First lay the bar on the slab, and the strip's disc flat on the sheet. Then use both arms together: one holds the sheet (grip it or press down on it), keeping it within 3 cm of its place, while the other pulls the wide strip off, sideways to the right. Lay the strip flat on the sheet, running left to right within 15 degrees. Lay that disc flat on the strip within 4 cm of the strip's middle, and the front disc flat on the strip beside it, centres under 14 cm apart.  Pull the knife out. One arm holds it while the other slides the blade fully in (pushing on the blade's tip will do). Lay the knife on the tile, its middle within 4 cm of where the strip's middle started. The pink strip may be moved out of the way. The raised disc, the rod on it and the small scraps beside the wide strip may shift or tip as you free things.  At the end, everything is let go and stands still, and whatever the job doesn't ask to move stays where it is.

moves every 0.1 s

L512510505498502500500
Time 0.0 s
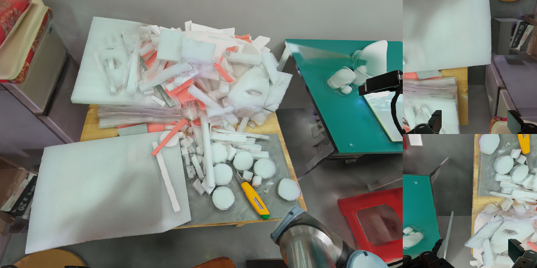C559 R612587337496588548400500490088 L386587314496588547400500491088

L524520509496505501500
L544536517493509502500
L560549523491512502500
L572559528489515503500
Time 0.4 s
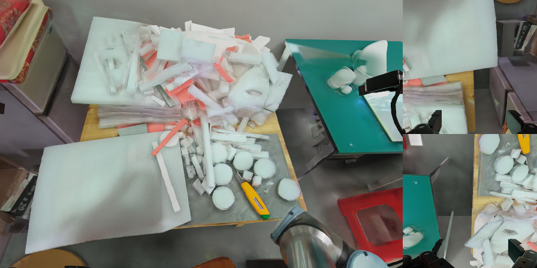C559 R612587337496588548400500490088 L395594317498590543400499498088

L579566531488516503500
L583569532488517503500
L585571532487517504500
L587571532487517503500
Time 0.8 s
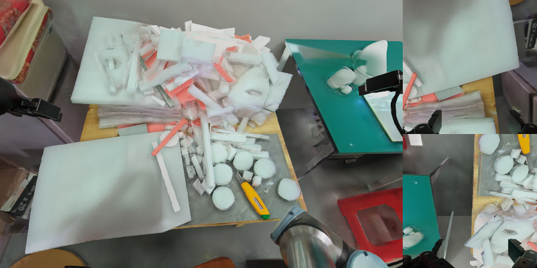C559 R612587337496588548400500490088 L414610326501594533401497512088

L587572532487517504500
L587572532487517503500
L587572532487518503500
L587572532487518503500
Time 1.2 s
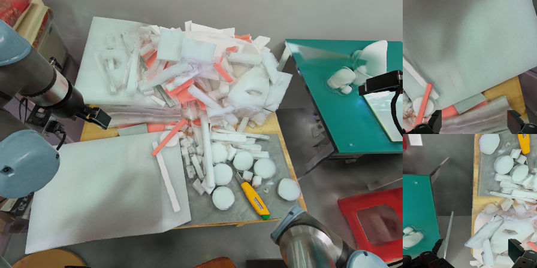C559 R612587337496588548400500490088 L435628334502598522404496526088

L587571532487518503500
L587571532487518503500
L587571532487517503500
L586572533487517503500
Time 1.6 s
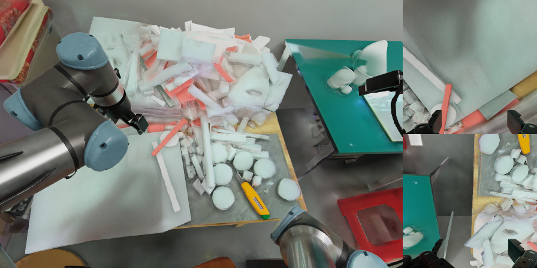C559 R612587337496588548400500490088 L455645342502599511409497540088

L586572533487517503500
L570570527490514503500
L555567521492511502500
L536550513495507501500
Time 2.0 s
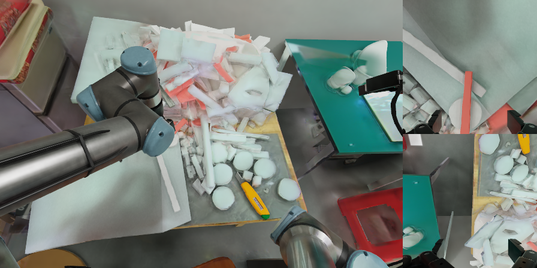C559 R612587337496588548400500490088 L471660348500600502414499550088

L521534507497505501500
L511519504
L506509502
L503504501
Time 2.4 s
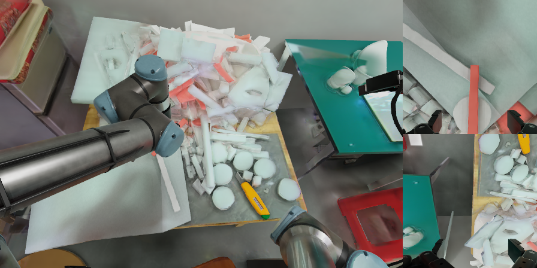C559 R612587337496588548400500490088 L476668350499600499416500554088

L502501501
hold
hold
hold
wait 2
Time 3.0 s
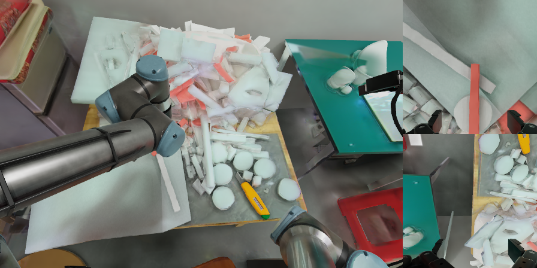C559 R612587337496588548400500490088 L477668350499600499416500554088

L499511500500501500460
L499523501500502499460
L498534501500503500460
L498542501
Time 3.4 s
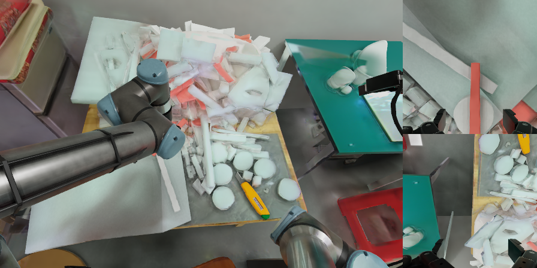C559 R612587337496588548400500490088 L477672350500600500417500556071

L497539501500502500468
L498534501500501500483
L498524500500501500460
L498516500500500500460
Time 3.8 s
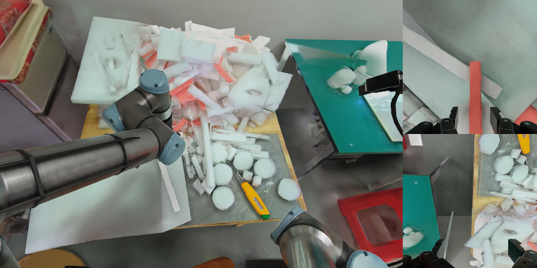C559 R612587337496588548400500490088 L477680351500600500418500557047

L498510499500500500460
L498506499500500500460
L498504499500500500463
L498502499500500500478
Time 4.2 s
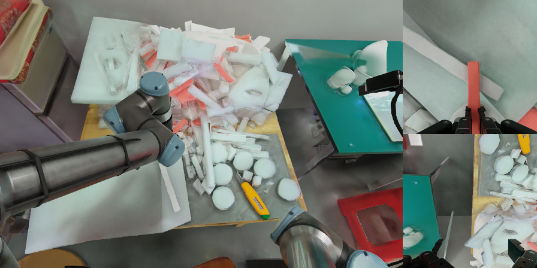C559 R612587337496588548400500490088 L477682351500600500418500557011

L498490500500500500489
L498478500500500500489
L499467500500500500489
L500457501
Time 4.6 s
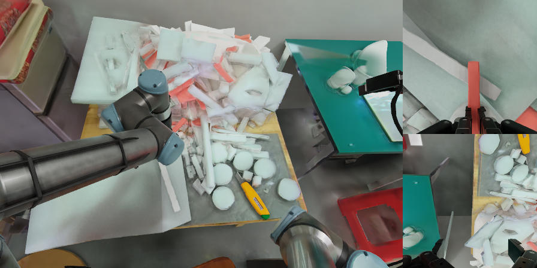C559 R612587337496588548400500490088 L476679350500600500418500557011

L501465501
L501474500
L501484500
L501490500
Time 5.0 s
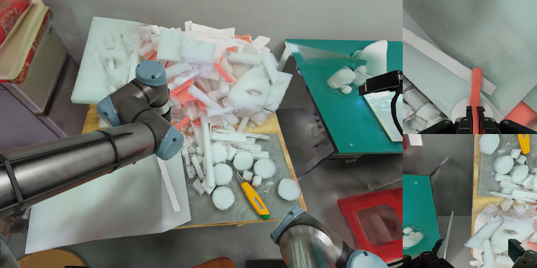C559 R612587337496588548400500490088 L476672350500600500418500557007

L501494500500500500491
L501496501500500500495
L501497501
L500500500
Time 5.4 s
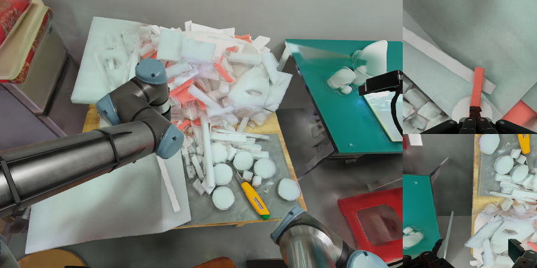C559 R612587337496588548400500490088 L476671350500600500418500557000

L500500500
hold
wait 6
L500501500500500500540
L500500500500500500540
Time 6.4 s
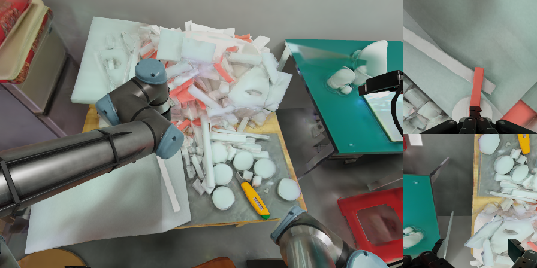C559 R612587337496588548400500490088 L476671350500600500418500557000

L499509500500505500540
L497518501500510500540
L497527501500513501536
L496532501500513501522
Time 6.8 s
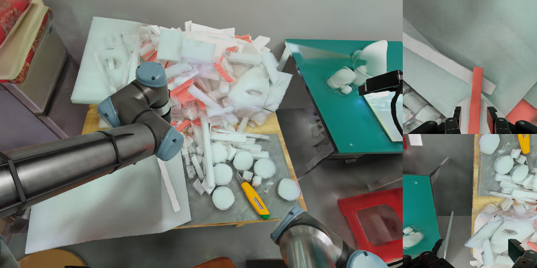C559 R612587337496588548400500490088 L476674350500600500421500562039

L497532501500510501507
L497529501500506500506
L498521501500504500460
L499514501500502500460
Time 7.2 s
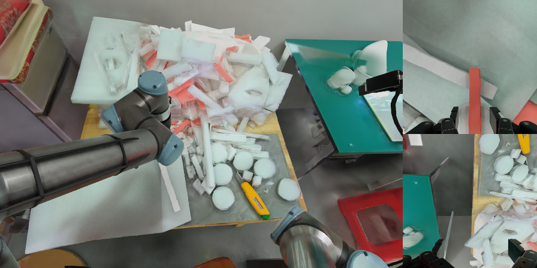C559 R612587337496588548400500490088 L476681351500600500426500567046

L499508500500501500460
L499504500500500500460
L499502500500500500464
L499501500500500500478
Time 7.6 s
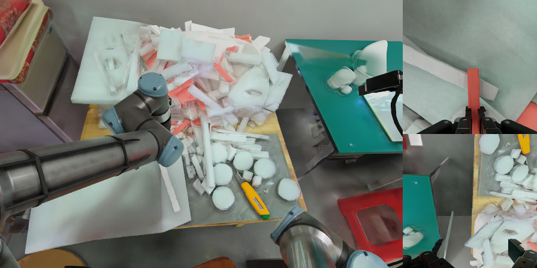C559 R612587337496588548400500490088 L476682351500600500426500567011

L497488497500500500490
L494475494500500500490
L488464488500500500490
L484456483
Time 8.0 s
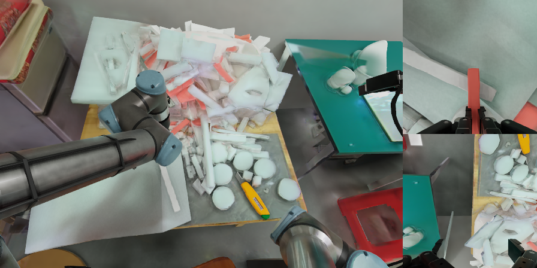C559 R612587337496588548400500490088 L474678349500600500426500567011

L486464485
L490474489
L494484493
L497491497
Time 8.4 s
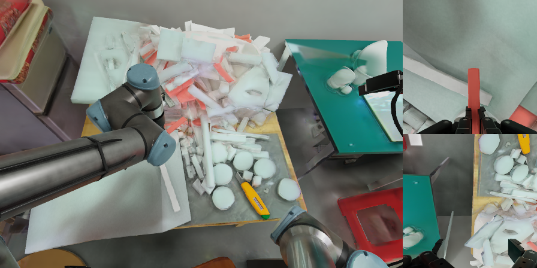C559 R612587337496588548400500490088 L472671346500600500426500567011

L498495499
L499497499
L499498500
hold
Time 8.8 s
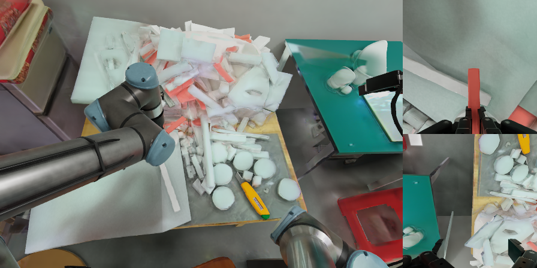C559 R612587337496588548400500490088 L471670346500600500426500567011

hold
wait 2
L488502499500504500490
L475503498500509500490
L452504497500516500490
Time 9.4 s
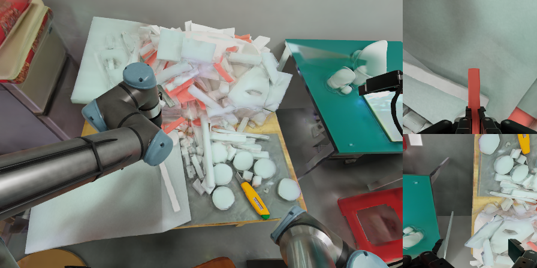C559 R612587337496588548400500490088 L468671346500600500428500570011

L434505496500522500490
L418506495500527500490
L409507494500530500490
L404507493500532500490
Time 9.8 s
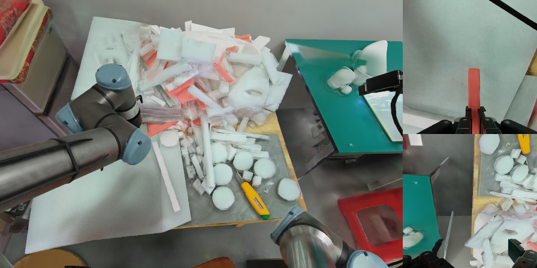C559 R612587337496588548400500490088 L450672345500600500444500583011

L401507493500532500490
L409515493500530500490
L417522494500527500490
L440532495500520500490
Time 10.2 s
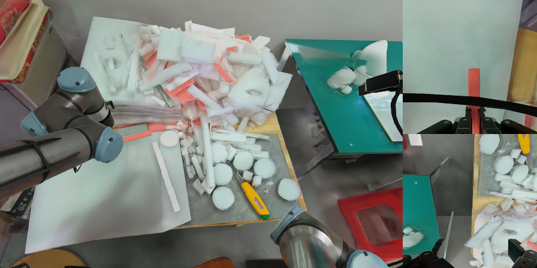C559 R612587337496588548400500490088 L428675343500600500466500594011

L461539497500513500490
L478538498500507500490
L489535499500504500490
L495524499500502500534
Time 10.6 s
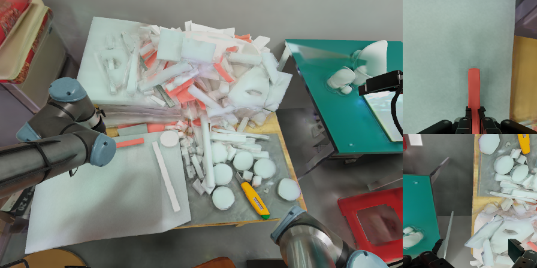C559 R612587337496588548400500490088 L421683342500600500474500597011

L498516499500501500534
L499509499500500500534
L499505500500500500534
L500488500500500500527
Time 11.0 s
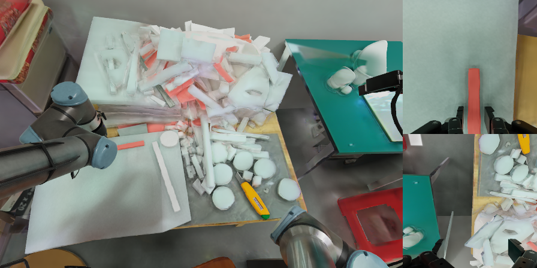C559 R612587337496588548400500490088 L421686342500600500475500597038

L500473500500500500512
L511456494500491500500
L523443490500482500500
L540451481500468500540
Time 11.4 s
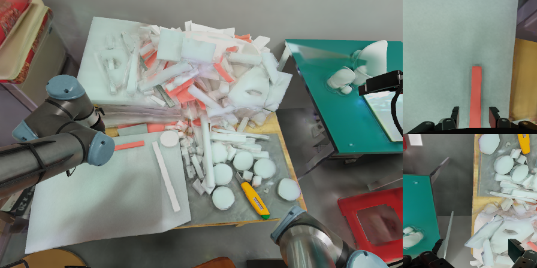C559 R612587337496588548400500490088 L423678341500600500469500595044

L553463474500458500540
L563476469500450500540
L568486466500446500540
L571492464500444500534
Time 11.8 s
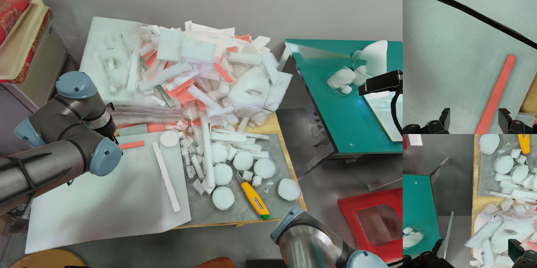C559 R612587337496588548400500490088 L437671335500600500435500576075

L572494463500443500520
L572495463500442500505
L572495462500442500500
L572496462500441500500
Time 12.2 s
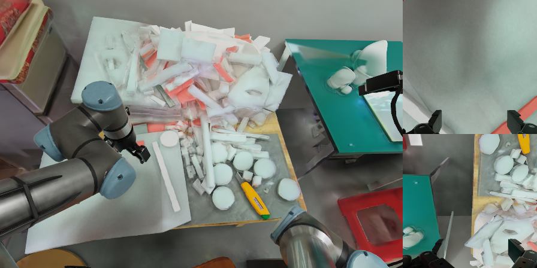C559 R612587337496588548400500490088 L454669326500600500407500538088

L573496462500442500500
L573496462500442500500
L573496463500442500500
L562507469500450500500
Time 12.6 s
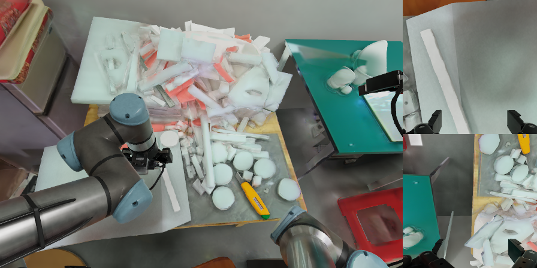C559 R612587337496588548400500490088 L469669319500600500400500496088

L551518474500459500500
L535519482500472500500
L522515489500483500500
L511510494500491500500
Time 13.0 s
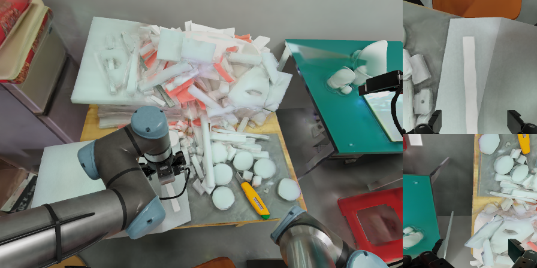C559 R612587337496588548400500490088 L481672313500600500407500463088

L506505497500496500500
L503503498
L502501499
hold
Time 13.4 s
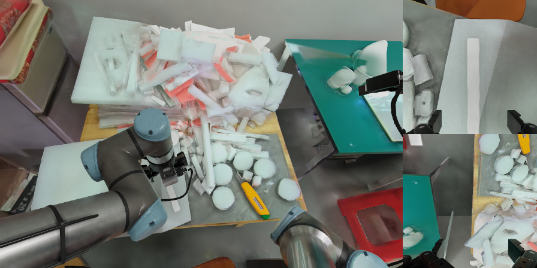C559 R612587337496588548400500490088 L482673312500600500408500461088

hold
hold
hold
L499511500500500500462
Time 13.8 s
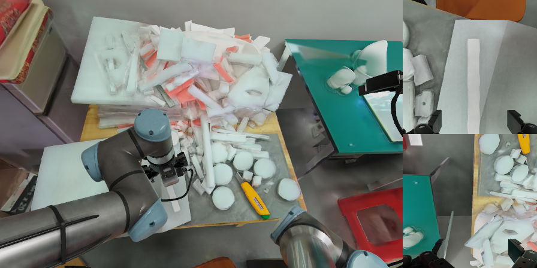C559 R612587337496588548400500490088 L482673312500600500408500461088

L498522500500500500462
L498532500500500500462
L497539500
L498536501500500500472
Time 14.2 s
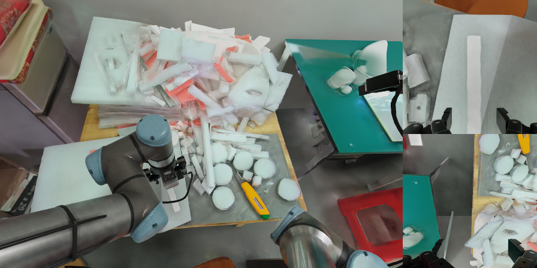C559 R612587337496588548400500490088 L482679312500600500408500461064

L498532501500500500487
L498522501500500500460
L499514500500500500460
L499508500500500500460
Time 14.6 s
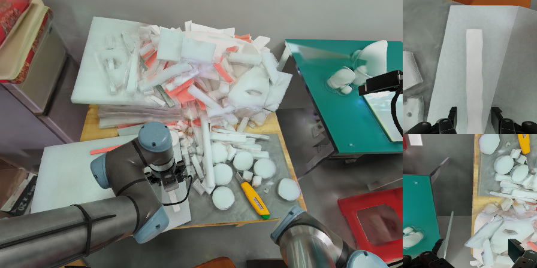C559 R612587337496588548400500490088 L482686312500600500408500461045

L499504500
L499502500500500500460
L499501500500500500474
L499487500500500500483
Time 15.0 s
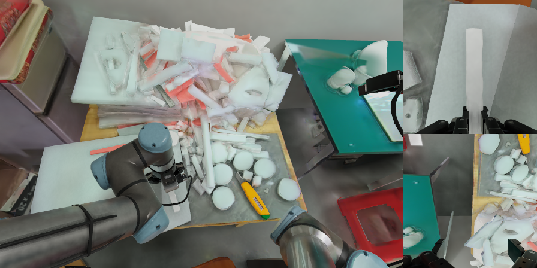C559 R612587337496588548400500490088 L482687312500600500408500461018

L499473500500500500483
L499460500500500500483
L501450501
L501459501
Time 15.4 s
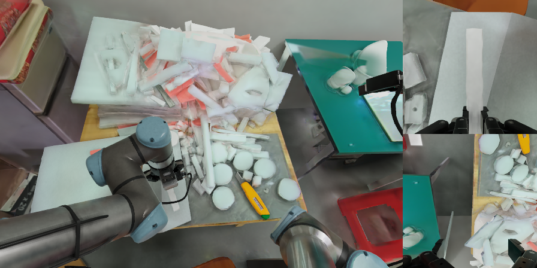C559 R612587337496588548400500490088 L481679312500600500408500461018

L500470501
L500482501
L500490501
L500494501
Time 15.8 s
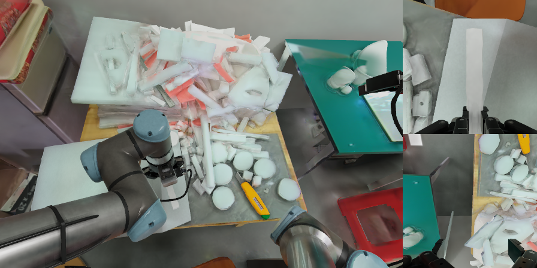C559 R612587337496588548400500490088 L481674312500600500408500461018

L501496501
L501497500
hold
hold
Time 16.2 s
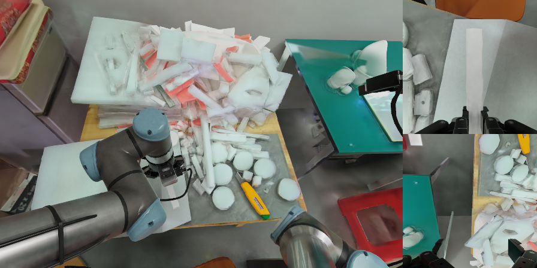C559 R612587337496588548400500490088 L481673312500600500408500461018

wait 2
R487508502499499500500 L489489502
R475515504497498499500 L479478505
R454529507495496499500 L461459510
R436540509493494498500 L446443514
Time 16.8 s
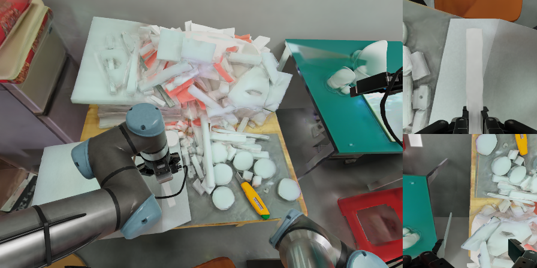C559 R606590338495589546401501489088 L477668314500600500408500461018

R423548511492493498500 L435431516
R414553512491493497500 L428423517
R410556513491492497500 L424420520
R407557513490492497500 L422420524
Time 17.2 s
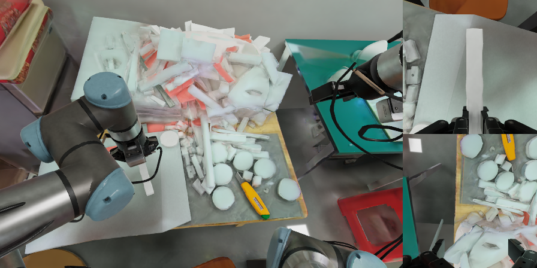C559 R587602341494592539402501483088 L461651318500600500408500461018

R406558513490492497500 L422426535499501501490
R405558512490492497500 L422432545
R405558512490492497500 L426446561499503502490
R405558512490492497500 L430458574499504503490
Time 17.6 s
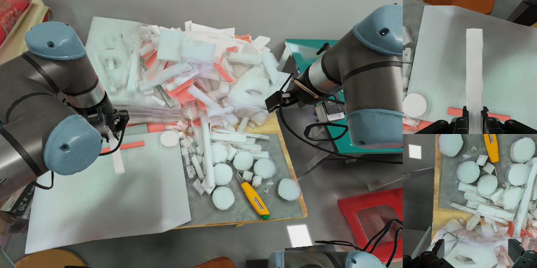C559 R565616344494595531403502476088 L443634328499600500407499462018

R405558512491492497500 L437474586499505504490
R405557512491492496500 L443487595499506504490
R405557512491492496500 L449498601498506505490
R405557512491492496500 L452504604498506505490
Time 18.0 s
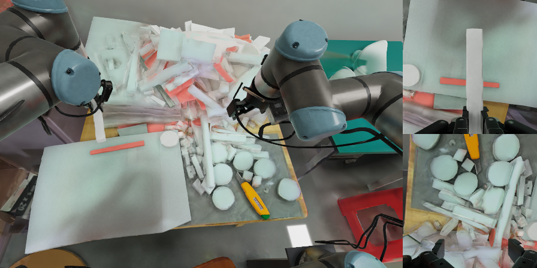C559 R542630347495597523405502469088 L429629350496600499406496466018

R405558513490492497500 L454508606498506505490
R405558513490492497500 L455511607498507505490
R406558513490492497500 L456512607498507505490
R406558513490492497500 L456512607498507505490
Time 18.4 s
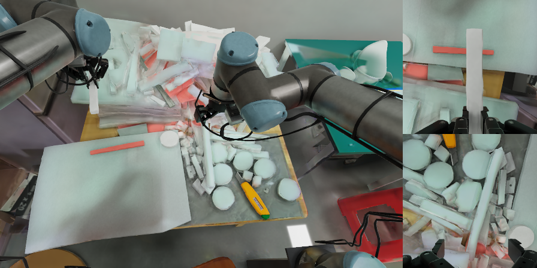C559 R520643350496599514407502463088 L419630375492600498405491472018

R406558513490492497500 L461511596498506504490
R406559512490492497500 L465511585499505504490
R406559512490492497500 L475509559499504502490
R407559512490492497500 L483507538
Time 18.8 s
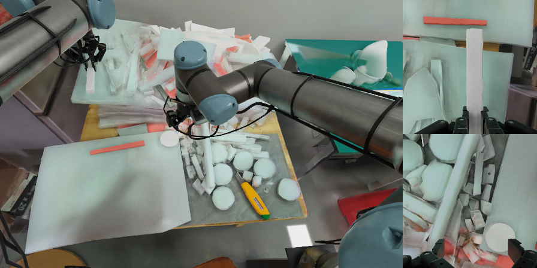C559 R497657353498600506410501457088 L410632396488599497404488476018

R424559509492494498500 L490505521
R442559507494495498500 L494503510
R463545503496497499500 L497502505
R478531502 L498502502
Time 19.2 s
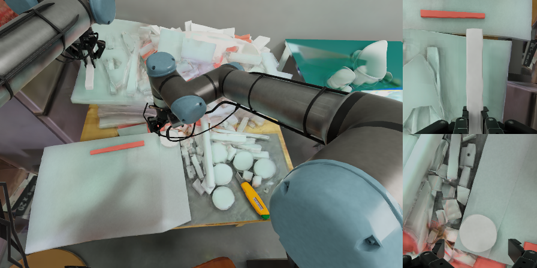C559 R482670355500600500412500453088 L409633400488599497403488477018

R488518501 L499502501
R494509500
R497505500
R498502500
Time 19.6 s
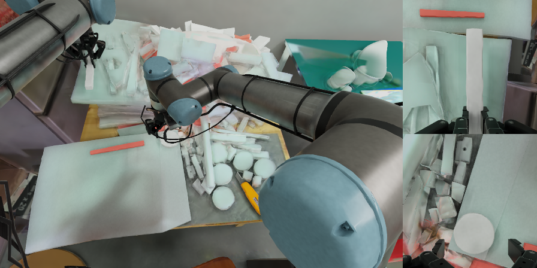C559 R480673355500600500412500452088 L408633400488599497403488477018

hold
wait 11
R501512499 L497508501
R502525499 L494515503
R502536499500501500500 L493520503
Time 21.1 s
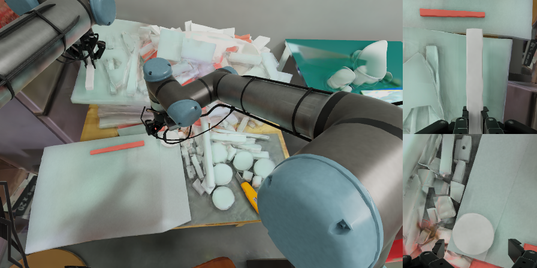C559 R480675355500600500412500452088 L408634400488599497403488477018

R502545499 L492523503
R502543499 L494523502
R502538499 L495521501
R502527500500501500460 L497516501499499501524
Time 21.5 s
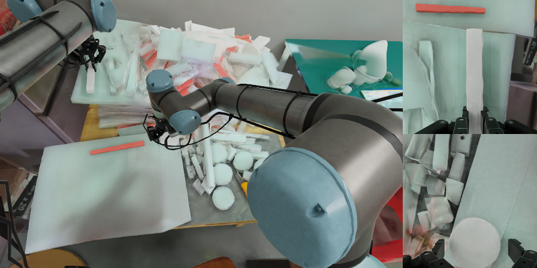C559 R480684355500600500412500453088 L407639401488599497403488477018

R501518500500500500460 L498511500499499501524
R501511500500500500460 L498507500500499501524
R501507500 L499505500500500500524
R501505500500500500460 L501491500500500500522
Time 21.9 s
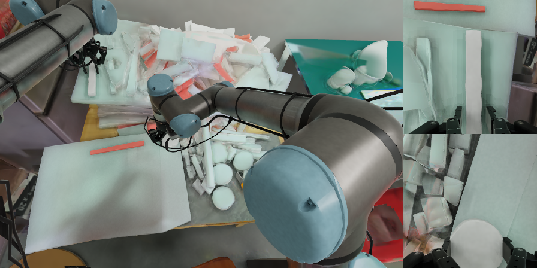C559 R480687355500600500412500453070 L407641401488599497404487476039

R501504500500500500460 L503478501500500500506
R501492500500500499460 L504465501
R501480500500500499460 L505456501
R501468500 L504463501
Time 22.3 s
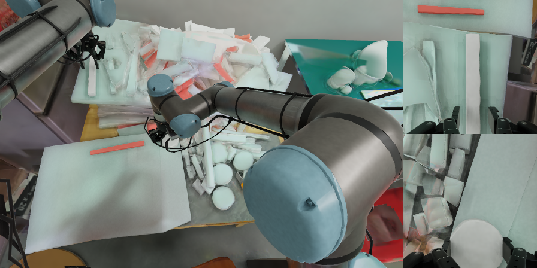C559 R480687355500600500412500453070 L407634401488599497404487477042

R500458500 L503474500
R499463501 L502484500
R499472501 L501491500
R499482500 L501495500
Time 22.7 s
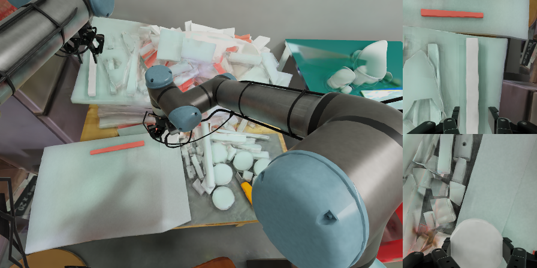C559 R481679355501600500412500453070 L408630401488599497404487476042

R499488500 L500497500
R499493500
R499497500
hold
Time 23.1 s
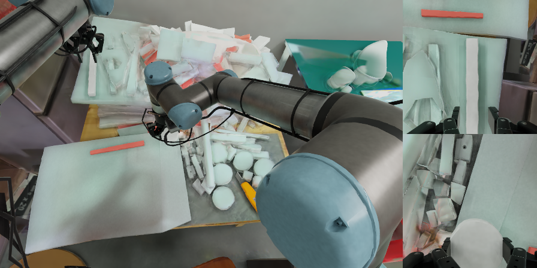C559 R481676355500600500412500453070 L408629401488599497404487476042

R499502500
R499503500
R500503500
R500503500
R500503500
R501503500
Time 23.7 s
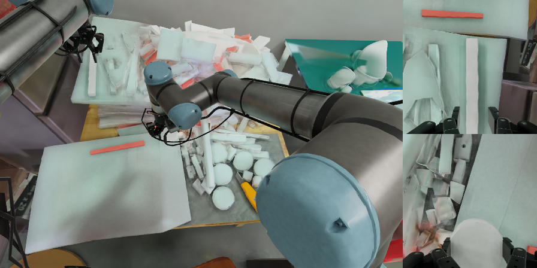C559 R480676355500600501412500453070 L408629401488599497404487476042

R501503499
hold
hold
hold
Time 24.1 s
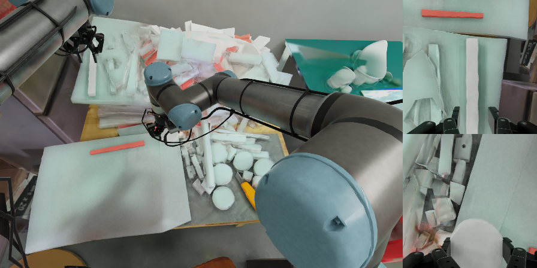C559 R480677355500600500412500453070 L408629401488599497404487476042

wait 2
R490500490500505500490
R481500479500509501490
R464502460500517501490
R450503444500524501490
R440504433500529500490 L500500484500500500460
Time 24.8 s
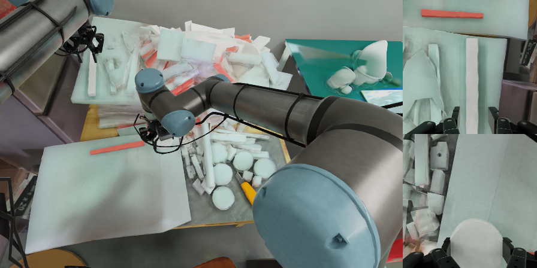C559 R473678347500600500407500464070 L408629401488599497404487476042

R434505426500532500490 L500501468500500500460
R444516438500526500490 L501501442500500500460
R457526451500520500490 L502502421
R472530469500513500490 L502505405500500500468
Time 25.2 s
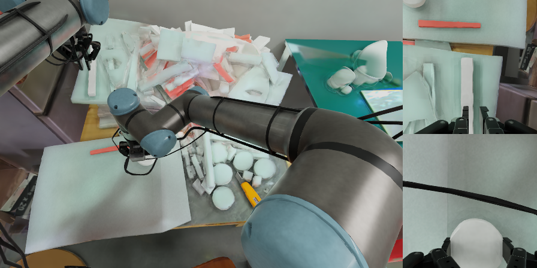C559 R460681331500600500401500486070 L408629390488599497404487477011

R483530482500507500490 L502508395500501499482
R491523490500504500518 L503516391
R496515495500502500518 L504524390500502498500
R498508497500501500518 L505537393500504497500
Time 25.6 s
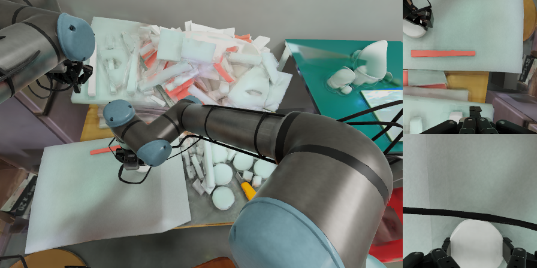C559 R457687328500600500400500490070 L409632364489599497403488477000

R499504499500500500518 L506547397501505496500
R499490499500500500518 L507559403501507494500
R499476499 L507567409501508493500
R510465504499499509500 L508575415501508493500
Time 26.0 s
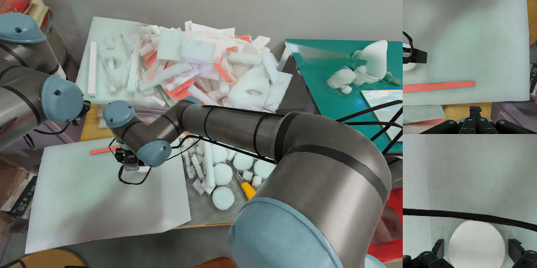C559 R457686328500600499400500490088 L411645341493600498402493482000

R520455510499499519500 L509581420501508493500
R535466517497498531460 L511588430501507494500
R547479523497497540460 L512594439501506495500
R544499521497497537460 L512588454501505496500
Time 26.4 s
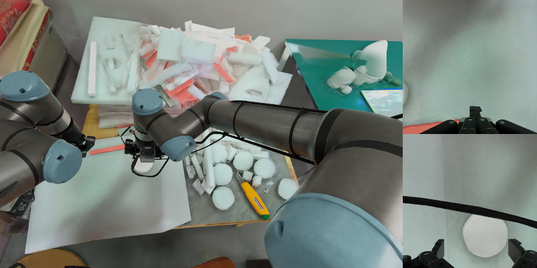C559 R464679331479598496403479489083 L413665324498600500401498488000

R537514517498498531490 L511581467500503497500
R525515511499498521460 L508558479
R515511507500499512460 L505538487
R508506504500500507460 L503521493
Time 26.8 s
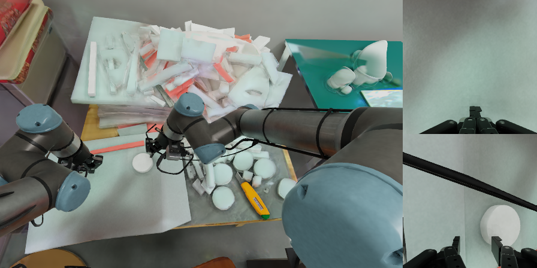C559 R471682334460591494409460488045 L415681317500600500400500490000

R504503502500500503460 L502511496
R502501501500500502460 L501506498
R501500501500500501471 L501503499
R501500501500500500485
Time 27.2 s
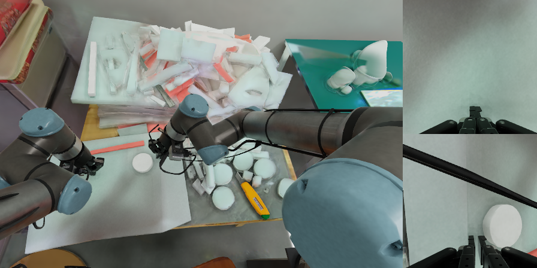C559 R472682335458591494410458488006 L416683317500600500400500490000

R500500501500500500492
hold
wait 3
L499505501
L499511501
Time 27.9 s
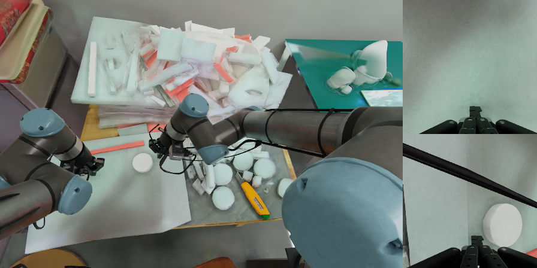C559 R472682335458591494410458488001 L416683317500600499400500490000

R500506499 L499513501
R499513499 L499514501
R499515499 L499512500
R499515499 L499511500
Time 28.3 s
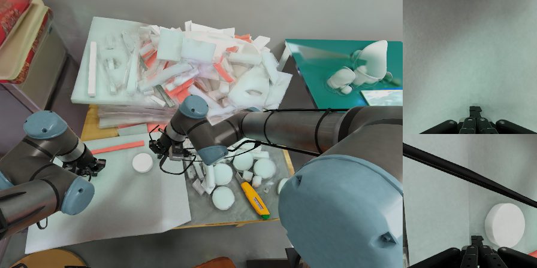C559 R472684335458591494410458488001 L416686317500600499400500490000

R500513499 L499508500
R500512499 L499506500
R500509499 L499503500
R500506498 L499502500
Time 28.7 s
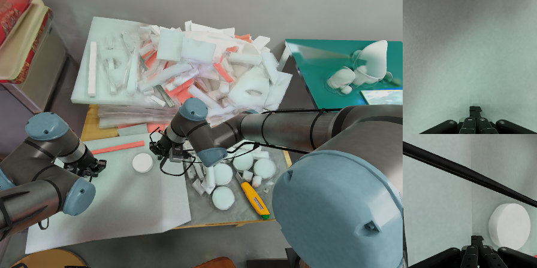C559 R472687335458591494410458488001 L416688317500600499400500490000

R502504499
R505503499
R507503499
R509503500
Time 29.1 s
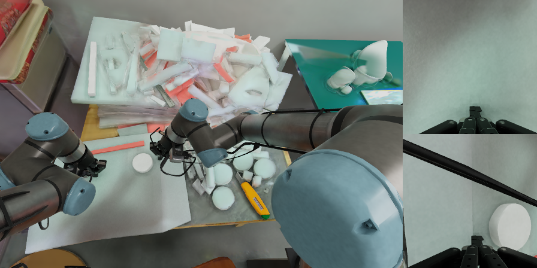C559 R472687335458590495410457488001 L416688317500600499400500490000

R511502500
R512502500
R513503501
R513502501
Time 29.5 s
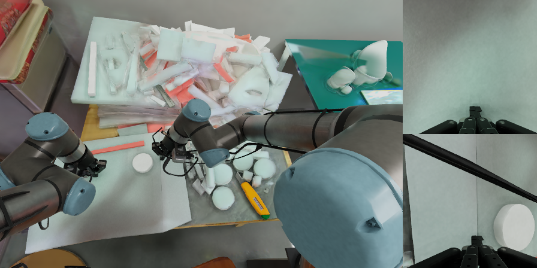C559 R474688335458590494410457488000 L416688317500600500400500490000

R513501502
R514501502
R514501502
R515502502
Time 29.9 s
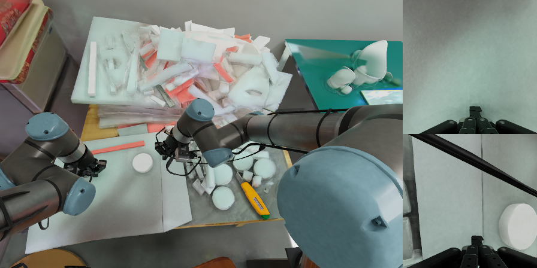C559 R477688336458590494410457488000 L416688317500600500400500490000

R512502501
R510502501
R507502500
R505502500
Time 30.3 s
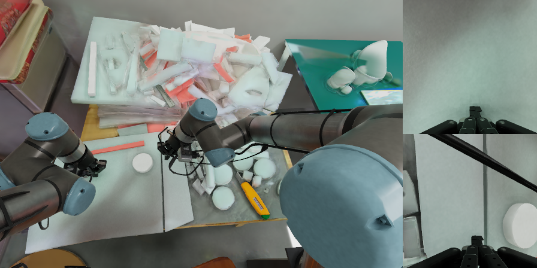C559 R478688336458590494410457488000 L416688317500600500400500490000

R504501500
R503501500
R503501500
R503501500
R503501500
R503501500
R503501500
R503501500
R503501500
R503501500
R503501500
R498494499
R492487498
R483489496
R474491495
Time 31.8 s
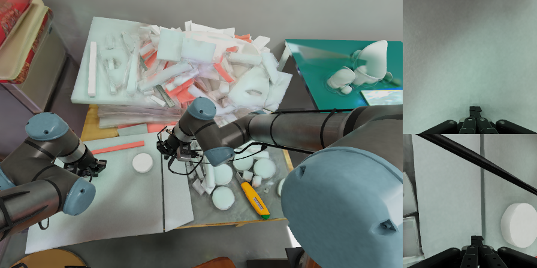C559 R477687336458591494410458489001 L416688317500600500400500490000

R477499495
R484506497
R495510498
R503510500
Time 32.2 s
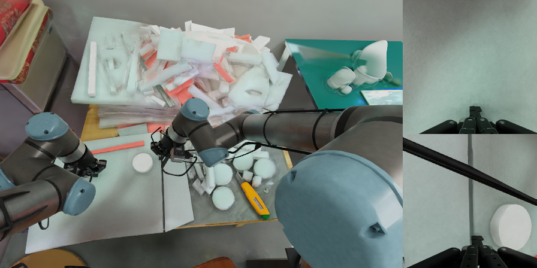C559 R473687335458591494410458488001 L416688317500600500400500490000

R508509501
R512508501
R511506502
R510505501
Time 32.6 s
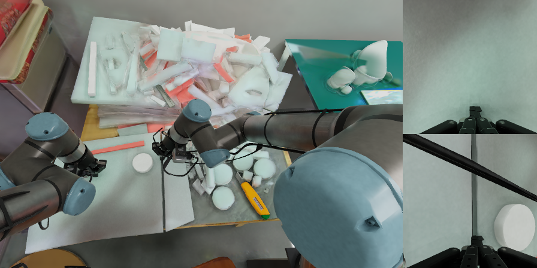C559 R474688335457590494411457488001 L416688317500600500400500490000

R507494502501500494500
R504483502501500489500
R505481514502500484540
R505480525503499481540
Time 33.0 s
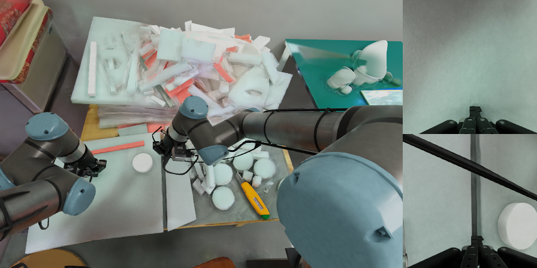C559 R476686337465593495407464488001 L416688317500600500400500490000

R507483536503498480540
R510487543503498480540
R511491546503498480540
R512493548503498480540
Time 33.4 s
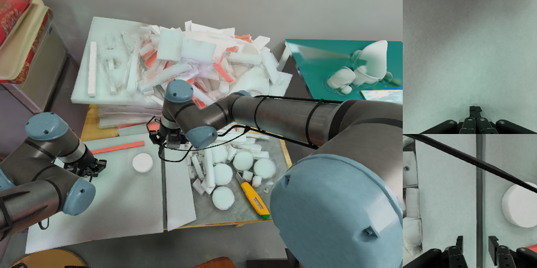C559 R478683346481598497403481486040 L416688317500600500400500490000

R512494548503498480540
R512494547503498480540
R509496535502498485540
R506497524501499490529
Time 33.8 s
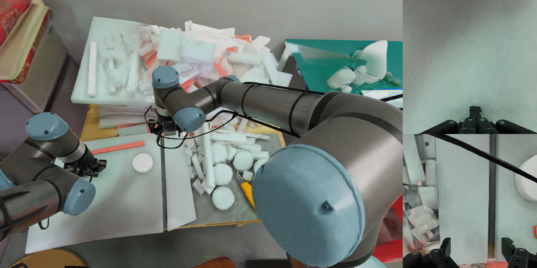C559 R480682357496600500401496484077 L416688317500600500400500490000

R504498513501499494515
R502499506500499497508
R501500503
hold
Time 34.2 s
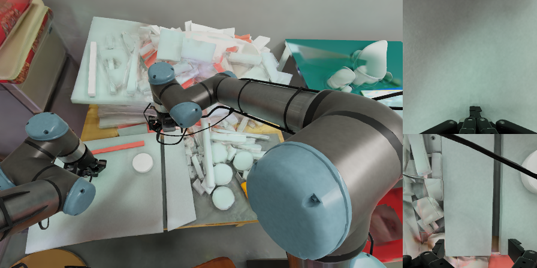C559 R481681360500600500401500484088 L416688317500600500400500490000

hold
hold
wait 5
R501507493
R502514487
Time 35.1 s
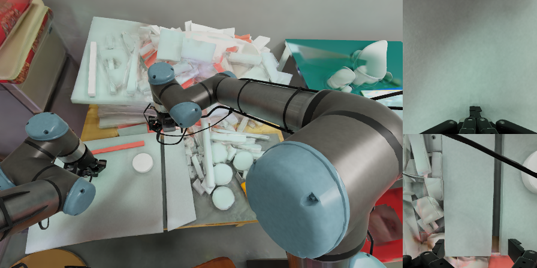C559 R481682360500600500401500483088 L416688317500600500400500490000

R503520483
R503523482
R503523487
R504521491
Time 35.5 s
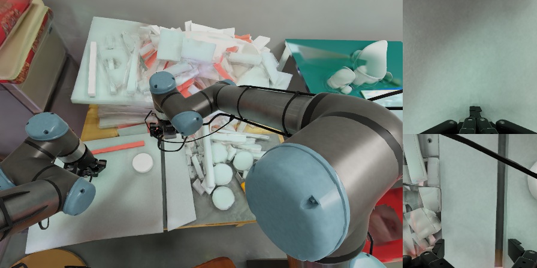C559 R482687356500600500401500483088 L416688317500600500400500490000

R506517496
R509513499
R509510500
R510508502
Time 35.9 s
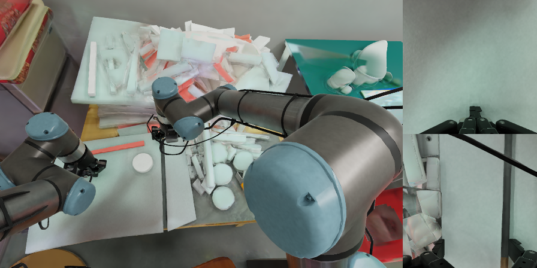C559 R483690355500600500401500483088 L416688317500600500400500490000

R508506502500501500460
R505504501500501500460
R503503501500501500460
R502502501
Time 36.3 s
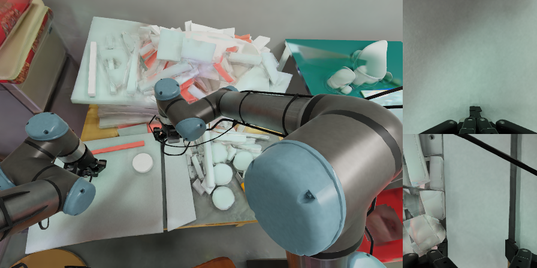C559 R485692355500600500401500484073 L416688317500600500400500490000

R501501501500500500460
R501501501500500500460
R501495501500500500460
R500490501500500500460
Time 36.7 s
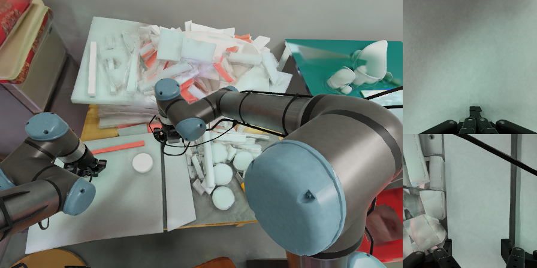C559 R485692355500600500401500484068 L416688317500600500400500490000

R500479501
R500468501
R500461502499500500490
R501459501
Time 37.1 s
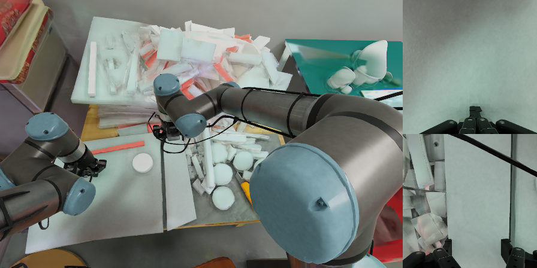C559 R485686355500600499401500483068 L416688317500600500400500490000

R501468501
R501477501
R501485502
R501491502
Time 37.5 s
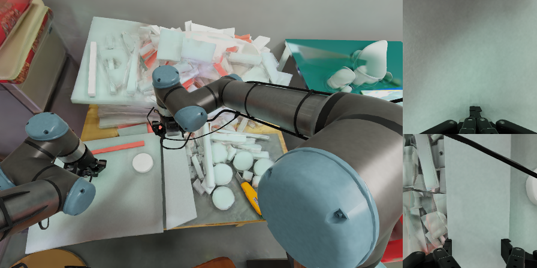C559 R485680355500600498401500483068 L416688317500600500400500490000

R501495502
R500498502
hold
hold
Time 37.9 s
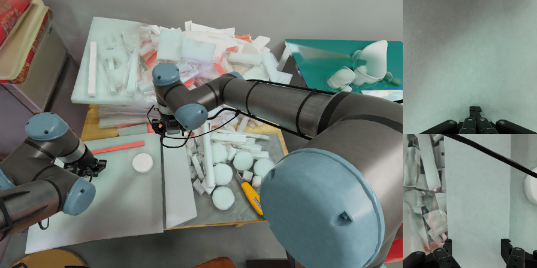C559 R485678355500600499401500484068 L416688317500600500400500490000

R500502500
R500503500
R500503499
R500503499
R501503499
R501502499
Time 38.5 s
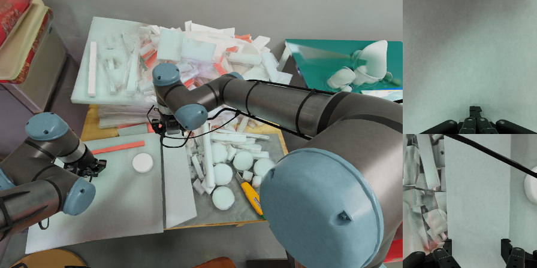C559 R485679355500600499401500484068 L416688317500600500400500490000

hold
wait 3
L499489499
L499477499
L495456502
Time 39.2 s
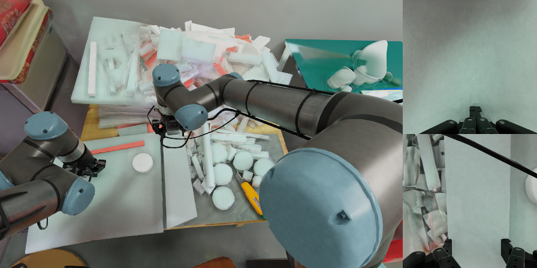C559 R485679355500600499401500484068 L415686317500600499400500490000

L491438506
R494499488500510500490 L480426511501500500540
R489499476500521500490 L471420516501500500540
R483499459500534500490 L464418519500500500540
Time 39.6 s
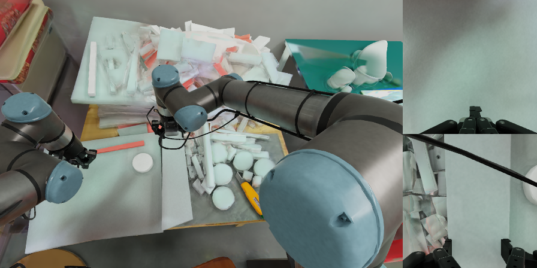C559 R484679353500600498400500491068 L412670319500600500400500490005

R477497447500543500490 L460418521500500500540
R474497439500550500490 L463427519500500500540
R473497435500553500490 L466437517500500500540
R472497433500555501490 L476455512500500500540
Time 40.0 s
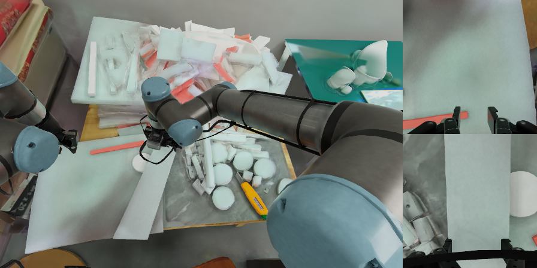C559 R479679340500600498404501529068 L403652324500600499400500490043

R472498432500556501490 L484471508500500500540
R472498432500556501490 L491484504500500500540
R472498431500557500490 L495492502501500500530
R471497431500557500490 L498496501501500500516
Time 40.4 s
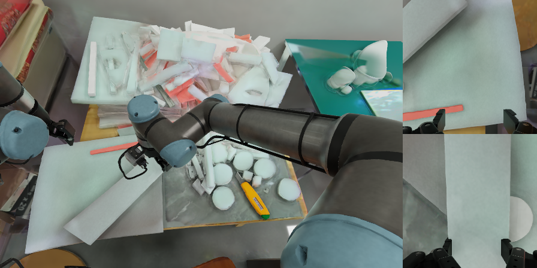C559 R472679323499600498428500570068 L400647325500600499400500490082

R471497431500557500490 L499498501501500500508
R471498431500556500490 L500500501500500500505
R472500431501556500490
R478512446501544500490
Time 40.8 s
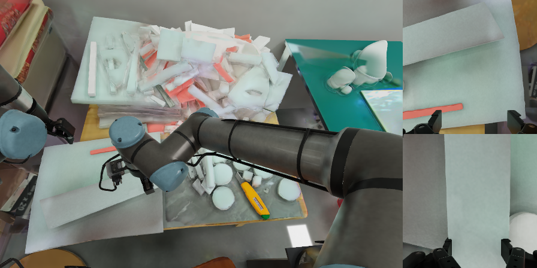C559 R467679309499600499462501593068 L400646326500600500400500490088

R484524460501532499490
R490527476500520499490
R495530486500511499490
R498522492500505500520
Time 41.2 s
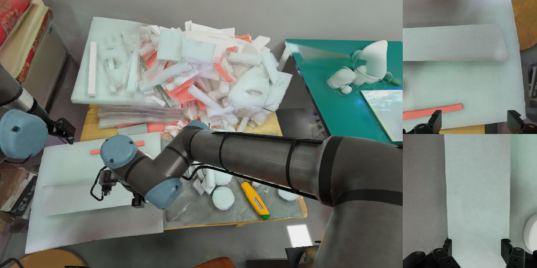C559 R463684300499600500488500599068 L400647326500600500400500490088

R499514496500502500520
R500508497500501500521
R500504498500500500521
R500487498500500500520
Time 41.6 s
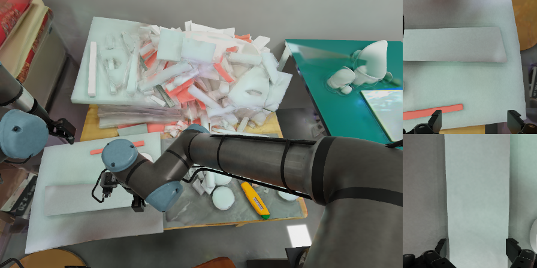C559 R463686299499600500490500599085 L400647326500600499400500490088

R500471499500500500505
R514453499500490500500
R526437499500480500500
R546447499500466500500
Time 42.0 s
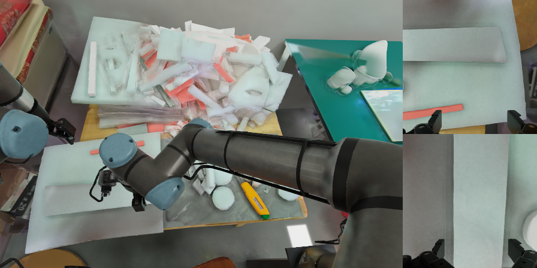C559 R464679299499600500486500599088 L400647326500600499400500490088

R561461499500455500500
R572476498500447500500 L513504500
R577487498500443500500 L526509500
R580494498501441500500 L549518501
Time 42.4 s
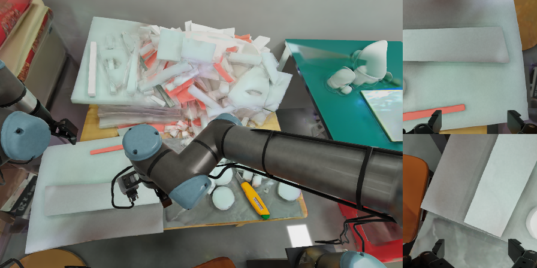C559 R481670299500600499445500583088 L403648326500600500400500490088

R581497498501440500500 L568525502
R582499498501440500500 L582531502
R582499498500440500500 L591535502
R582500498500440500500 L596536502
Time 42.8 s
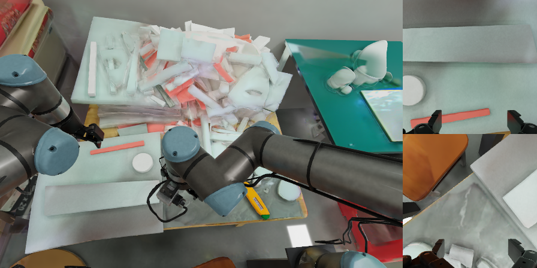C559 R501670299500600500411500546088 L421654327500600500400500490088

R582500498500439500500 L599537502
R581500498500439500500 L599538502
R581500497500439500500 L599539502
R569511498501448500500 L581542501
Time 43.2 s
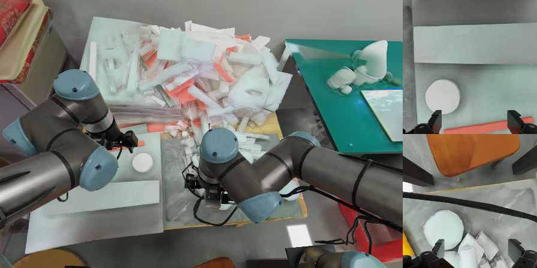C559 R520670299500600500400500497088 L444663328500600500400500490088

R558522498500457500500 L563545501
R539521498500471500500 L540535500
R524517499500482500500 L523525500
R513510499500491500500 L511515499
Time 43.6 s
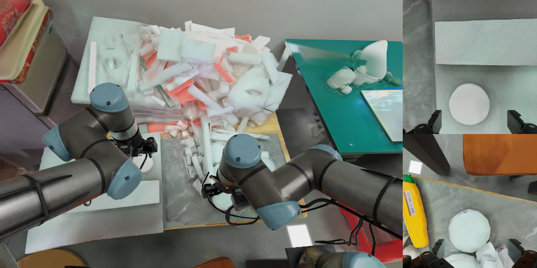C559 R531675298500600500405500469088 L456672328500600500400500490088

R506505500500496501500 L505508499
R503502500 L503504500
L501502500
hold
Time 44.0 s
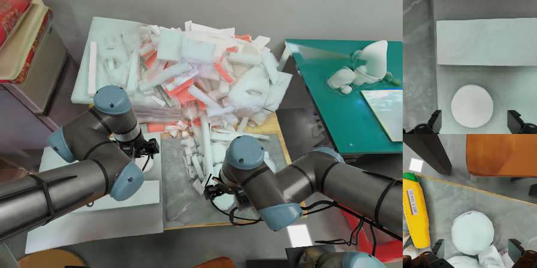C559 R533676298500600500406500467088 L457673328500600500400500490088

hold
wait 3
R501513500 L500512502
R502526500 L500525503
R502539500 L501536504
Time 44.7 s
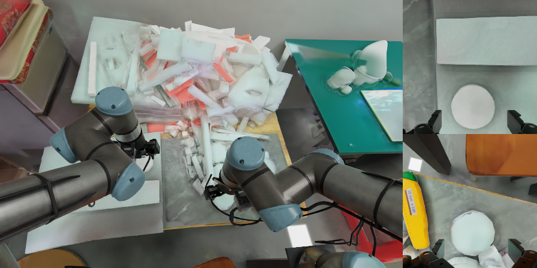C559 R533678298499600500406499467088 L457676328500600500400500490088

R502547500 L500543503
R502544500 L499540502
R502538500 L499536501
R501527499500499499460 L499525500500500500460
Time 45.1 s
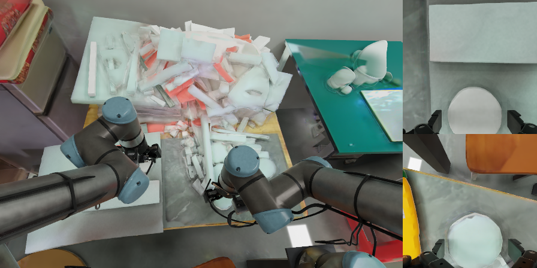C559 R533688298499600500406499467088 L457685329500600500400500490088

R501517499500499499460 L499517500500500500460
R501510499500500499460 L499509499500500500460
R501506499 L499505499
R500503499500500500460 L499503499500500500460
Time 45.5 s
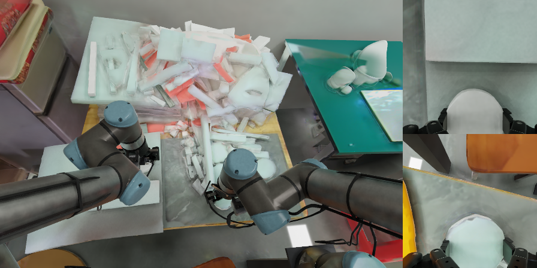C559 R533691298500600500406500467072 L457688329500600500400500490070

R500502499500500500460 L499502500500500501460
R500492499500500500460 L499490500500500501460
R500482499500500500460 L499478500500500501460
R500465499 L499467500
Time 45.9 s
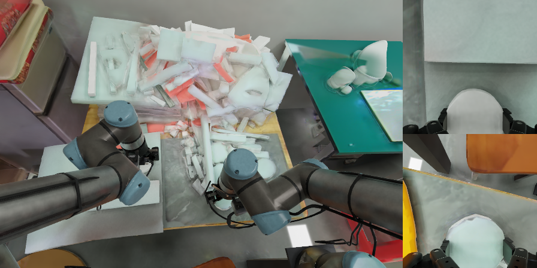C559 R533689298500600500406500467072 L457687329499600499400499490070

R500450500 L501458500
R500447500 L501465500
R500448500 L501474500
R500462500 L501484501
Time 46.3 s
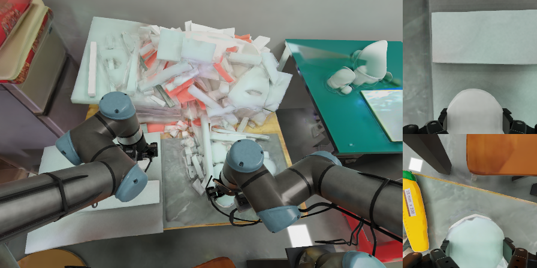C559 R533678298500600500406500467072 L457679329499600499400499490070

R500475500 L501490501
R500486500 L501495501
R500493500 L501498501
R500496500
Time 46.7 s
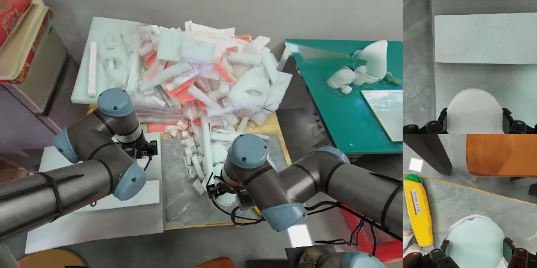C559 R533673298500600500406500467072 L457676329499600500400499490070

L500503500
L500503500
L500503500
L500503500
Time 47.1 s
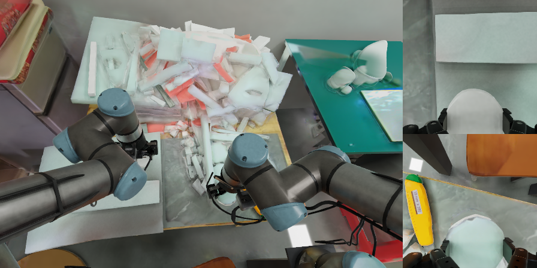C559 R533672298500600500406500467072 L457676329499600500400499490070

L499503499
hold
hold
hold
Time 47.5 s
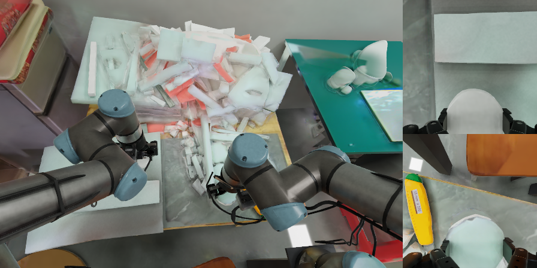C559 R533673298500600500406500467072 L457677329499600500400499490070

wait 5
L492499491
L483499482
L467499465
L454499452
L443499442
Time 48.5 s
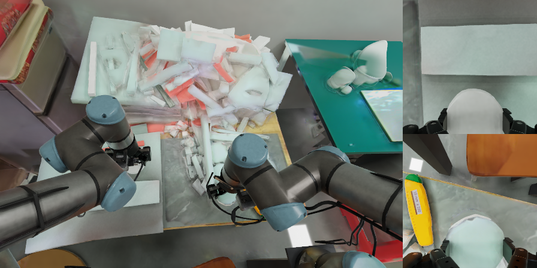C559 R533673298500600500406500467072 L450677322499600500400499490070

L437499435
L434500432
L433501430
L445510443
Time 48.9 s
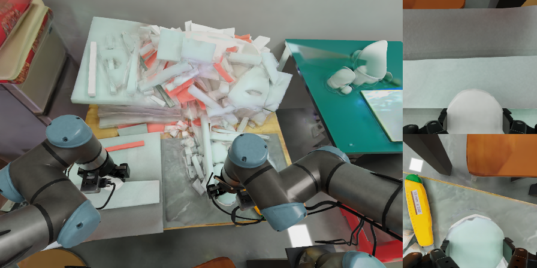C559 R533673298500600500406500467072 L435676306499600500400499490070

L458519456
L473524472
L484525484
R484500500 L492519492500501499517
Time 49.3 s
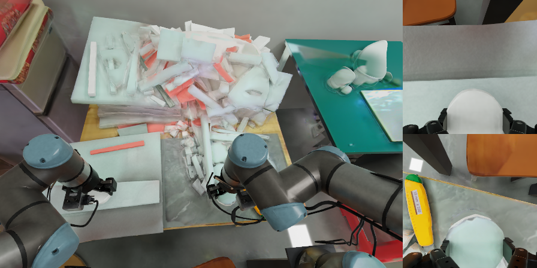C559 R533673298500600500406500467072 L427681297499600500400499490070

R468500501 L496512496500501499517
R441500501 L498507498500500500517
R420501502 L499504499500500500517
R403501502 L500490500500500500517
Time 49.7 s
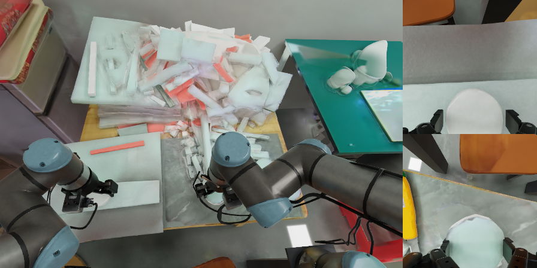C559 R522672299500600500406500467072 L427683297500600500400500491086

R393501501 L500478500
R387502501 L491460500
R385502500 L482445501
R384502500 L460445502
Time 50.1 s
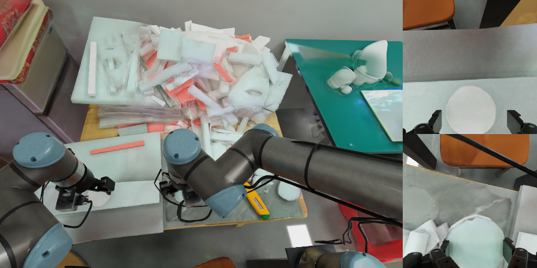C559 R499672299499600500406500467072 L426677297500600500400500491087

R384502500 L442450502
R384503499 L428458502
R385504499 L420464502
R408518499 L426471502
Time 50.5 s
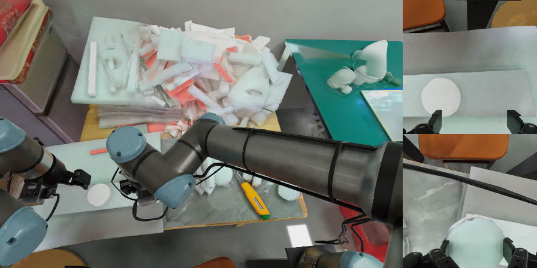C559 R468672299499600500406500467072 L409665297500600500400500491087

R431532499 L434476501
R458537499 L453483501
R476538499 L470489500
R488528499500499499516 L484494500
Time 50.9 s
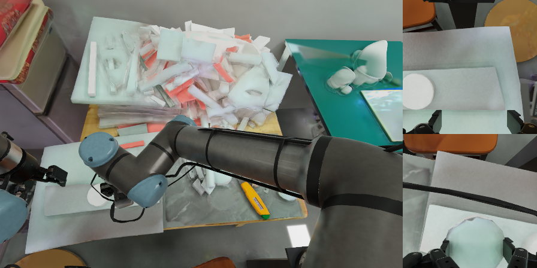C559 R455680299500600500406500467072 L397660297500600500400500491087

R494519499500499499516 L492496500
R498511499500499499516 L496498500
R499506500500500500516 L498498500
R499488500500500500516
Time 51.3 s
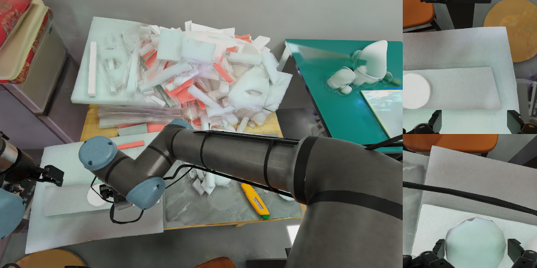C559 R454683299500600500406500467087 L395660297500600500400500491087

R500471500
R519457499500499500500
R538446498
R565457497500497500482
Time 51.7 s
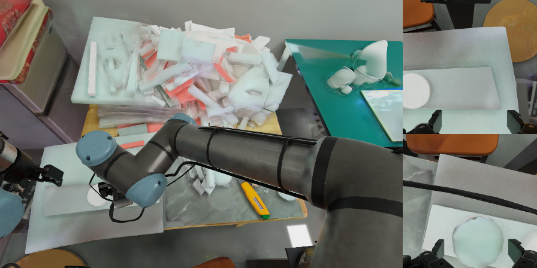C559 R457675299500600500406500466088 L395659297500600500400500491087

R587472497500496500482
R601485496500496500482
R609494495500495500490
R612499495500496500492
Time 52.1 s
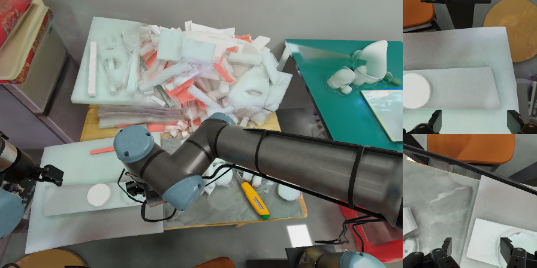C559 R479670298500600500407500463070 L395659297500600500400500491087

R614501494500495500500
R615503494500495500500
R615503494500495500500
R615504494500495500500
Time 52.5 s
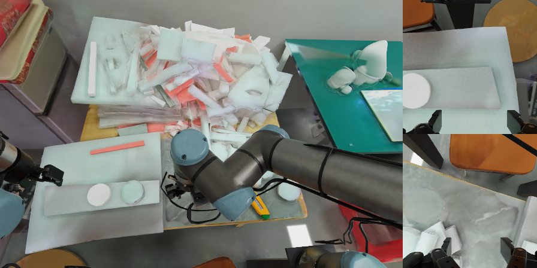C559 R507670298500600500409500459071 L395659297500600500400500491087

R615504494500496500500
R615504493500496500500
R615505493500496500500
R615505492500495500500
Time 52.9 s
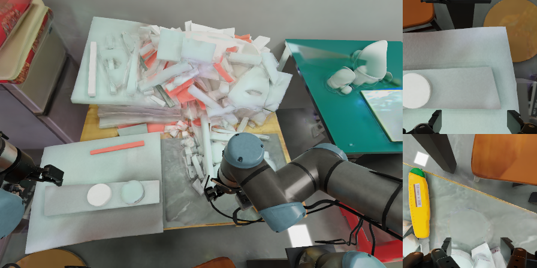C559 R534671297500600500411500455071 L395659297500600500400500491087

R614506492500495500500
R594516493500496500500
R575526493500497500500
R548524495
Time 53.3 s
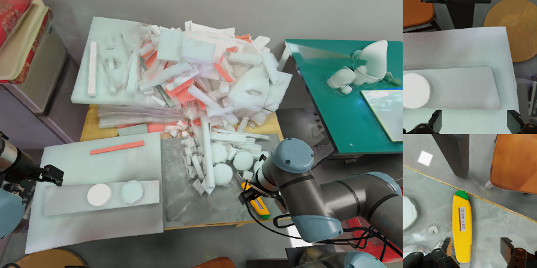C559 R558674296500600500412500452071 L395659297500600500400500491087

R529519496
R515511498
R507506498
R504503499
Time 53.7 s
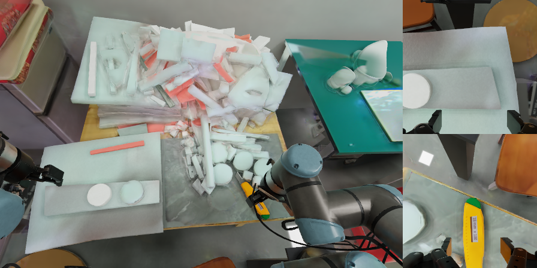C559 R563677296500600500413500451071 L395659297500600500400500491087

R502501499
hold
hold
hold
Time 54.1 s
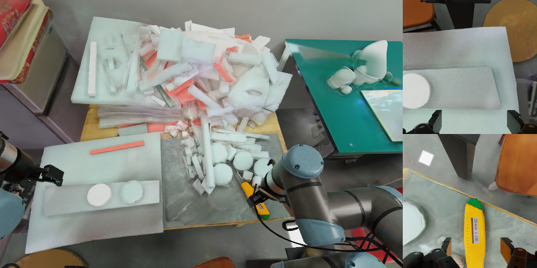C559 R564678295500600500413500452071 L395659297500600500400500491087

hold
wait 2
R499511501500500500490
R498522501500500500490
R498533501500500500490
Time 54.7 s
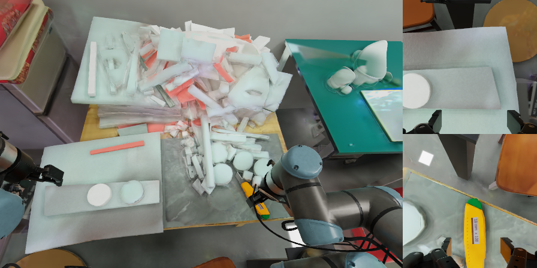C559 R564680296500600500412500452068 L395659297500600500400500491087

R498541501
R499538500
R499533500
R500523499500500500460
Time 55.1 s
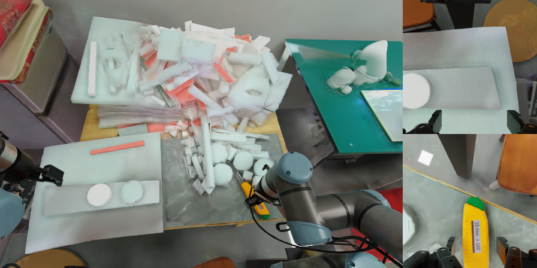C559 R563688296500600500412500452061 L395659297500600500400500491087

R500515499500499500460
R500509499500499500460
R500505499
R500502500500500500460
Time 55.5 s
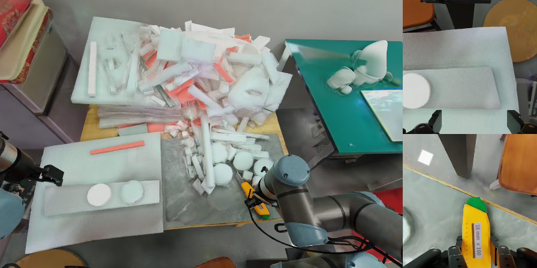C559 R563691296500600501413500451040 L395659297500600500400500491087

R500501500500500500461
R504495491499500500461
R508493484500500500461
R509477482
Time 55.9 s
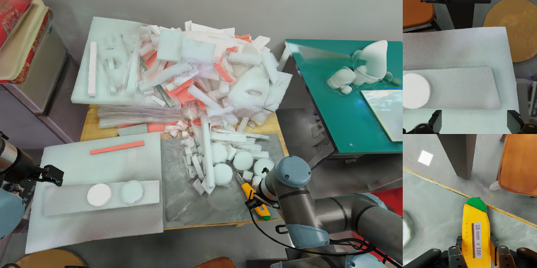C559 R564690294500600500413500451039 L395659297500600500400500491087

R509462482
R507454487
R505450491
R503461495
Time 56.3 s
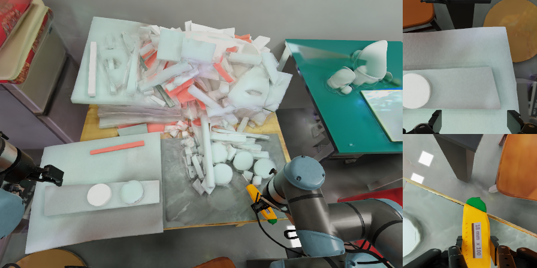C559 R566681291500600500413500451039 L395659297500600500400500491087

R502473497
R501484499
R500492500
R500496501
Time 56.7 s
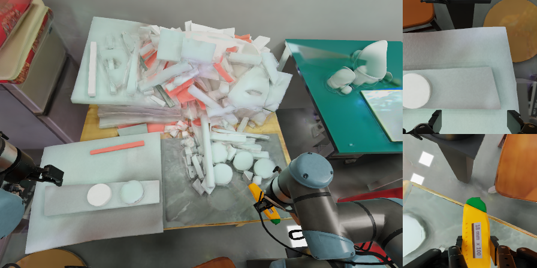C559 R566676290500600500413500451039 L395659297500600500400500491087

R500498501
hold
hold
hold
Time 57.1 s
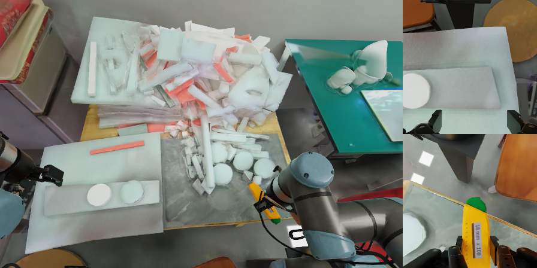C559 R566675290500600500413500451039 L395659297500600500400500491087

R489494506 L500500500500500500460
R478489511 L500500500500500500460
R457481521499497500490 L514501505500502498460
R440475529499494500490 L527503510500505496490
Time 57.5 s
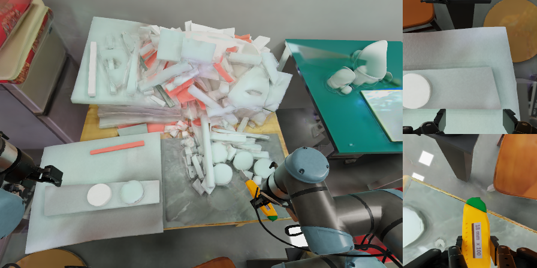C559 R562673293500600500413500451039 L396660297500600500400500491071

R426474536499485500490 L551505518499509493460
R416475540500477500490 L570506524499513490460
R412481541500465500490 L585508529499515488460
R411487541500457500490 L594509531498517486460
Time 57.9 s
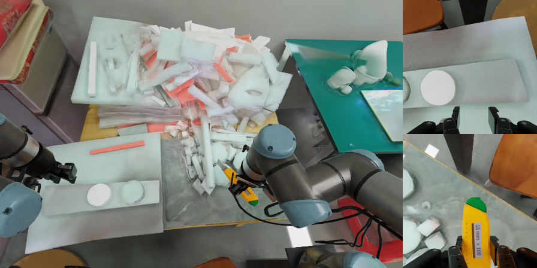C559 R546667301500600500420500440039 L408661302506600499400506499042

R413491541500450500490 L599509532498518485460
R414495540500447500490 L602509533498518485470
R416496539500445500490 L603510533498519485485
R417497539500444500490 L604510534498519485492
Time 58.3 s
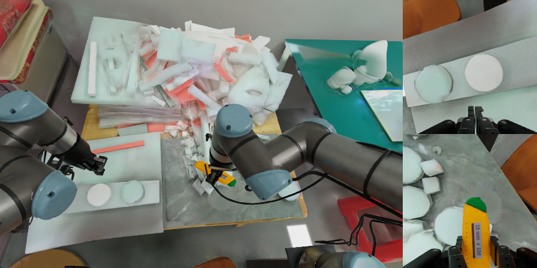C559 R523664312500600500456500410039 L434663311519598495403520515003

R424498535500449500490 L602510533498519485500
R432499531499453500490 L600510532498518486500
R451500522499466500490 L588508525499514489500
R468501513499478500490 L576506518499511492500
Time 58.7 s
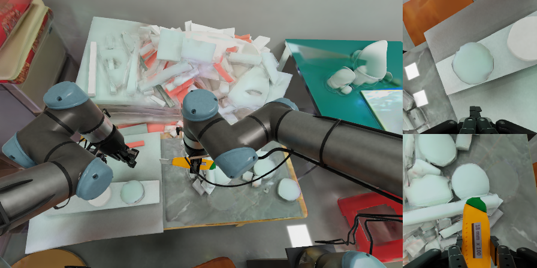C559 R507663320500600500493500400039 L457666319529595490409531528000

R482501507500488500490 L560503511500507495500
R491502502500494500490 L548502506500504497500
R495502500 L539501503
R498502500 L533500502
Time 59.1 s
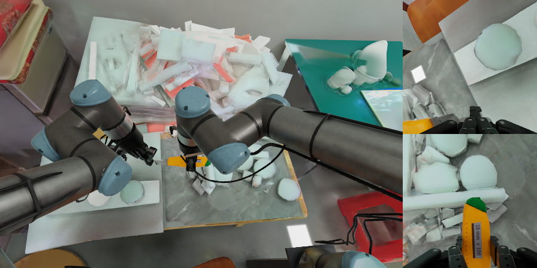C559 R503663321500600500500500400039 L470666321531594488411533532000

R499501500 L528500501
R499501499 L525499501
L521499501
L518499501
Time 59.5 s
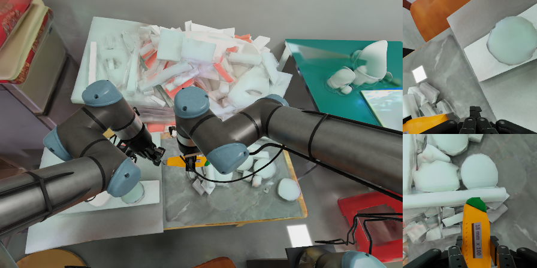C559 R503664321500600500501500400039 L476666321531594488411534532000

L513499501
L509499501
L499496501
L488492502
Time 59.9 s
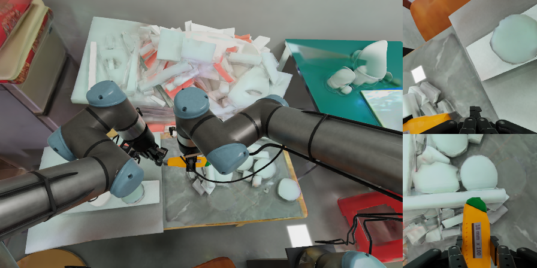C559 R503664321501600500501500400039 L477667321531594488411533532000

L486474505
L485457508
L488451509
L491449509
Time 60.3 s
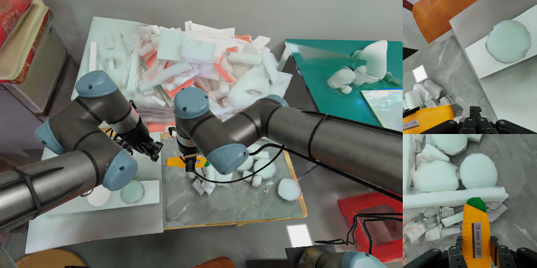C559 R503664321500600500501500400039 L474659323532594488411534532000

L495461507
L497473504
L498485502
L499492501
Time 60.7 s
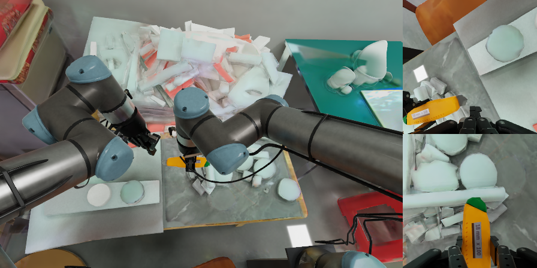C559 R503664320500600500501500400039 L473652324532594488411534532000

L499496501
L500498500
L500498500
hold
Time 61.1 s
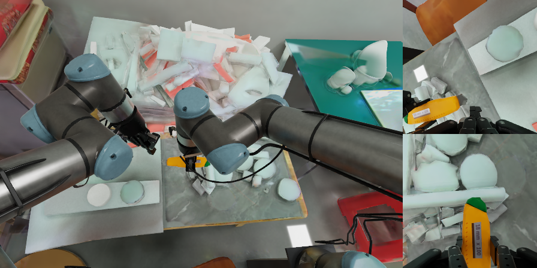C559 R503664321500600500501500400039 L473651324532594488412534532000

hold
hold
hold
hold
L485496498502496502540
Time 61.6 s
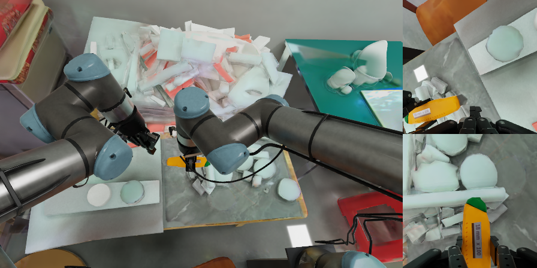C559 R503664321500600500501500400039 L473650324532594489412534532000

L471491497503492505540
R496504499500511500490 L445484493506486509540
R492507498500523500490 L425477491508481513540
R487511496500536500490 L409472488510477516540
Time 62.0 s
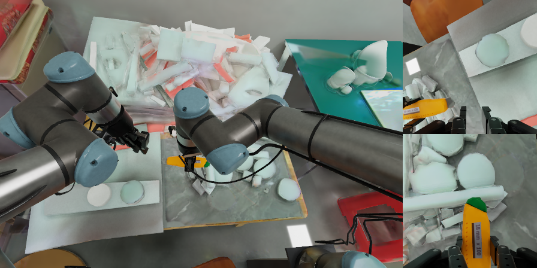C559 R503664320500600500493500400039 L462647323527596495407527525032

R483515495500547500490 L399469487512475518540
R480516494500553500490 L395467486512474518540
R478517494500557500490 L393466486513473519540
R477518494500559500490 L403470487511476517540
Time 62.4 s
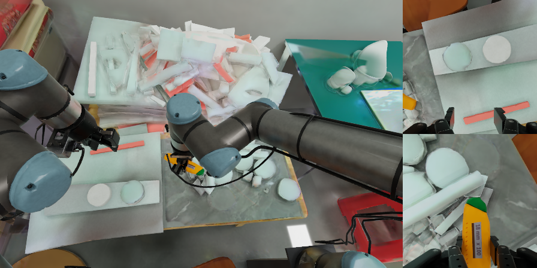C559 R498668319500600500453500412039 L438639320511599509401511506065

R477518494500560500490 L414473488510478515530
R477519494500561500490 L439481491507485510516
R477519493500561500490 L460488494504490507508
R478527493500558500490 L478494496502495504505
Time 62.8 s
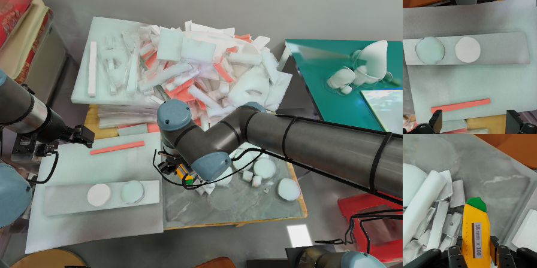C559 R493672318500600500416500446039 L421633317500599517400501492087

R479535494500555500490 L489498498501497502500
R484545495500540500490 L494500498
R489552497500527500490 L497501499
R494549498500515500490 L498501499
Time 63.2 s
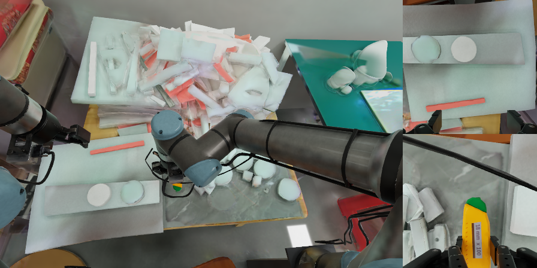C559 R489681317500600500402500480039 L419633317498598517400500490088

R497544498499507500490
R499531498499503500519
R499519498499501500519
R500511498500501500519
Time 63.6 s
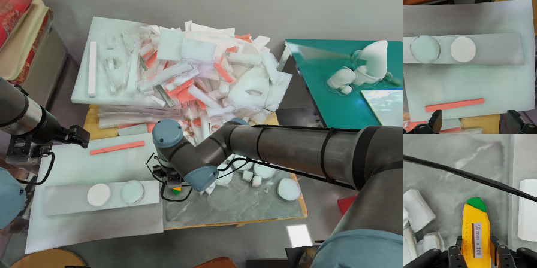C559 R489689317500600500401500484039 L419633317498598517400500490088

R500506499500500500519
R500490499500500500519
R500475499
R503451500
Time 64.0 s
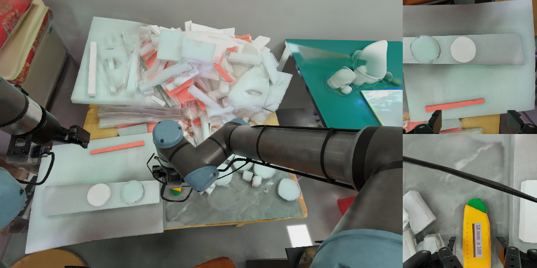C559 R489688316500600500401500484058 L419633317498598517400500490088

R506429501
R524421503500500500530
R542419504500500500530
R560426506500500500530
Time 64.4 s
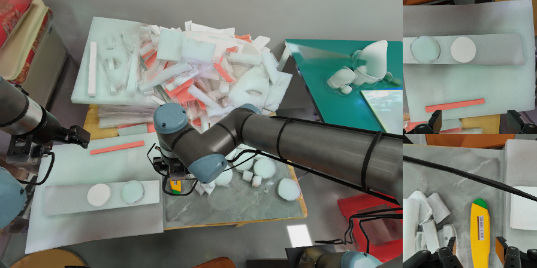C559 R493671317500600500401500484063 L419633317498599517400500490088

R573434506500500500530
R572446505500500500520
R566456505500500500506
R548470503
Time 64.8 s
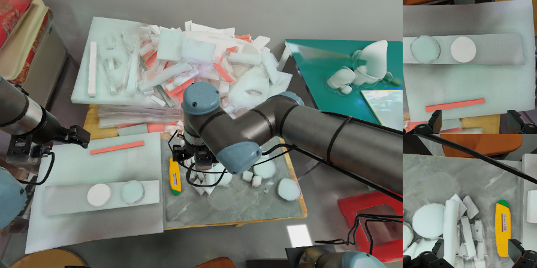C559 R510657319500600500401500484088 L419633317498598517400500490088

R531481502
R517489501
R509494500
R504497500
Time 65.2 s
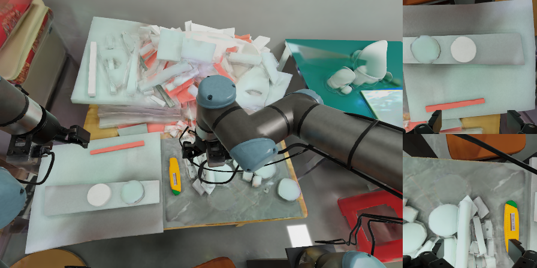C559 R516654319500600500401500484088 L419633317498598517400500490088

R502499500
hold
hold
hold
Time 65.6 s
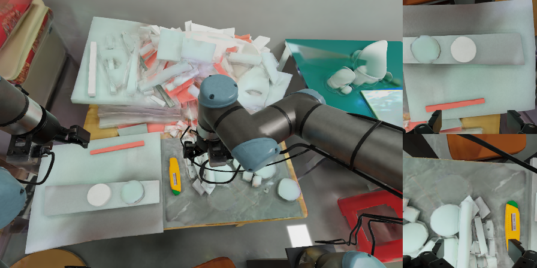C559 R516653319500600500401500484088 L419633317498598517400500490088

hold
hold
hold
hold
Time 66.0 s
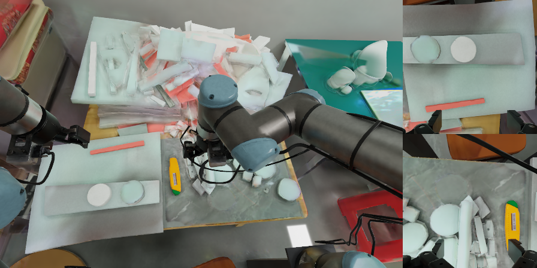C559 R516653319500600500401500484088 L419633317498598517400500490088

hold
hold
hold
hold
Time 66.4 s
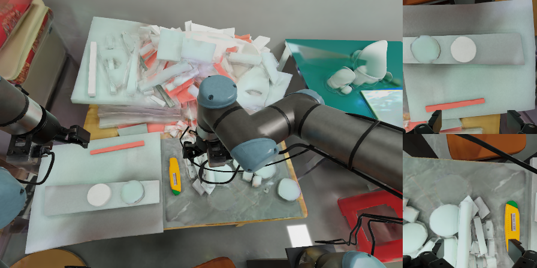C559 R516654319500600500401500484088 L419633317498598517400500490088

hold
hold
hold
hold
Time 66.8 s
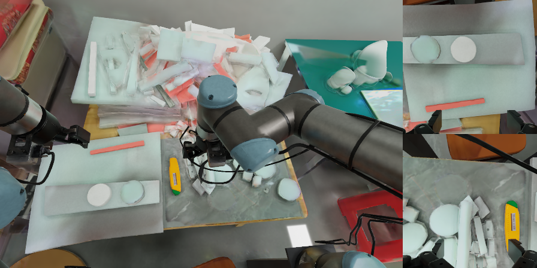C559 R516654319500600500401500484088 L419633317498598517400500490088

done
